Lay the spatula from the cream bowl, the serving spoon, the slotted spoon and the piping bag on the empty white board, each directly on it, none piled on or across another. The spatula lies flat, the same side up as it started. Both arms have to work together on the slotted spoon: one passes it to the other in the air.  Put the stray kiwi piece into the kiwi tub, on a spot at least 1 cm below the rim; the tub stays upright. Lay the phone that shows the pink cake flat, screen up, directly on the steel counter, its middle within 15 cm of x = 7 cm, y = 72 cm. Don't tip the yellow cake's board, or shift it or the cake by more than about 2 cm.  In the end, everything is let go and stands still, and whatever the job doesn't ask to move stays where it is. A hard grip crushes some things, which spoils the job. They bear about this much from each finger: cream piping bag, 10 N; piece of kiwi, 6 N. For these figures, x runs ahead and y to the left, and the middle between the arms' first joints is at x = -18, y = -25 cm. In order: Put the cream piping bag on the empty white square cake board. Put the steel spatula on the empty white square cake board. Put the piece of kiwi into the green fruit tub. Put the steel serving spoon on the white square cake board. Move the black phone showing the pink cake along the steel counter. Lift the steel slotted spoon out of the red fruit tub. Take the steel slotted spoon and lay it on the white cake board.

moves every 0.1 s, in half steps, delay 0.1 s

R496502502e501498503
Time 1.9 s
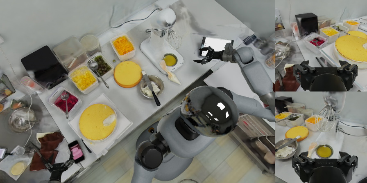C569 R603753414429559539549501587102e688716302 L397752257488557581599500514102e490723170

R487508505498502499500e503490509
R471518507496502499500e506480519
R458530505494504498500e508472530
R452542503492506497500e508466537
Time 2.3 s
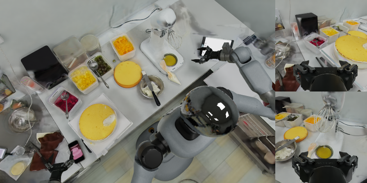C569 R600755416430559541551502586102e689714304 L397752257488557581599500514102e490723170

R445554496490506498500e508462545
R445566488486508495500e507462553
R447578478484508491500e506462558
R453586465481508489500e502462560
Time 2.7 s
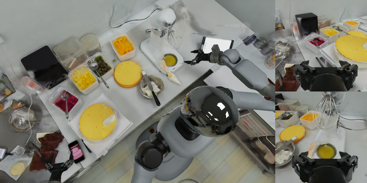C569 R589768417436565541559507580102e691706315 L397752257488557581599500514102e490723170

R464590453477510487500e499466560
R474592446479510485500e496470558
R482586439480508484500e494476554
R490578437481506485500e493480549
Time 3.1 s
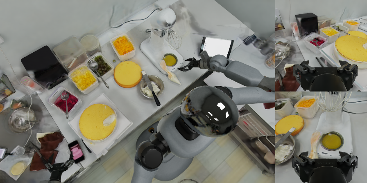C569 R584786408447577536567512573102e690700326 L397752257488557581599500514102e490723170

R497564442483504486500e494486540
R501548452486504488500e494490530
R499528470493500493500e497494518
R499512484e498496506
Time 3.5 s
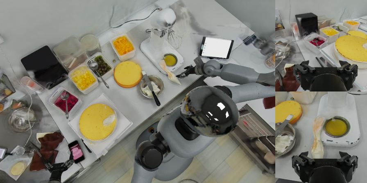C569 R584795400454583531570512570102e690698333 L397752257488557581599500514102e490723170

R501504496
hold
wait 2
R488516496500500500495
R477532494500502500495
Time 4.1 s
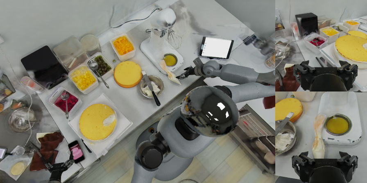C569 R583797399455583531570512570101e689698336 L397752257488557581599500514102e490723170

R474544489497502501495
R474546489497500501495e489532541
R476546496498500499495e488534543
R473542503500502500495
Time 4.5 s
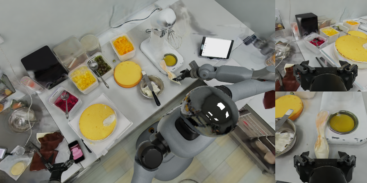C569 R578806398455584531571513570094e686701345 L397752257488557581599500514102e490723170

R477538508500500500495
R483536507500498500495
R490528510500500500495
R494522505498500499495
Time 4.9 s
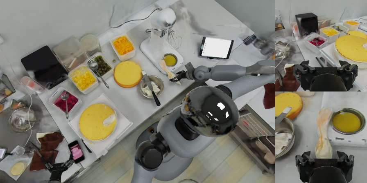C569 R574813399454583531571513570088e683703354 L397752257488557581599500514102e490723170

R497512505499500497495e495510511
R499506502501500498495e500510500
R499500502502502501495
R501498503500502500495
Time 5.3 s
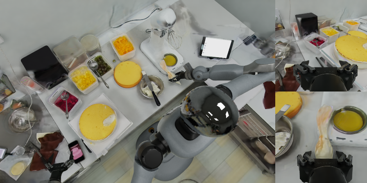C569 R573814400455584531571512570082e682704357 L397752257488557581599500514102e490723170

R500498500500500500495
R499498502500500500495
R500500500499500502495
R500500500500500500495
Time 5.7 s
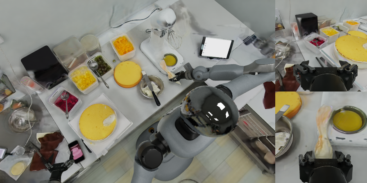C569 R573814400455584531571513569076e682704357 L397752257488557581599500514102e490723170

R502500504500500500495
R500500500500500500495
R502500501500500500495
R498500499500500500495
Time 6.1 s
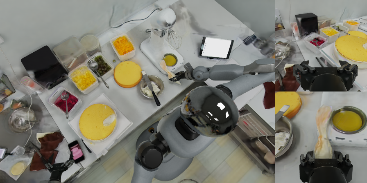C569 R573814400455584531571513569069e682704356 L397752257488557581599500514102e490723170

R500500500500500500495
R498500499500500500495
R500500500500500500495
R500500500500500500495
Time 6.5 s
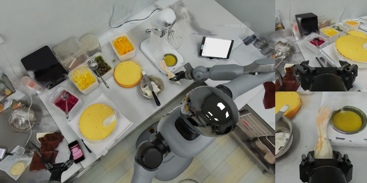C569 R574814400455584531571512569063e682704356 L397752257488557581599500514102e490723170

R500500500500500500495
R500500500500500500495
R500500500500500500495
hold
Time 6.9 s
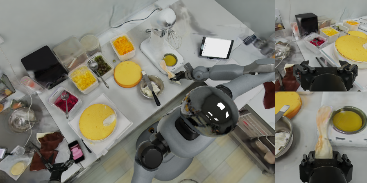C569 R573814400455584531571512569058e682704356 L397752257488557581599500514102e490723170

hold
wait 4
R502470497
R503438495
R509416497
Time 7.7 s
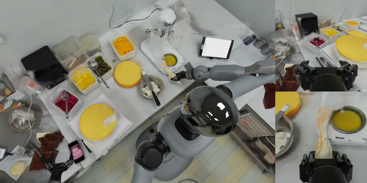C569 R575809399456585530571512569057e684705349 L397752257488557581599500514102e490723170

R521412498505502503500
R537428496505504503500
R545442495505504503500e519474409
R553462493e513462421
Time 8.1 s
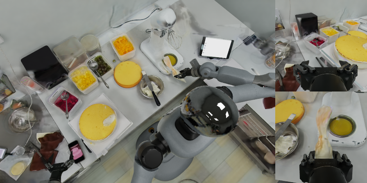C569 R581795397454583533572512569057e690706330 L397752257488557581599500514102e490723170

R555474492504502498500
R555482492504504498500
R552482492
R555480492503504499500
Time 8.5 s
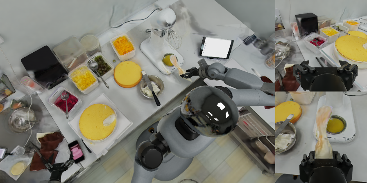C569 R592790396455582535572511568057e691700314 L397752257488557581599500514102e490723170

R555480494504504501500
R552480492504504501500
R555482494
R551482494503504499500
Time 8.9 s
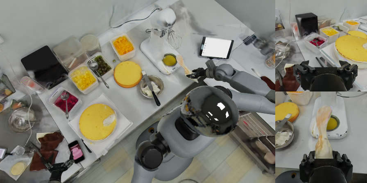C569 R602786394455581538573509567057e689695300 L397752257488557581599500514102e490723170

R546486497
R537490496
R524494500e493508471
R519494501501502498500e492514473
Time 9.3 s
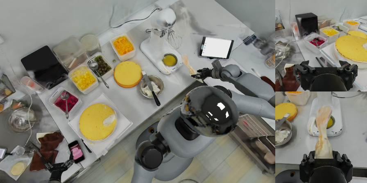C569 R609784393456581539574508566057e687692292 L397752257488557581599500514102e490723170

R516492501
R517494500503502499500
R517494500
R514496497
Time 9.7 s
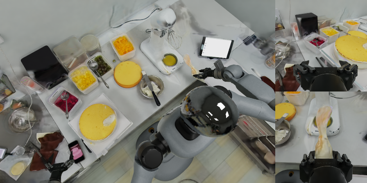C569 R611783393457581540575508566057e686693288 L397752257488557581599500514102e490723170

R512496501e496508485
R512496501e494510484
R510494502
R510496500
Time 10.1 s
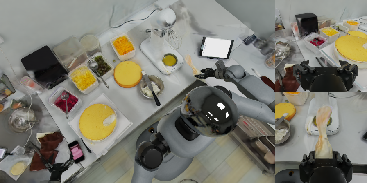C569 R613782392456581540575508566057e685694286 L397752257488557581599500514102e490723170

R507498500
R504500501
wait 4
R505500506502502501500e499502497
R521500519504502501500e500506500
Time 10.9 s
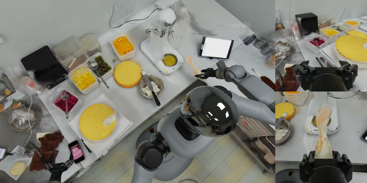C569 R614782392457580541575507565057e684693285 L397752257488557581599500514102e490723170

R545504536504504501500e504510505
R568506552507504500500e505514511
R591506565508504498500e507516515
R611508572508506498500e509520518
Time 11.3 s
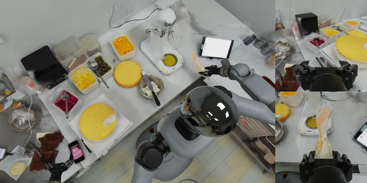C569 R627782401457578545576504565057e685696287 L397752257488557581599500514102e490723170

R630508576509506497500e510522521
R646510570509506494500e508524523
R659510562509506494500e509524526
R668510548507504493500e508524527
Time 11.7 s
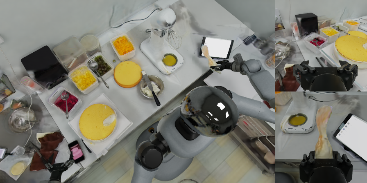C569 R654784415460576551577498564057e687700291 L397752257488557581599500514102e490723170

R677514533503504492500e509526528
R676516517501504491500e508526530
R673518500497504491500e507526529
R663520482494504491500e506524531
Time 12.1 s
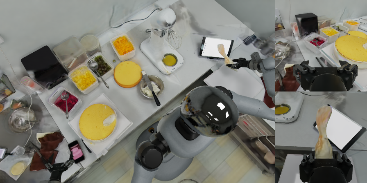C569 R688788417465579550576493564057e688704297 L397752257488557581599500514102e490723170

R653520469493504493500e505522528
R640522453490504493500e503520527
R622520446489506495500e503518524
R603518442488506496500e502514521
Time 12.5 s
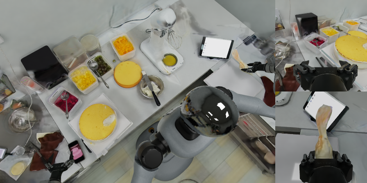C569 R713792409469584546576493564057e689708302 L397752257488557581599500514102e490723170

R584516446490504498500e502512521
R563512454491502499500e502510518
R545510463493502500500e501508513
R525506481e500506507
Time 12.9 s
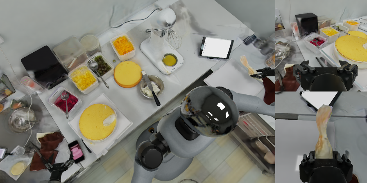C569 R730795397471588539577497563057e690710305 L397752257488557581599500514102e490723170

R511502495e501504503
hold
R498500503
R498500503
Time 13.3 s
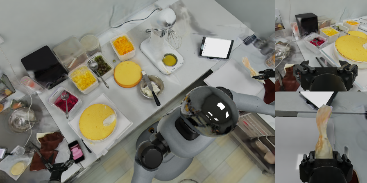C569 R731795396472588539578497563057e690711306 L397752257488557581599500514102e490723170

R498500503
R498500503
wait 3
R500522510
R501544520
R501556523
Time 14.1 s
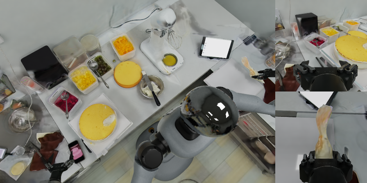C569 R731798398471588539578497563057e690712308 L397752257488557581599500514102e490723170

R504556522
R504554515e499512533
R503552509e501508527
R505544496
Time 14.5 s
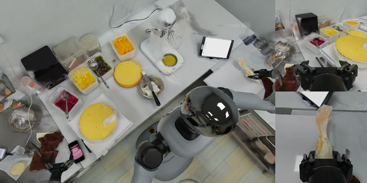C569 R731809402471587539577497563057e690717315 L397752257488557581599500514102e490723170

R502532497
R502516497498502499524
R502508497498502499524
R501504496500500500517
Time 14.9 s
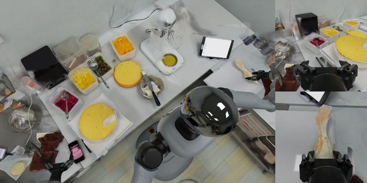C569 R731814402472588539578497563070e689719317 L397752257488557581599500514102e490723170

R502502494500500500505
R503502495
R502502497
hold
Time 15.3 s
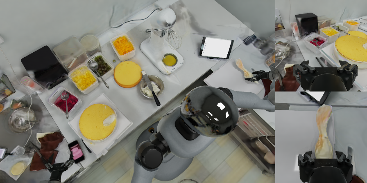C569 R731814402472588539578497563081e689718317 L397752257488557581599500514102e490723170

R498468499
R498434499
R483426493500502500500
R465436488
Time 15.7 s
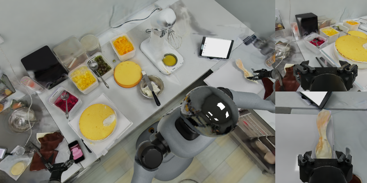C569 R730804401472588539579498561081e690713312 L397752257488557581599500514102e490723170

R453452484498502499495e499452438
R450464485500502500495e495462441
R448470481500502500495
R449468482500504500500
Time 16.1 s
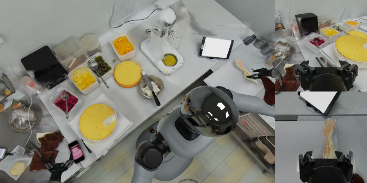C569 R721796398473588540581498559076e689706300 L397752257488557581599500514102e490723170

R445468484500502500495
R448468484500502500495e485502448
R449468482499504502495e483510447
R448466488
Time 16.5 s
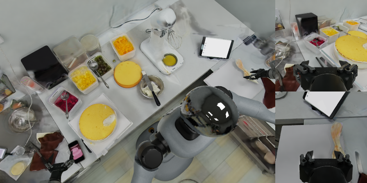C569 R713791394475588539583499556071e687704291 L397752257488557581599500514102e490723170

R446466487502502501495
R450468485500504500495
R450468485500504500495e480508455
R448468484500504500500e481512457
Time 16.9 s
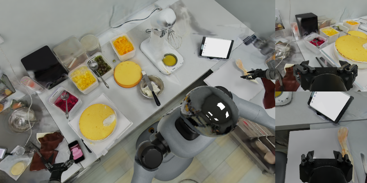C569 R702784390475588540585500553065e683703281 L397752257488557581599500514102e490723170

R446466487502504501495
R449468486502502501495
R451468483500502500495
R452468481500504500500
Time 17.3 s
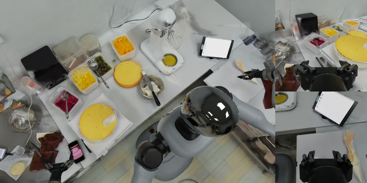C569 R692778387476588541586500550059e679704273 L397752257488557581599500514102e490723170

R451468483500504500495
R451468483500504500495
R451468483501504498495
R451468483
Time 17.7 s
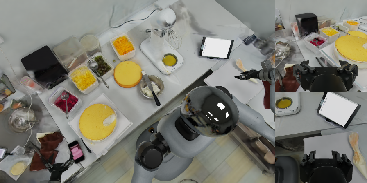C569 R682772384477588542588500547053e675702267 L397752257488557581599500514102e490723170

R470480491e489482485
R491494499e497484498
hold
hold
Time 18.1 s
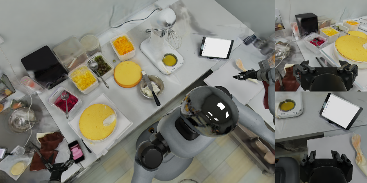C569 R678769383478588542588500547052e673700264 L397752257488557581599500514102e490723170

hold
R496500502e502498504
R486502513500494500500e510498514
R470504526500486500500e521500529
R454506539500476500500e530504545
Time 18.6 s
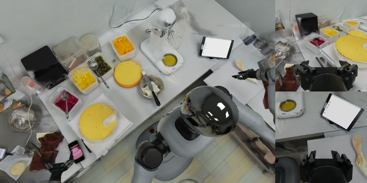C569 R675769385476588542586500551052e675700268 L397752257488557581599500514102e490723170

R437508549500470500500e537506559
R423510559501464498500e542506573
R406510562503456499500e545508587
R389510562503450499500e544508601
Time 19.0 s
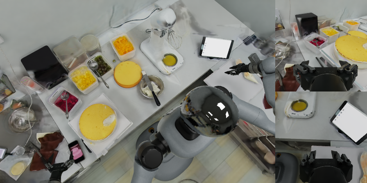C569 R660771396467588535570499571052e683701282 L397752257488557581599500514102e490723170

R376512560503448499500e540508615
R363510554503442499500e536508627
R352510546502436497500e527508640
R344510536504434498500e516506650
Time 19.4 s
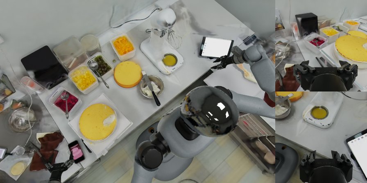C569 R637773406457588522541497591052e689702303 L397752257488557581599500514102e490723170

R337510521504432498500e502506652
R337512507505430496500e488504657
R335510493505426496500e473502662
R337510475503424495500e456500662
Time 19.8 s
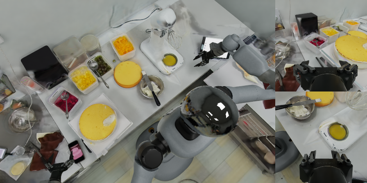C569 R600776409454589499485493599052e687703338 L397752257488557581599500514102e490723170

R344508462506424495500e440498658
R355508453507424493500e426496649
R364510440507424493500e412494641
R374512432507426493500e400492630
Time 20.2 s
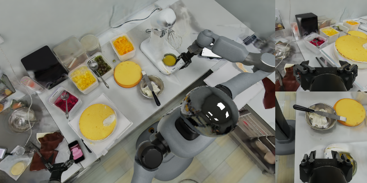C569 R570778399464591480435490575052e673702368 L397752257488557581599500514102e490723170

R388512427507428493500e390490616
R401510424509428494500e385488603
R414510424510430492500e380486589
R426510424510434492500e377486576
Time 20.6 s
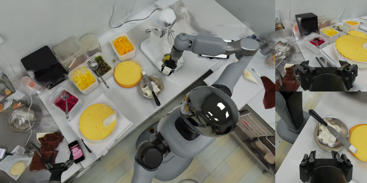C569 R550781384482594472406491533052e651700390 L397752257488557581599500514102e490723170

R434508427509438494500e379486562
R445510432510444492500e384486548
R454510439510448492500e389488537
R463508445509454494500e401488527
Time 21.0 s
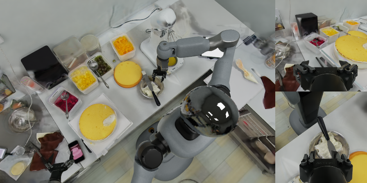C569 R539783372496596473400495496052e630698400 L397752257488557581599500514102e490723170

R470506452508460496500e413488517
R477504462505466496500e427490510
R484504470505472496500e441492508
R486504481507480497500e456494504
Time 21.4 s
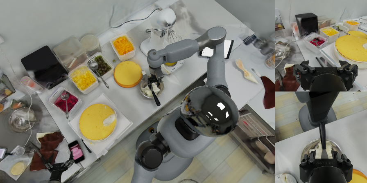C569 R534784362506597478405499468052e613696404 L397752257488557581599500514102e490723170

R491502489504488498500e474496502
R498500496e492498502
hold
hold
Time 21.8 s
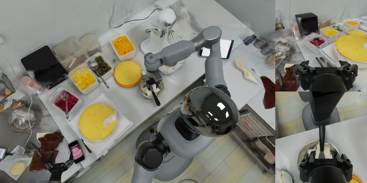C569 R532785360509598480408501461052e608696404 L397752257488557581599500514102e490723170

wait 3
R503518499
R508538496500502500500
R512550489498502499493e496486499
R514552487498502499493e491476499
R512544494501500498489
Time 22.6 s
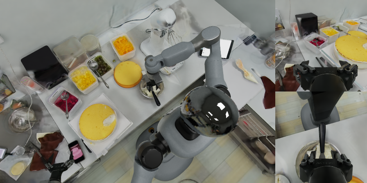C569 R533794359508598480407500463047e607695404 L397752257488557581599500514102e490723170

R508540491500500500492
R505530489500500500491e486490500
R507524490500500500495e484482499
R502510497501498498471
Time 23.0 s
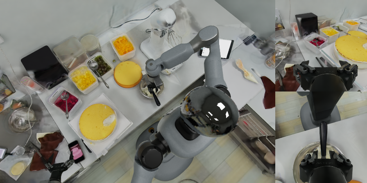C569 R534800358508598480407500463037e605694404 L397752257488557581599500514102e490723170

R501504498501500498473
R497500501500500500482
R499500502499500502489
R500500500500500500489
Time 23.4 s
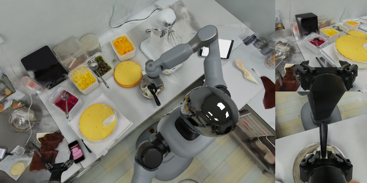C569 R535801358509598480407501462021e604693404 L397752257488557581599500514102e490723170

R500500500500500500488
R501474498
R503450499500502500490
R515430506501508503490
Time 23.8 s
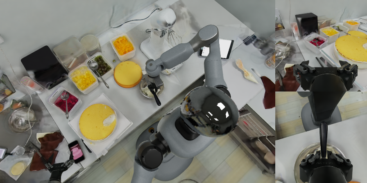C569 R535796357509597480407501463021e608690404 L397752257488557581599500514102e490723170

R535424509501516503490
R551426514502522501490e587446480
R559430514502524501490e594446473
R563434517502524501490
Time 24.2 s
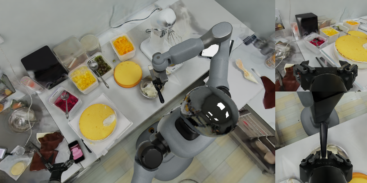C569 R543783359506598479403501475021e619684401 L397752257488557581599500514102e490723170

R565436516502524501490
R536462508501514503490
R509486501e518484488
Re498484496
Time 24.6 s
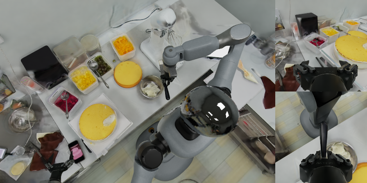C569 R553773362503598479401500488021e636680396 L397752257488557581599500514102e490723170

hold
hold
hold
R501502498e497498501
R503504499499502497490e497494501
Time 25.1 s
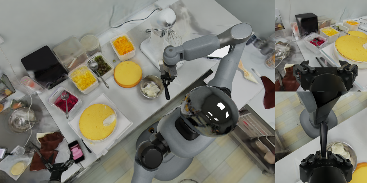C569 R553773361503598479401500488021e636678395 L397752257488557581599500514102e490723170

R509506501498506496490e498492499
R512508504496510495490e503488495
R517512507495512494490e505486493
R520514509493514493490e506482492
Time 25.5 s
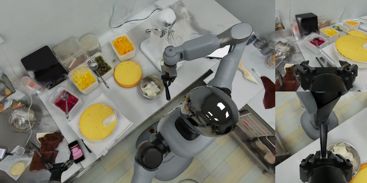C569 R556775361505597476400503493021e636676394 L397752257488557581599500514102e490723170

R525516510493518493490e507480490
R527518514491520492490e508478488
R531520514492524490490e509476487
R534520521492528490490e510474485
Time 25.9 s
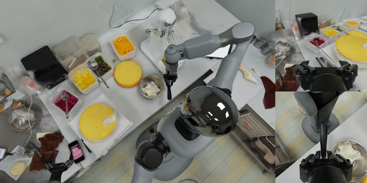C569 R561779363507595468401509507021e638672392 L397752257488557581599500514102e490723170

R538520522492530490490e513470482
R539520527492532490490e514470480
R543520530492536490490e515470479
R544520535494540491490e517470475
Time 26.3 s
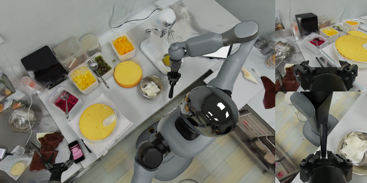C569 R568782366506592462405516525021e640667389 L397752257488557581599500514102e490723170

R549520539496542492490e518470474
R552520544496544492490e519470472
R556520549497548493490e520472470
R560520554500550493490e522472469
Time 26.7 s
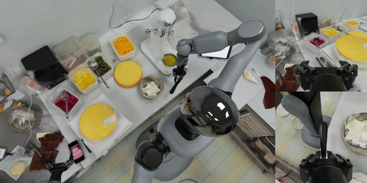C569 R578787374496590457420523555021e644660383 L397752257488557581599500514102e490723170

R566518556500552493490e523474467
R574518558502554494490e524474465
R580518560503554495490e525476464
R587516560506554495490e526478462
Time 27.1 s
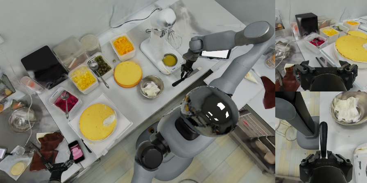C569 R590790383485590460443526578021e648656377 L397752257488557581599500514102e490723170

R593516562506556495490e526482462
R599516557506556495490e526484462
R608516555509556494490e527486461
R613514547509554494490e527488461
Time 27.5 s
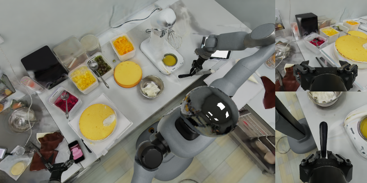C569 R608794395474592472479523595021e654652369 L397752257488557581599500514102e490723170

R620512541509554494490e527490461
R624512535509552494490e526492462
R625512526510550492490e526494462
R627512517510550492490e525496464
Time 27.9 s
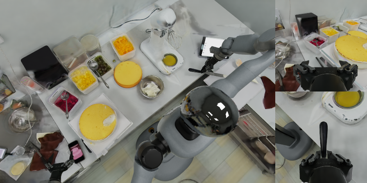C569 R632796402470595488517517597021e659651362 L397752257488557581599500514102e490723170

R625510506507548493490e524498465
R625510499507544490490e523500467
R619510493508540491490e522502469
R612510485507538493490e520502470
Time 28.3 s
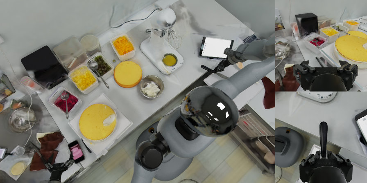C569 R656799404474596503549510587021e664650355 L397752257488557581599500514102e490723170

R607510479505536493490e518504474
R596508477503532492490e516504477
R586508477503528492490e515504479
R575508476505524493490e514504480
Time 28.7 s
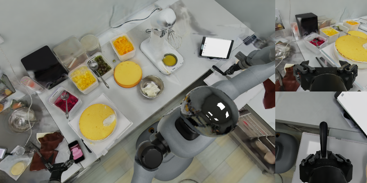C569 R677801399481597513570504571021e667651350 L397752257488557581599500514102e490723170

R565506477503520495490e511504484
R551504479501516496490e508504488
R538502487501512496490e506502492
R522502493502506497490e503502495
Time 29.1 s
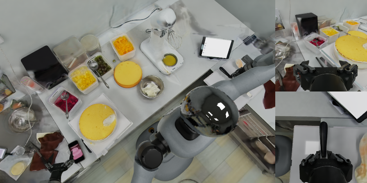C569 R687802395485598516577502563021e669652347 L397752257488557581599500514102e490723170

R511500498e502500497
R506500499
hold
hold
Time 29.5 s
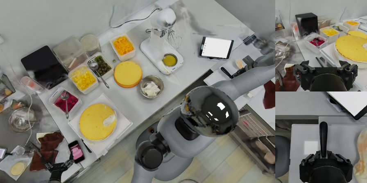C569 R689803394486598517578500562021e670653347 L397752257488557581599500514102e490723170

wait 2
R502522501
R502544501
R497552498
R501546498
R503536499
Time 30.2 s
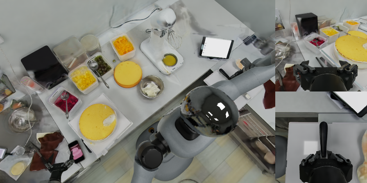C569 R689811395486598517578500562021e672658350 L397752257488557581599500514102e490723170

R503526499
R502514501500502500515
R500504500500502500515
R500500500500500500513
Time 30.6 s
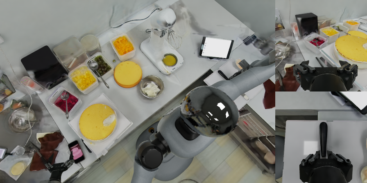C569 R689815395486598517579500562027e673661352 L397752257488557581599500514102e490723170

hold
hold
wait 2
R498468499
R494436498
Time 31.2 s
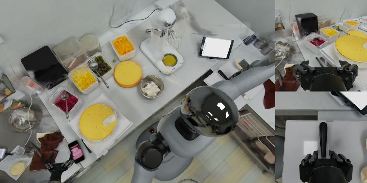C569 R689814394486598517579501562036e672659351 L397752257488557581599500514102e490723170

R477410501
R456400496
R468438497
R487482498
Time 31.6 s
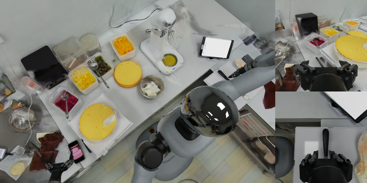C569 R684797394487598517579500562036e667648344 L397752257488557581599500514102e490723170

R495504497
hold
hold
hold
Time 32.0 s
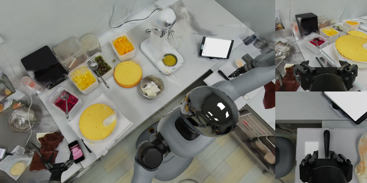C569 R683796394486598517579500562036e667647343 L397752257488557581599500514102e490723170

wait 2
R464510507500500507500e507508497
R369528524503496524500e527528492
R242536543506490543500e548556487
R131508544508480562500e562584487
R250488524506484543500e539556493
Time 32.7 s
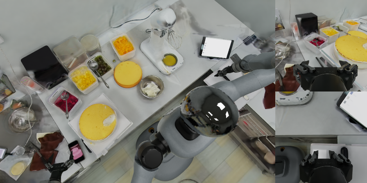C569 R649801400467592518575514565036e672654342 L397752257488557581599500514102e490723170

R232444507509478543500e536564498
R160388486511468551500e544590504
R235404475508470542500e530568506
R286384451512470535500e520562509
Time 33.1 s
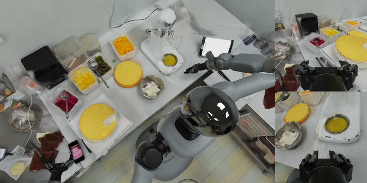C569 R590788400436576514555532577036e681669342 L397752257488557581599500514102e490723170

R277354426514464536500e520574516
R335386432511470527500e511552515
R398414444512478518500e505536513
R425432453510482514500e505530511
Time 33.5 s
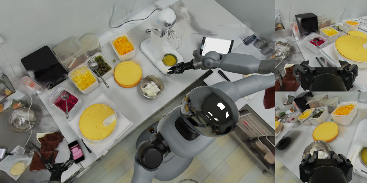C569 R553765388420560505531534589036e684680345 L397752257488557581599500514102e490723170

R453456465506488509500e503518507
R490490493
hold
hold
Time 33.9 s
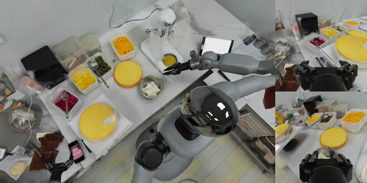C569 R548760383418557502525533591036e684683346 L397752257488557581599500514102e490723170

hold
R497498505e499504504
R489502519501504503500e497514515
R477506540502508504500e493528531
R466512557502512504500e489542548
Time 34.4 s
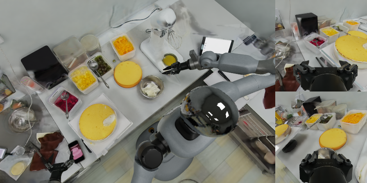C569 R545761387417556504527533591036e683687350 L397752257488557581599500514102e490723170

R454518570501514506500e481554562
R443524579503516507500e470562574
R430530588502520504500e459568584
R421534586501520503500e445574591
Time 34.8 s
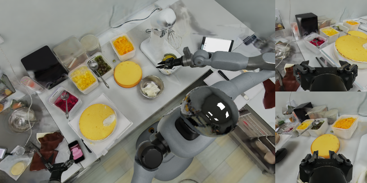C569 R536765401417554514536532588036e678697361 L397752257488557581599500514102e490723170

R410538584501520503500e428574594
R404546579501522498500e413572593
R396552566499520494500e397568592
R388550554500518493500e382562586
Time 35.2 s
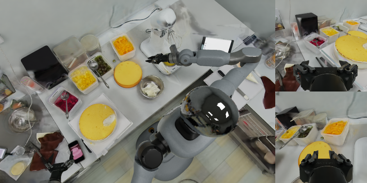C569 R517774418421554528550531581036e663711380 L397752257488557581599500514102e490723170

R386548545502518490500e370552578
R387546529504518488500e363542568
R389538516505516486500e356532556
R394534502506514485500e356524544
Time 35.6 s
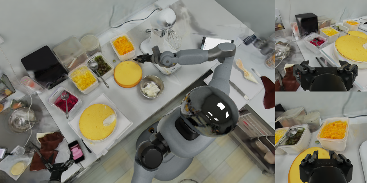C569 R492785426432561540564524573036e633722396 L397752257488557581599500514102e490723170

R401524495509512484500e359514531
R413518486509512484500e364506520
R424508484509510484500e376500511
R434502479510508485500e388496503
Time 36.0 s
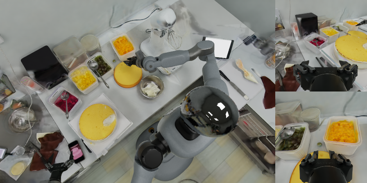C569 R476789424442565549572513568036e609724401 L397752257488557581599500514102e490723170

R446498482511508488500e405492497
R458496480510506490500e423492495
R472496488507504493500e444494493
R483496493e469496496
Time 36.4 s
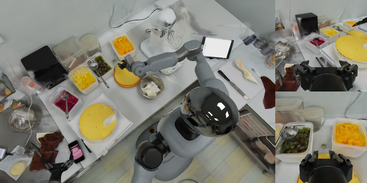C569 R466788420451567556576502565036e591724401 L397752257488557581599500514102e490723170

R496500502e487498498
R499500504
hold
hold
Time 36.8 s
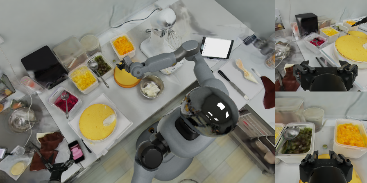C569 R465788419451566557577501564036e587724400 L397752257488557581599500514102e490723170

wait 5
R495518511503502499500
R490536522503504502500
R488552524
R492554526503502499500
R489550526504504501500
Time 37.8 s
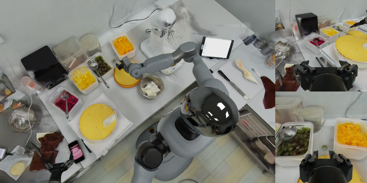C569 R462795424451564560578500563036e585726399 L397752257488557581599500514102e490723170

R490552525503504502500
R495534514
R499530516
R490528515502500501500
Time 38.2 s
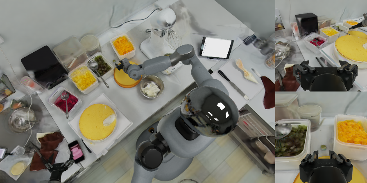C569 R460802428452562561579500562036e583730397 L397752257488557581599500514102e490723170

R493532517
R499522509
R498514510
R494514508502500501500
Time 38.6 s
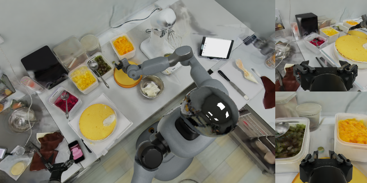C569 R459806430451562562579500562036e581731396 L397752257488557581599500514102e490723170

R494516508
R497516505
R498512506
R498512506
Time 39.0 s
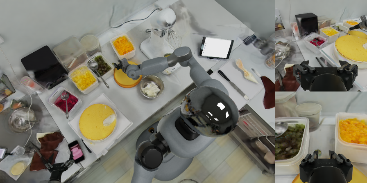C569 R457808432451561562579500562036e580732396 L397752257488557581599500514102e490723170

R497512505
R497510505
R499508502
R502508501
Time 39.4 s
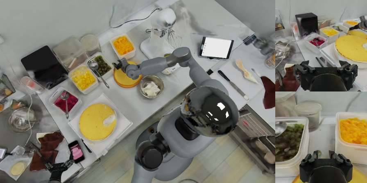C569 R457809434451561562579500562036e579733395 L397752257488557581599500514102e490723170

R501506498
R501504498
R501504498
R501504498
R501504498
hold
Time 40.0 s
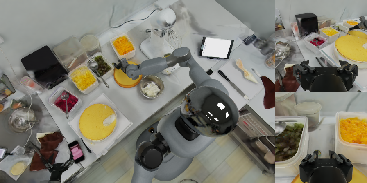C569 R457810433451561562579500562036e579733395 L397752257488557581599500514102e490723170

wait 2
R497500493495486497500
R495500487487472494500
R502492501492484497500
R502488504494486498500
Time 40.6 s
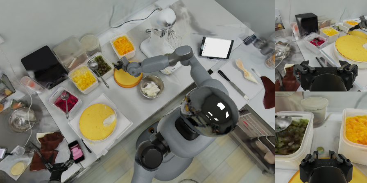C569 R457811432446566553571501570036e582730397 L397752257488557581599500514102e490723170

R496496488489476495500
R502490501492480494500
R501492503493480495500
R498496496491476496500
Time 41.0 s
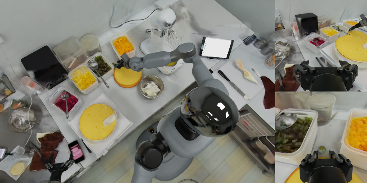C569 R456811429441571539559505580036e585726399 L397752257488557581599500514102e490723170

R502494504491480496500
R502492511497492498500
R500494510
hold
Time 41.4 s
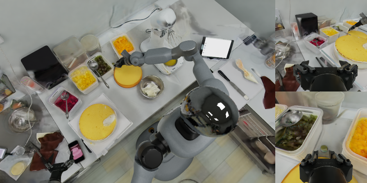C569 R456810428439574529550508586036e586723400 L397752257488557581599500514102e490723170

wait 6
R491512506
R482524512
R482530512
R485530511
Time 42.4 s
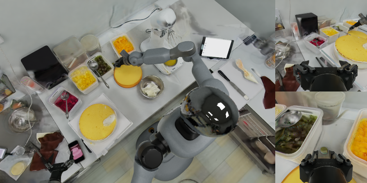C569 R453813430439574529550507586036e582724399 L397752257488557581599500514102e490723170

R486522510
R489518505
R496510502500500500495
R500506500500500500495
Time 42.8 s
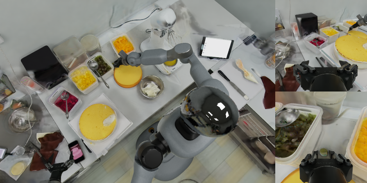C569 R450816432439574529550507586035e579726398 L397752257488557581599500514102e490723170

R500504500500500500495
R501504498500500500495
R499504497500500500495
R499502497499500502495
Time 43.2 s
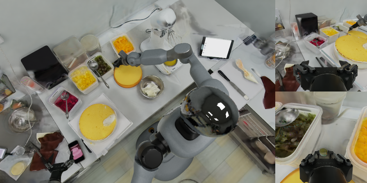C569 R450816432439574530550507586028e579726398 L397752257488557581599500514102e490723170

R499502497499500502495
R501502498500500500495
R501500498500500500495e496492502
R500500500500500500495
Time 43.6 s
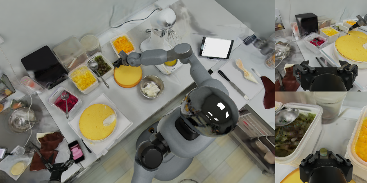C569 R450816432439574529550507586022e579726397 L397752257488557581599500514102e490723170

hold
hold
hold
R500498500500500500509
hold
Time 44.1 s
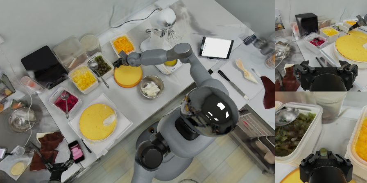C569 R450816432439574529550507586021e580725398 L397752257488557581599500514102e490723170

R515476493
R530452484
R549430475
R557420467
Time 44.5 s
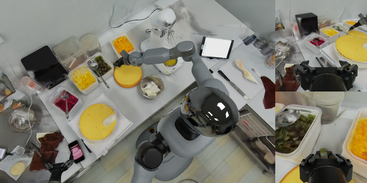C569 R457809430440574530551507586021e586721400 L397752257488557581599500514102e490723170

R553410466
R542404468
R524394480e538434512
R511390488e523428509
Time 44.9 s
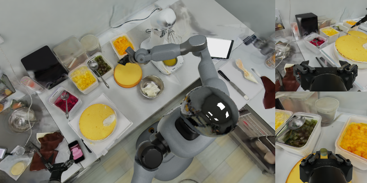C569 R465793424440574529551507586021e597713404 L397752257488557581599500514102e490723170

R503430499
R500476500
R504504498
hold
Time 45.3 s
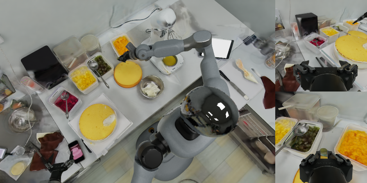C569 R466782424439573529550507586021e599705405 L397752257488557581599500514102e490723170

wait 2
R482502487497504498500
R464502475494508498500
R447496464493508500500
R448498469494510498500e435490492
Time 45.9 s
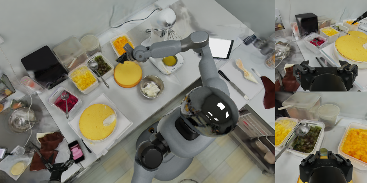C569 R461782419442576529554509584021e593706404 L397752257488557581599500514102e490723170

R447498471494510498500e435486489
R451496473494510498500
R451500476494510498500
R448504476494508498500
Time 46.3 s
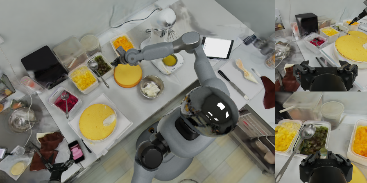C569 R452783414445578530560512579021e582705402 L397752257488557581599500514102e490723170

R450518480496508499500
R453528487496506499500
R461540493
R466544503
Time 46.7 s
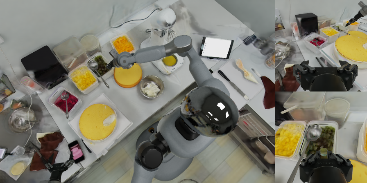C569 R441787409447580529563514576021e570709398 L397752257488557581599500514102e490723170

R473552508
R473554508
R475548512
R476542513
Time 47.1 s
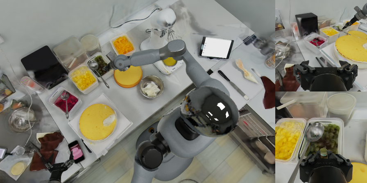C569 R436796410447580529563514576021e564713394 L397752257488557581599500514102e490723170

R483532515
R486524510
R493512507500502500514
R499504502500502500512
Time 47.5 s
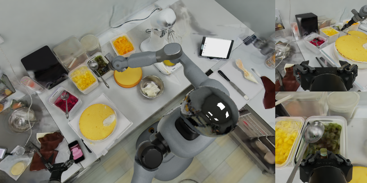C569 R433802412447580529563514576023e560716392 L397752257488557581599500514102e490723170

R500502500500502500508
hold
hold
hold
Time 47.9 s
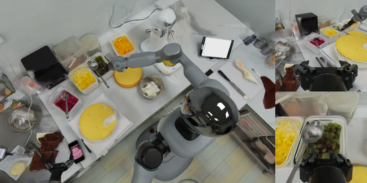C569 R433802413447580530564514576033e560716392 L397752257488557581599500514102e490723170

hold
R513478492
R527456485
R535426478
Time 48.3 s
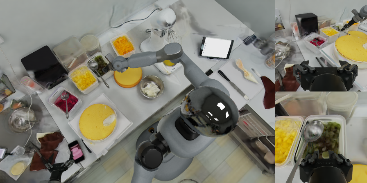C569 R435801412448580530565514575033e562715393 L397752257488557581599500514102e490723170

R538410473
R526420462494504508500
R512438455488510514500
R503470451483514515500
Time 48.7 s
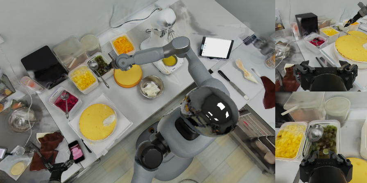C569 R442786406446579529567519572033e570710398 L397752257488557581599500514102e490723170

R493484454480516518500
R498500472489510509500
R498502474490508508500
R492498473488512511500
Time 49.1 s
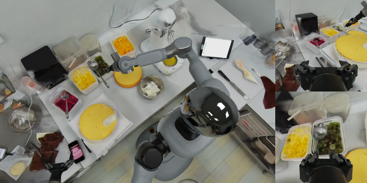C569 R441782399441576526571534562033e573713398 L397752257488557581599500514102e490723170

R494502469486510510500
R498502482491506506500
R498500489494506505500
R496500488494506505500
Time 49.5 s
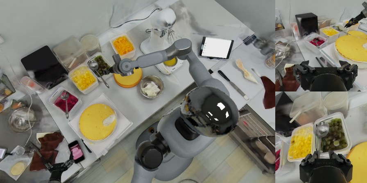C569 R440782395439575525573541555033e574716398 L397752257488557581599500514102e490723170

R499502484494504505500
R499500487495504504500
R498500489495504504500
R498498489495504504500
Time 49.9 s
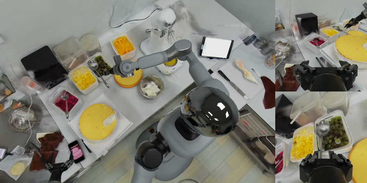C569 R439782393437574524573547550033e574718398 L397752257488557581599500514102e490723170

R497500486495504504500
R497500491e502516497
R499502494e501514498
R501500496
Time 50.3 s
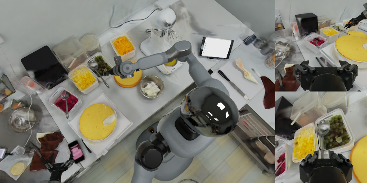C569 R439783391436573524573549547033e574720397 L397752257488557581599500514102e490723170

hold
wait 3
R488514504497502501500
R474526506
R470536508498504499500
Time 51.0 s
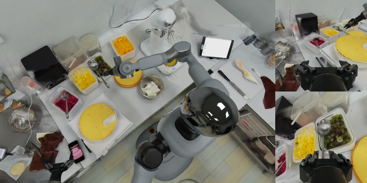C569 R437784391436573523573550547033e573721397 L397752257488557581599500514102e490723170

R472536509
R474532509498502499496
R479530510
R484522509501502498495
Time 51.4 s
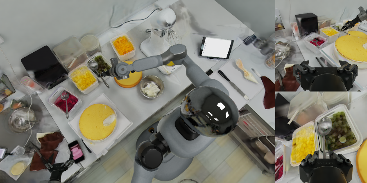C569 R431790393436573524574550545030e567724394 L397752257488557581599500514102e490723170

R488520506
R493510503500500500472
R499506502500500500473
R502502501500500500484
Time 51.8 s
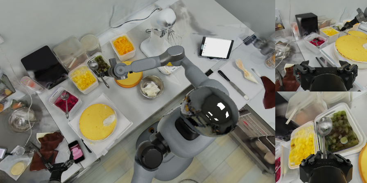C569 R429792393437574524575549545013e565725392 L397752257488557581599500514102e490723170

R502502501500500500492
R502502501500500500492
R500502500500500500492
R502478497
R506452492
R517424485502496501492
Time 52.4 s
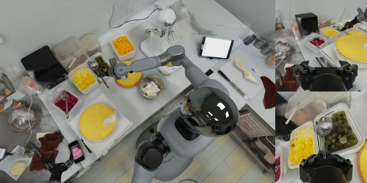C569 R431790393438574524575549545010e567723394 L397752257488557581599500514102e490723170

R525410481503494502492
R541414475506492502492
R552422468509488501492
R557428467509486501492
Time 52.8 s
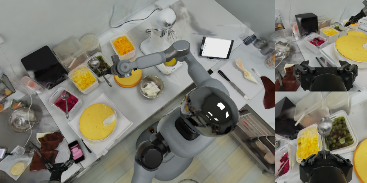C569 R439775388437574524573546550010e573717398 L397752257488557581599500514102e490723170

R558426465509486501492
R534452480506492502492
R507478490
R498496499
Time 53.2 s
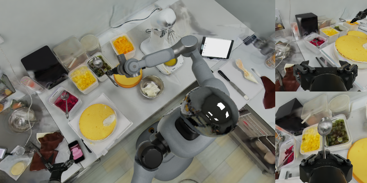C569 R447766384435572523569545556010e581712401 L397752257488557581599500514102e490723170

R499496502
R499496502
R499496502
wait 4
R501498503e502500501
R503498514502500504492e512504504
R507496529502500508492e530508506
R515500542501502513492e548512509
R521500554503502517492e564516510
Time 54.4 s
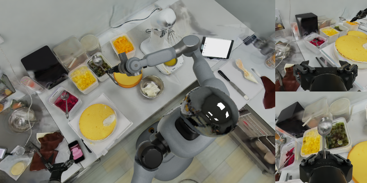C569 R447763390430567524566548557010e587713402 L397752257488557581599500514102e490723170

R531502560504500519492e576518509
R542502566504498519492e590520507
R556500570506498519492e601518502
R567496566510498521492e610516496
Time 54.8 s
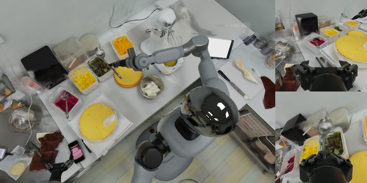C569 R454762403420554526557555561010e604716403 L397752257488557581599500514102e490723170

R579496557511496522492e620514488
R592500547511492520492e627508478
R604500536512490518492e631502469
R613500520515486517492e632496457
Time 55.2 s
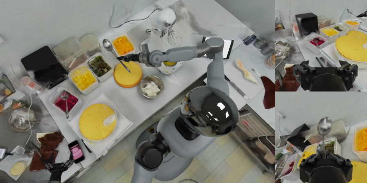C569 R469759413412539525545557568010e625717400 L397752257488557581599500514102e490723170

R621504501515484513492e629488448
R627506486515482510492e625478438
R630506463514480507492e619470429
R631512447515478503492e612462422
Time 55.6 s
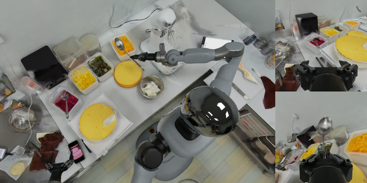C569 R493757412405526516528552581010e651714389 L397752257488557581599500514102e490723170

R629514429513476499492e601456417
R630516417511474498492e590448412
R628516406508472496492e580442409
R623518403506474492492e567440410
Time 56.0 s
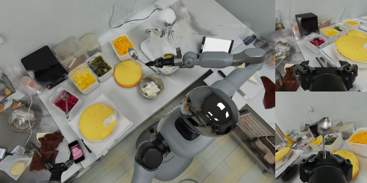C569 R520759396403525499510543590010e671705372 L397752257488557581599500514102e490723170

R617518398504474491492e554438411
R609516395501474488492e543438418
R601512400499476487492e532438422
R592508406498478489492e523442428
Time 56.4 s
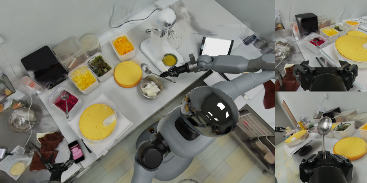C569 R544762374407532481494539592010e682693355 L397752257488557581599500514102e490723170

R580508417497482491492e514450437
R567506427497484491492e510456446
R554504440497488491492e505464457
R538502459497492493492e502474470
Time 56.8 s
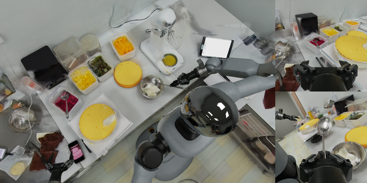C569 R561763356414539467484541590010e685683342 L397752257488557581599500514102e490723170

R523500474498494496492e501484484
R508500488e499494494
hold
hold
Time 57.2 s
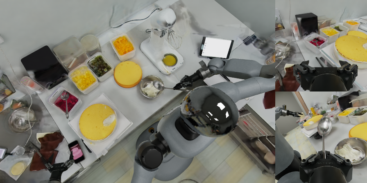C569 R563763353416540464482542589010e685680339 L397752257488557581599500514102e490723170

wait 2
R504504505499502502492e500500500
R513510524498506499492e501502498
R527520548497512498492e503504495
R545528572498516499492e503508492
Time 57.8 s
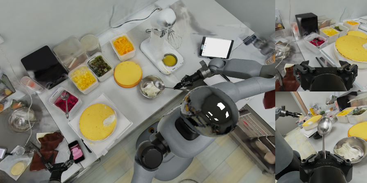C569 R566765357415540467486544589010e686680338 L397752257488557581599500514102e490723170

R564538590498522496492e505510489
R584544604497526493492e506512487
R603550611499528494492e507514486
R623556614499532494492e507518486
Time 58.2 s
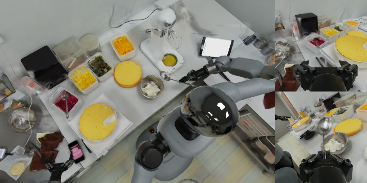C569 R581773376411542480501545589010e687683336 L397752257488557581599500514102e490723170

R644562612498534492492e507520486
R663562605498536492492e507522486
R679562592498536489492e509524484
R692562574499536487492e507524483
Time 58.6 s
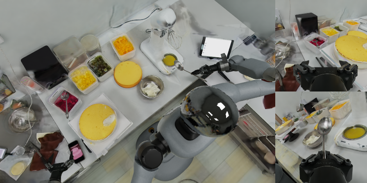C569 R612785396411546500524547585010e688687334 L397752257488557581599500514102e490723170

R698556559501536488492e506526485
R702554538500534486492e506528487
R704548522499530484492e505528489
R699540504499528484492e505530489
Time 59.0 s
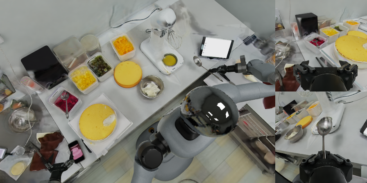C569 R652795403418553519546544577010e689692331 L397752257488557581599500514102e490723170

R688536492500526483492e504528491
R676528478500524483492e502526490
R660520470500520483492e503524492
R643514465500518483492e503522492
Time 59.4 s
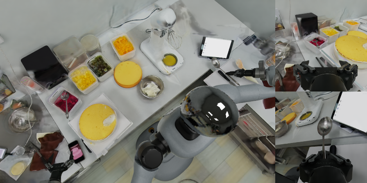C569 R686801399428562531563539568010e690697329 L397752257488557581599500514102e490723170

R622508465499514484492e502520494
R600504467499512487492e501518496
R580500473500510490492e499516497
R558500477498506492492e499512497
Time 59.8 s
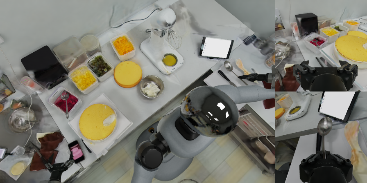C569 R707802392436568536571534562010e690701328 L397752257488557581599500514102e490723170

R535500488499502494492e501508498
R514500497e500504500
R504500501
hold
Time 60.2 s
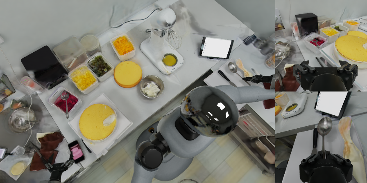C569 R711802391438570536573532561010e690703328 L397752257488557581599500514102e490723170

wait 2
R501522503
R499546502
R499550502
R501546503
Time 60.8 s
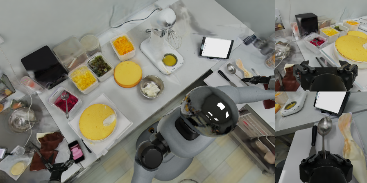C569 R711809390438570536572533561010e690708329 L397752257488557581599500514102e490723170

R502534504
R501526506
R502514501501500498520
R502504501500500500520
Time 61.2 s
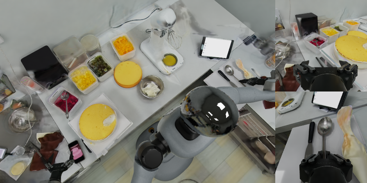C569 R711814391439570536573532561012e689714330 L397752257488557581599500514102e490723170

R500500500500500500516
hold
hold
hold
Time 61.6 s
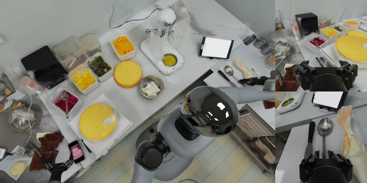C569 R711814391439570536573532561028e689714330 L397752257488557581599500514102e490723170

hold
R497468501501500498500
R493434500504500498500
R467416492507500490500
R442410489511500484500
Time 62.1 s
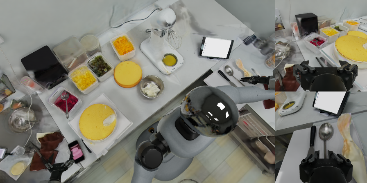C569 R710804393443571541575525561028e689698325 L397752257488557581599500514102e490723170

R418402482513496482500e472316439
R414402484515496481500
R442440492508498491500
R470480494
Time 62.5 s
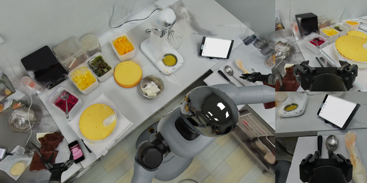C569 R698787390451573547577510563028e685671316 L397752257488557581599500514102e490723170

R493500500
hold
hold
L495514482497496498500
L490528466494492498500
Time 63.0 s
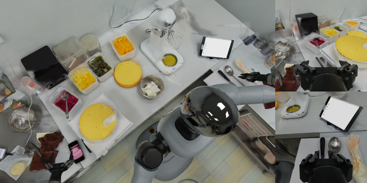C569 R697787390451573547577511563028e684668315 L396752256488558581599500514102e491722170

L486536454492490497500
L487538455492490497500e515460486
L488540458492488497500e515456486
L491546457491488496500
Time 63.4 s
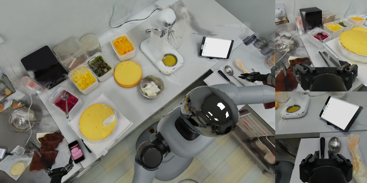C569 R697787390451573547577511563028e684668315 L394759248484561577598500521102e493719168

L492546465492490497500
L494550469492490497500
L499552473491490496500e511486495
L500554478491490496500e511486495
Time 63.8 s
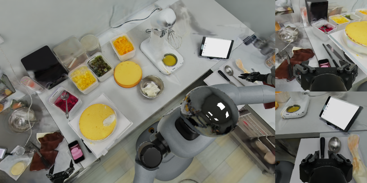C569 R697787390451573547577511563028e684668315 L392768241479566572596499528102e495717167

L505554486493492495500
L508556491493492495500
L508556496494490498500
L510554502494492498500
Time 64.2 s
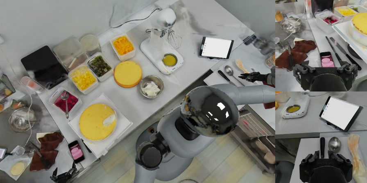C569 R697787390451573547577511563028e684668315 L392781238475571566593499536102e497716167

L514556505495494497500
L513554506494494498500
L513556506492492497500
L513554509495492497500
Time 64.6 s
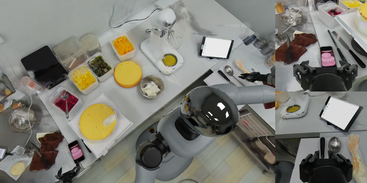C569 R697787390451573547577511563028e684668315 L394791238473574562591499541102e499718167

L510530507e498492499
L508528503497496498500e497486498
L506534502496496499500
L510534507497498498500
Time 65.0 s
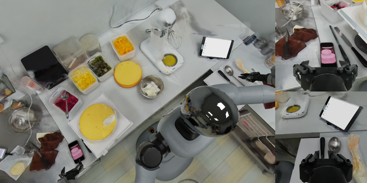C569 R697787390451573547577511563028e684668315 L396800239471576558589499545102e499718167

L507518505
L505514503498498499495
L502516504497498501495
L505518503e494488498
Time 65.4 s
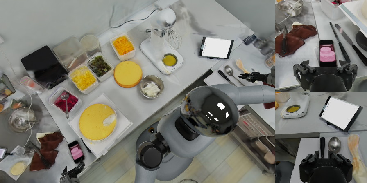C569 R697787390451573547577511563028e684668315 L396803240471577557589499546100e499718167

L503514502498498499500e494484498
L504514501
L505512503
L505512503498498499500
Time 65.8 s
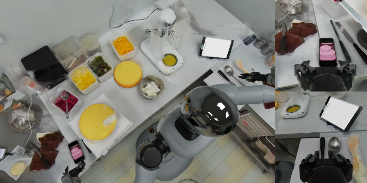C569 R697787390451573547577511563028e684668315 L397806240471578555588499547098e498717167

L502510504
L502506504e493486500
Le494484498
hold
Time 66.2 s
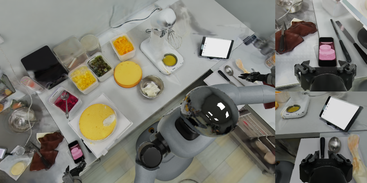C569 R697787390451573547577511563028e684668315 L397807240470578555588499548098e498716167

hold
hold
L497508522
L494516544
L493520559500500500495
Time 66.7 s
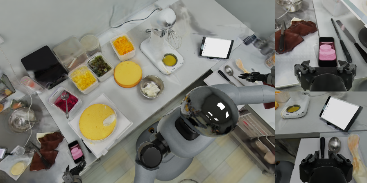C569 R697787390451573547577511563028e684668315 L396809244470579554587500549098e495717167

L493522559500500500495
L491526548503502499494e459500513
L491530538e458494512
L490532518
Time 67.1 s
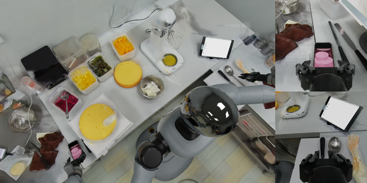C569 R697787390451573547577511563028e684668315 L394815254470578555588499548091e488719170

L493524514
L493510507500500500471
L497502501500500500471
L498500499500498500480
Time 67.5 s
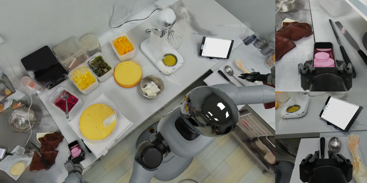C569 R697787390451573547577511563028e684668315 L393818255471578555588499548075e485719171

L500500500500500500488
L502500501500500500487
L502500501500500500487
L493476493500496500490
L485454487500494500490
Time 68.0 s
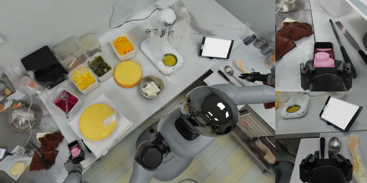C569 R697787390451573547577511563028e684668315 L393817255470579554587499549076e485719171

L474458482502490501490
L473476479502490501490e498478496
L475490476500490500490e492474497
L481494485499494502490
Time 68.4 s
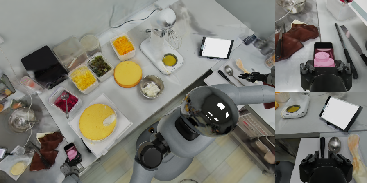C569 R697787390451573547577511563028e684668315 L388811250467578552583499555076e486716170

L485492490499496502490
L486492488500494500490
L485492487500494500490
L486494488e490476500
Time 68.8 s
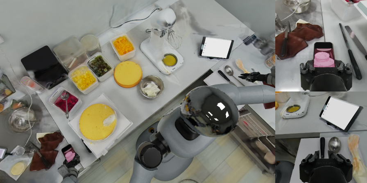C569 R697787390451573547577511563028e684668315 L386810248465579551582499558076e485714170

L487492491502496501490e488472499
L488494492499496502490
L488496492
L489494495502496501490
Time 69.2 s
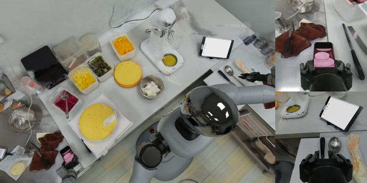C569 R697787390451573547577511563028e684668315 L385810246464579550580499560076e484711170

L491494496
L494496498e493484500
L496496499e492482502
L497498501
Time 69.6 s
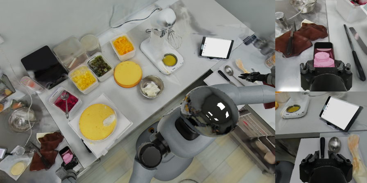C569 R697787390451573547577511563028e684668315 L384809246463578550579499561076e484710170

L496496502
L496496502
L499496502
hold
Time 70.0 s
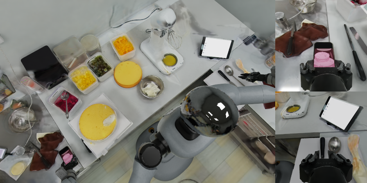C569 R697787390451573547577511563028e684668315 L383809245462578550579499561076e484710170

hold
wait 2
L481500485500488500490
L464498468500474500490
L458500459500468500490
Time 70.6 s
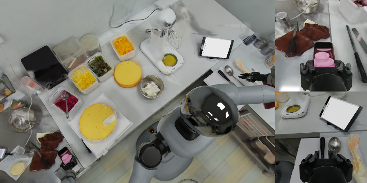C569 R697787390451573547577511563028e684668315 L380808243458578546574499568076e483710170

L460502455498468499490e496496502
L459502457498470499490e489488502
L457502456497472501490
L457500456500470500490
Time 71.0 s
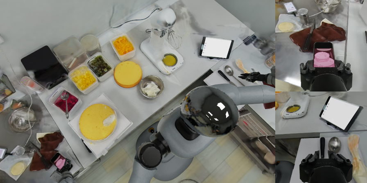C569 R697787390451573547577511563028e684668315 L371808234449578535556500583076e483711170

L459500457500468500490
L457502456500468500490e478484507
L459502457500470500490e472474509
L460502453497472501490
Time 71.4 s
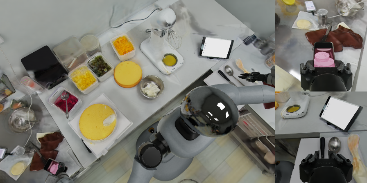C569 R697787390451573547577511563028e684668315 L364808228443578525538498592076e481712172

L459500454498470499490
L457500456498468499490e471494514
L455498459499470502490e467488516
L459502454497470501490
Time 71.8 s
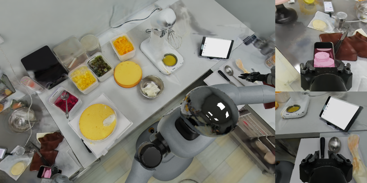C569 R697787390451573547577511563028e684668315 L354808219438578510514499599076e474711175

L458504452498470499490
L457506456500472500490
L457508453499472502490
L462522457497474501490e456488528
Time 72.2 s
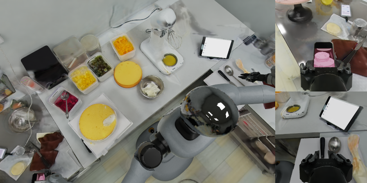C569 R697787390451573547577511563028e684668315 L346809210438578497493499600076e467711179

L461528461498478499490e450484534
L472536463498488499490
L478540465497492501490
L488536475
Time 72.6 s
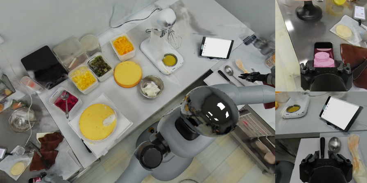C569 R697787390451573547577511563028e684668315 L341815206439579491483498599076e460709184

L490524486
L495512489499498502519
L498504492497498501519
L501500496498500499516
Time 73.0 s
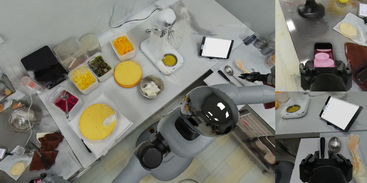C569 R697787390451573547577511563028e684668315 L339819204438578489482499598089e456708187

L501502496500500500505
L502502494
L503504492
L502502494
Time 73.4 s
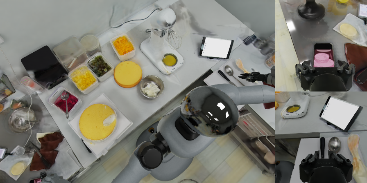C569 R697787390451573547577511563028e684668315 L339819204438578489482499598094e457709187

L498466499500502500500
L497434505
L480412532506514509490
L469406556509528516490
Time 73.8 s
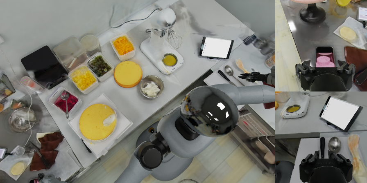C569 R697787390451573547577511563028e684668315 L338810204437577490484499599093e461710184

L465406558509530518481
L462408561508532520487
L462408561508532520481
L463410557507532517487
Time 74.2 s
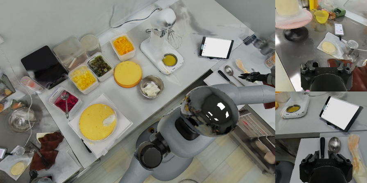C569 R697787390451573547577511563028e684668315 L329788218427567513511493599070e465709180

L460410555507532517481e492480504
L457408551508530520487e484480509
L457408551506530519481
L457410551506530519487
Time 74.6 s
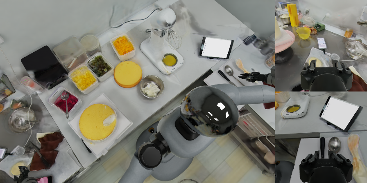C569 R697787390451573547577511563028e684668315 L322772229424557532533490594051e464707181

L472446527504516512492
L491486499
L501502496
hold
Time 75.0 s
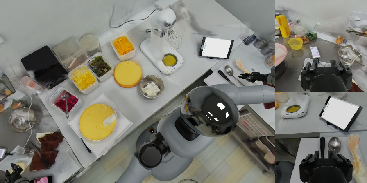C569 R697787390451573547577511563028e684668315 L317763234424551541543491590041e461706183

hold
L504506515501504498500e495500504
L513522562500512493500e483500515
L527542626499522487500e464500531
L547554686499532484500e448496547
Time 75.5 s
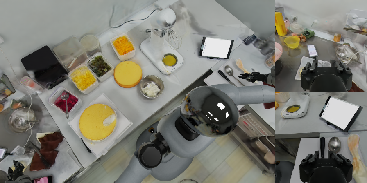C569 R697787390451573547577511563028e684668315 L319766242428553545547490588041e459706185

L572560720496542481500e441490561
L597558735493548478500e433480575
L615548728488550479500e434466585
L632544706480552479500e439454592
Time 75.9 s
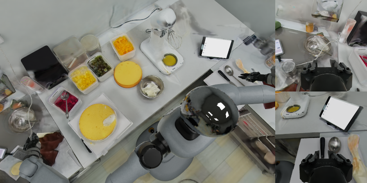C569 R697787390451573547577511563028e684668315 L335778286453564560569484570041e446702199

L635530671476548481500e446436596
L629514630469546486500e456414599
L613502586467542492500e472406593
L589496537466532493500e489404582
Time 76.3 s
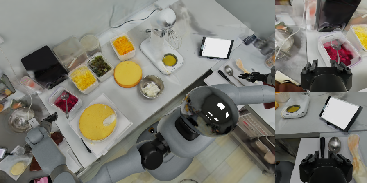C569 R697787390451573547577511563028e684668315 L364783320485581556589487544041e436686220

L565486501463522497500e500404573
L543472481466516501500e513406562
L527468465470510501500e519416550
L514468459476506503500e523430538
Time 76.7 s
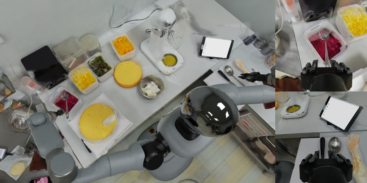C569 R697787390451573547577511563028e684668315 L374778317492593536594495535041e437669233

L505472465481502504500e519448525
L504482476489500502500e513470514
L503492492e505486506
hold
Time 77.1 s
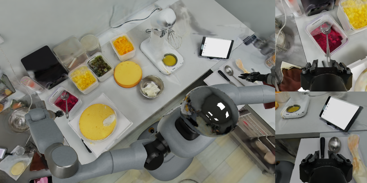C569 R697787390451573547577511563028e684668315 L374774312490596527594500534041e440660239

hold
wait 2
L511520505485500494500
L520540506469498488500
L517546507464498489500e519482686
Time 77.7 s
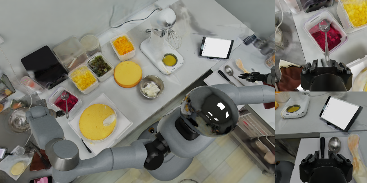C569 R697787390451573547577511563028e684668315 L378778314496598518594498534041e441659251

L508548498465498491500
L501548496475500495494
L495546494482498497494e511538590
L496536495491498499493e511526561
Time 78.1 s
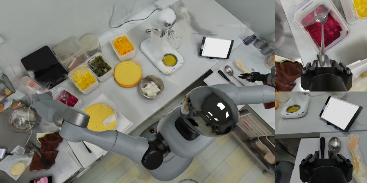C569 R697787390451573547577511563028e684668315 L380787314501600500593499535038e443660277

L494526498496502502495
L493510495499500502465
L498504499500500500467
L497498501500500500479e503500509
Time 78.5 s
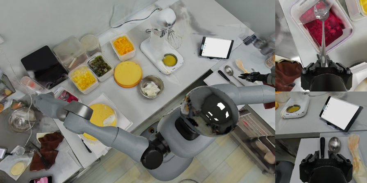C569 R697787390451573547577511563028e684668315 L380792314502600497594499535017e445664284

L497498501500500500484e503500509
L496500499499500502484
L497500501499500502484
L501476498491502496490
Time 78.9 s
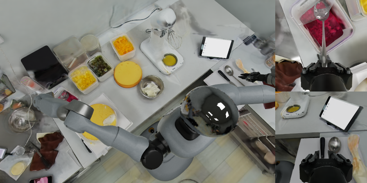C569 R697787390451573547577511563028e684668315 L380792314501600497594500535017e445664286

L502454494483504493490
L499430484476508496490
L500418468470512494490e543506571
L508418450476514496490
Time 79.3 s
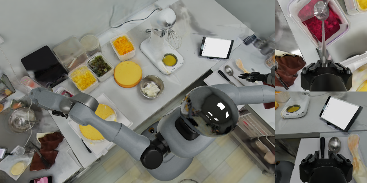C569 R697787390451573547577511563028e684668315 L383779310508598480595498530017e451662294

L512424433483516500490
L521416442499510502490
L522410462513506502490e546410466
L513418475525506503490e543412449
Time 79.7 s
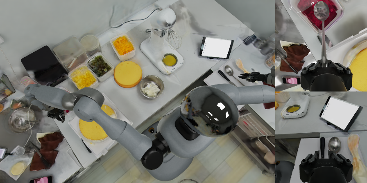C569 R697787390451573547577511563028e684668315 L385762300505598479598500522017e458651292

L508432481528508505490
L510450485531510504490
L510460490531514504490
L508482491517508500490
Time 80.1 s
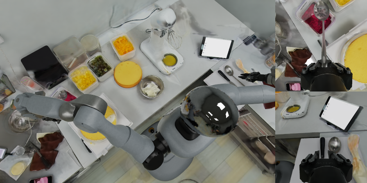C569 R697787390451573547577511563028e684668315 L385750298499600500599500512017e464638281

L506496495
hold
hold
hold
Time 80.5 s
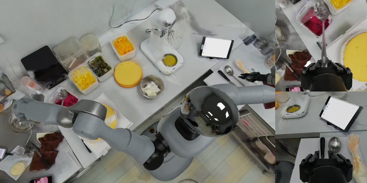C569 R697787390451573547577511563028e684668315 L386749297500600502599499512017e465635277

L505502506e503498499
L519506528503506499490e504496501
L543510557505512496490e509494501
L568512584507520493490e512492501
L591514604507524490490e513490502
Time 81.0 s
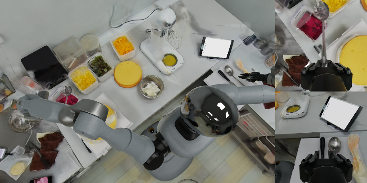C569 R697787390451573547577511563028e684668315 L392751305502600505600497506017e466634277

L612512619507530490490e516488501
L635508628508536491490e520486502
L658504626510540490490e524484500
L677500620510544490490e524484500
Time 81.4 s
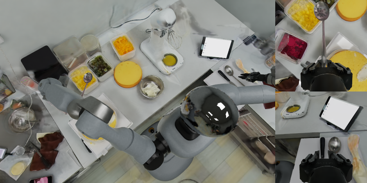C569 R697787390451573547577511563028e684668315 L416753330511599509598491483017e469632277

L688492608507546493490e524484500
L700486594506548495490e526484498
L705482576508550496490e526484498
L702480552508552498490e527484497
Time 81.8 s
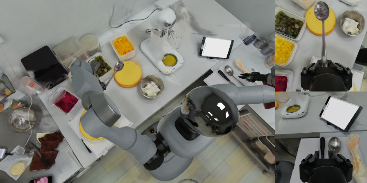C569 R697787390451573547577511563028e684668315 L455751353518598510586489451017e474629277

L694478532507552500490e526484498
L682480514506548502490e524488500
L665482500505544503490e523488499
L646484489507542505490e520490499
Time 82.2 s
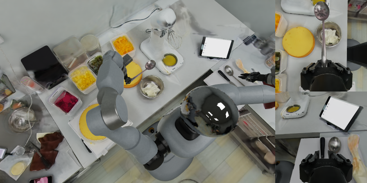C569 R697787390451573547577511563028e684668315 L494747360521597508563493423017e479626277

L621486484507536505490e518492498
L594490480504528505490e516492499
L567494483502520504490e512496501
L538496490502512501490e507498500
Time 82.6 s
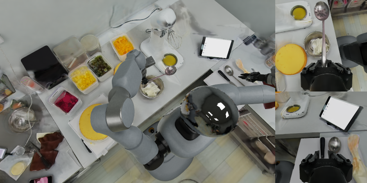C569 R697787390451573547577511563028e684668315 L517744357520598507544498410017e482625276

L512500496e503498499
hold
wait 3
R495498504e500500500
R479494517502496501500e499500504
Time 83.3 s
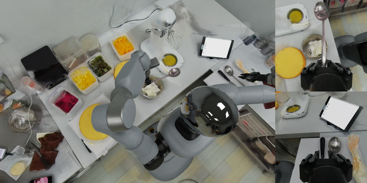C569 R697787390451573547577511563028e684668315 L520744356520598507541498409017e483624277

R455488537502490504500e499500512
R428480555502486508500e500500517
R401472570502482511500e500500522
R377466576504480512500e499498526
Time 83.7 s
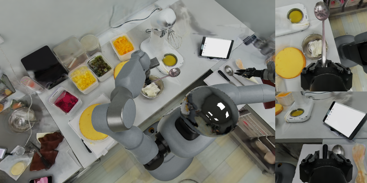C569 R684783400444570543570513570028e684668318 L520744356520598507541498409017e483624276

R356458575504474512500e498498530
R337450570504470512500e497500532
R320440563504466512500e498500535
R306434548503464514500e498502538
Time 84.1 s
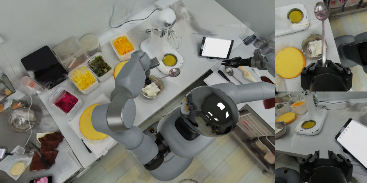C569 R652773415431564532554517582028e684668325 L520744356520598507541498409017e483624276

R297428530504460512500e497504539
R296424507503458509500e497504539
R296420485502456508500e496506541
R304420464503454507500e496508541
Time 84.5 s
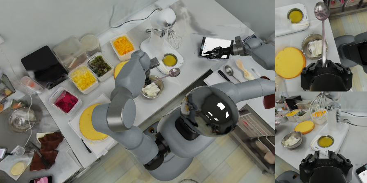C569 R617760418421559515531519593028e683669331 L520744356520598507541498409017e483624276

R315422445507454505500e494510540
R332424427506456502500e494510537
R351428414507458500500e495512535
R369434404510458500500e495512535
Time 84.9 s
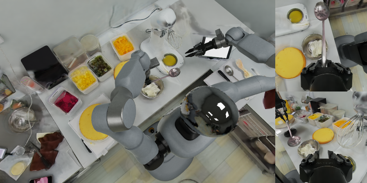C569 R578742405419558489498515599028e682672340 L520744356520598507541498409017e483624276

R390442399511460498500e494514533
R410452399511464495500e496514531
R428460404511468495500e495514528
R443466410512472496500e496512524
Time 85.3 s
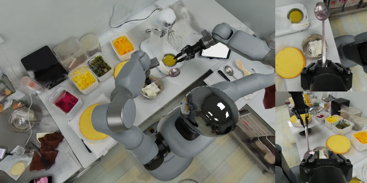C569 R560733388425561476476509597028e681674346 L520744356520598507541498409017e483624276

R457474422512476496500e496512519
R468480434512480496500e496510519
R479486446509484497500e497510515
R486492461507488497500e498506510
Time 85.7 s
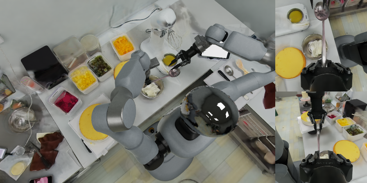C569 R552728373431565470461502592028e681676350 L520744356520598507541498409017e483624276

R492496477503494499500e498504506
R498500489e499502502
hold
hold
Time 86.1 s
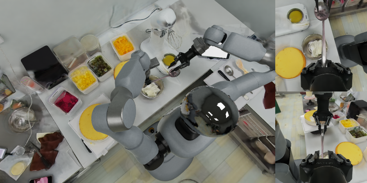C569 R551727369432566468458501591028e680677351 L520744356520598507541498409017e483624276

hold
hold
R489518495
R479536488
R475548480
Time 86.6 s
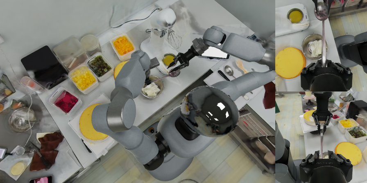C569 R549730369432566469458500591028e680678353 L520744356520598507541498409017e483624276

R475550480e490502522
R476546481498500499500e491500520
R481538482
R484528484
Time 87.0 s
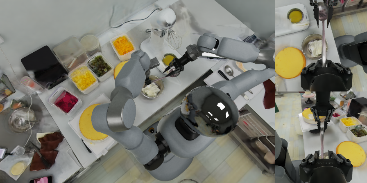C569 R544738366432567469459500591028e678680357 L520744356520598507541498409017e483624276

R486522488
R487518491e494504513
R487514491e493498510
R491514492
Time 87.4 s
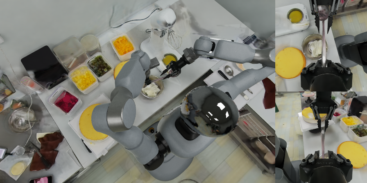C569 R541743364432567469459500591028e677683361 L520744356520598507541498409017e483624276

R495510494
R493508495
R492508497
R493508495e495486504
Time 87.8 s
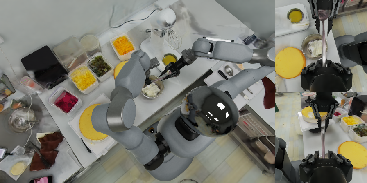C569 R540745364432567469459500591028e676684363 L520744356520598507541498409017e483624276

R493508495e494478501
R498508496
R498504496500500500472
R498500499500502500472
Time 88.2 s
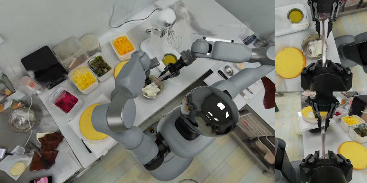C569 R539746363432567469459500591018e675683364 L520744356520598507541498409017e483624276

R501500498500500500483
R501500498500500500491
R500500500500500500491
R500500500500500500491
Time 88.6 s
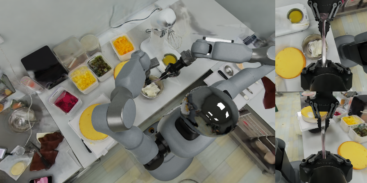C569 R539746363432567469459500591011e675682363 L520744356520598507541498409017e483624276

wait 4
L500500500500500500524
L500500500500500500524
L500500500500500500521
L500500500500500500506
hold
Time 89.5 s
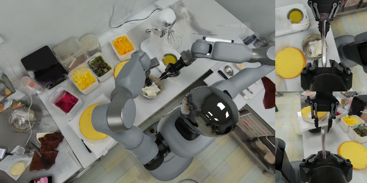C569 R539746363432567469459500591011e675682363 L520744356520598507541498409039e483624276

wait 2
L497478498
L491458496
L479436495
L472428491
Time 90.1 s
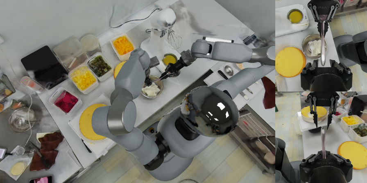C569 R539746363432567469459500591011e675682363 L519737354520598506540497408039e483623271

L463428487
L456430482
L474458489
L492486502e508494488
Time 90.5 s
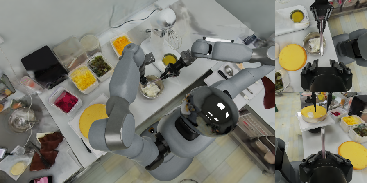C569 R539746363432567469459500591011e675682363 L512725351520598507540498409039e483621263

Le510496500
hold
hold
hold
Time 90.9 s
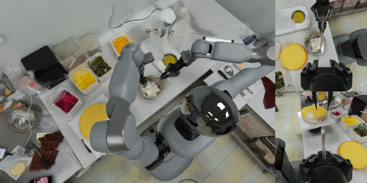C569 R539746363432567469459500591011e675682363 L511724351520598507541498409039e484621262

R502502501e501498498
R504506508500502500491e501494496
R510512521498506499491e502490494
R515520535498510496491e501484491
R521526546498512496491e502480487
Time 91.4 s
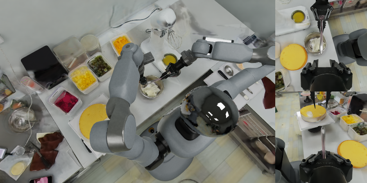C569 R540748365432567470461502592011e676681362 L512724351520598507540498409039e484621262

R530532552498514496491e503476482
R540538565499518494491e504474476
R550542571499522494491e505470472
R563546578499524494491e506468467
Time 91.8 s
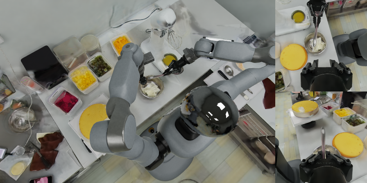C569 R546755376431568477471504596011e676676358 L512724351520598507540498409039e484620262

R578550581497526493491e506468463
R594552585500530493491e507468459
R611552586501532491491e509468452
R625552579500534493491e508472450
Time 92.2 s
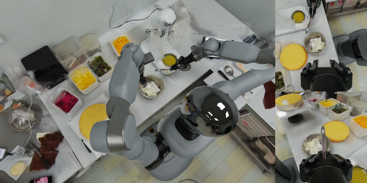C569 R566766393431572491493505600011e678669350 L512724351520598507540498409039e484620262

R640552575502538494491e509474445
R655552564503538492491e509476441
R667550550503538492491e508478440
R675548536502540494491e509482438
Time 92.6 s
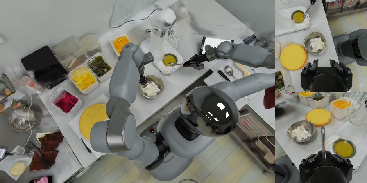C569 R591775405433574508515504599011e679664340 L512724351520598507540498409039e484620262

R680546518502540494491e508488435
R680544500502540494491e507492434
R676544481502538494491e507494434
R669544464502536494491e506498436
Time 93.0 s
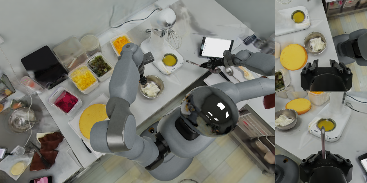C569 R631785407442576528545501590011e681662326 L512724351520598507540498409039e484620262

R657542448501536496491e504502437
R644540437499534497491e503504439
R629540426499532497491e503508443
R612538422497528498491e502508448
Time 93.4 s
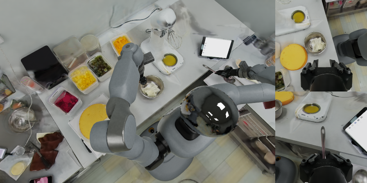C569 R660793395452577542564499576011e681662314 L512724351520598507540498409039e484620262

R593536421497524498491e500510454
R576532426498522499491e501510460
R561528430497518501491e499510466
R546522444497514501491e499508473
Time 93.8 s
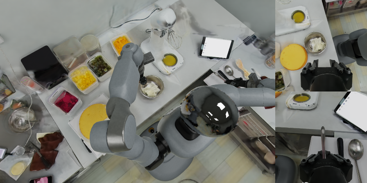C569 R674799381458578546574500567011e682664306 L512724351520598507540498409039e484620262

R533516460500510500491e499506480
R517510475500506500491e499504487
R508506488e499502494
R504502498
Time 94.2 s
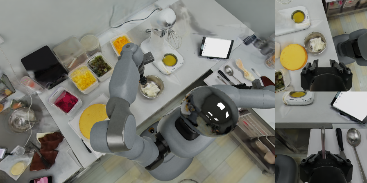C569 R679802374461578548578501562011e682666303 L512724351520598507540498409039e484620262

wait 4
R500522500
R500544500
R497550501
R500546500
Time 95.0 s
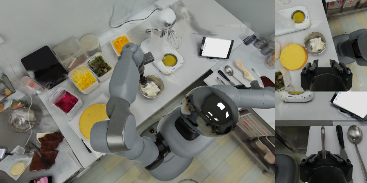C569 R680809374461579548578500562011e684670304 L512724351520598507540498409039e484620262

R500536500e512536494
R499528502e508530488
R501512503502502501519
R502504501500502500519
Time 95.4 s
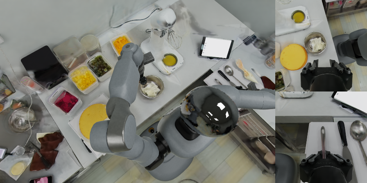C569 R679814374461578548578501562012e686675304 L512724351520598507540498409039e484620262

R502500501500500500515
hold
hold
hold
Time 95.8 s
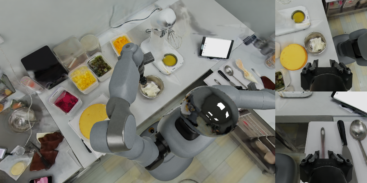C569 R680814374461578548579501562028e685673303 L512724351520598507540498409039e484620262

hold
R497468501
R493434500
R478410497
R457400495
R467438494
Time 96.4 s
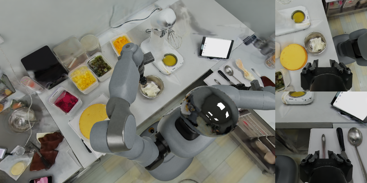C569 R675798374461578549579500562028e681665300 L512724351520598507540498409039e484620262

R488482496
hold
hold
hold
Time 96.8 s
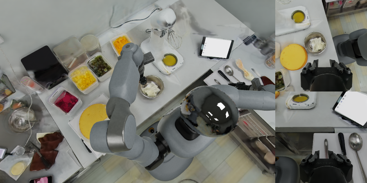C569 R674796374461578549578500562028e678660298 L512724351520598507540498409039e484620262

hold
hold
hold
hold
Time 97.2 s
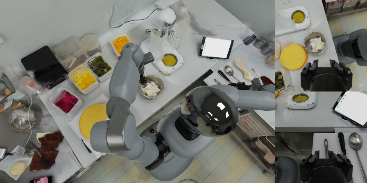C569 R674796374461578549579500562028e678660298 L512724351520598507540498409039e484620262

hold
hold
hold
hold
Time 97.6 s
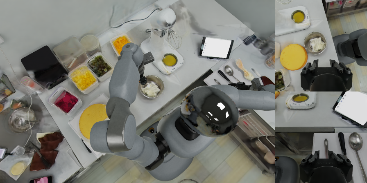C569 R674796374461578549578501562028e678660298 L512724351520598507540498409039e484620262

hold
hold
hold
hold
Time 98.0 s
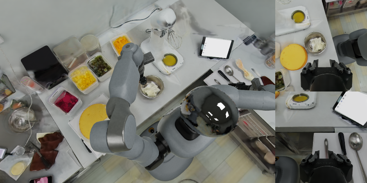C569 R674796374461578549578501562028e678660298 L512724351520598507540498409039e484620262

done
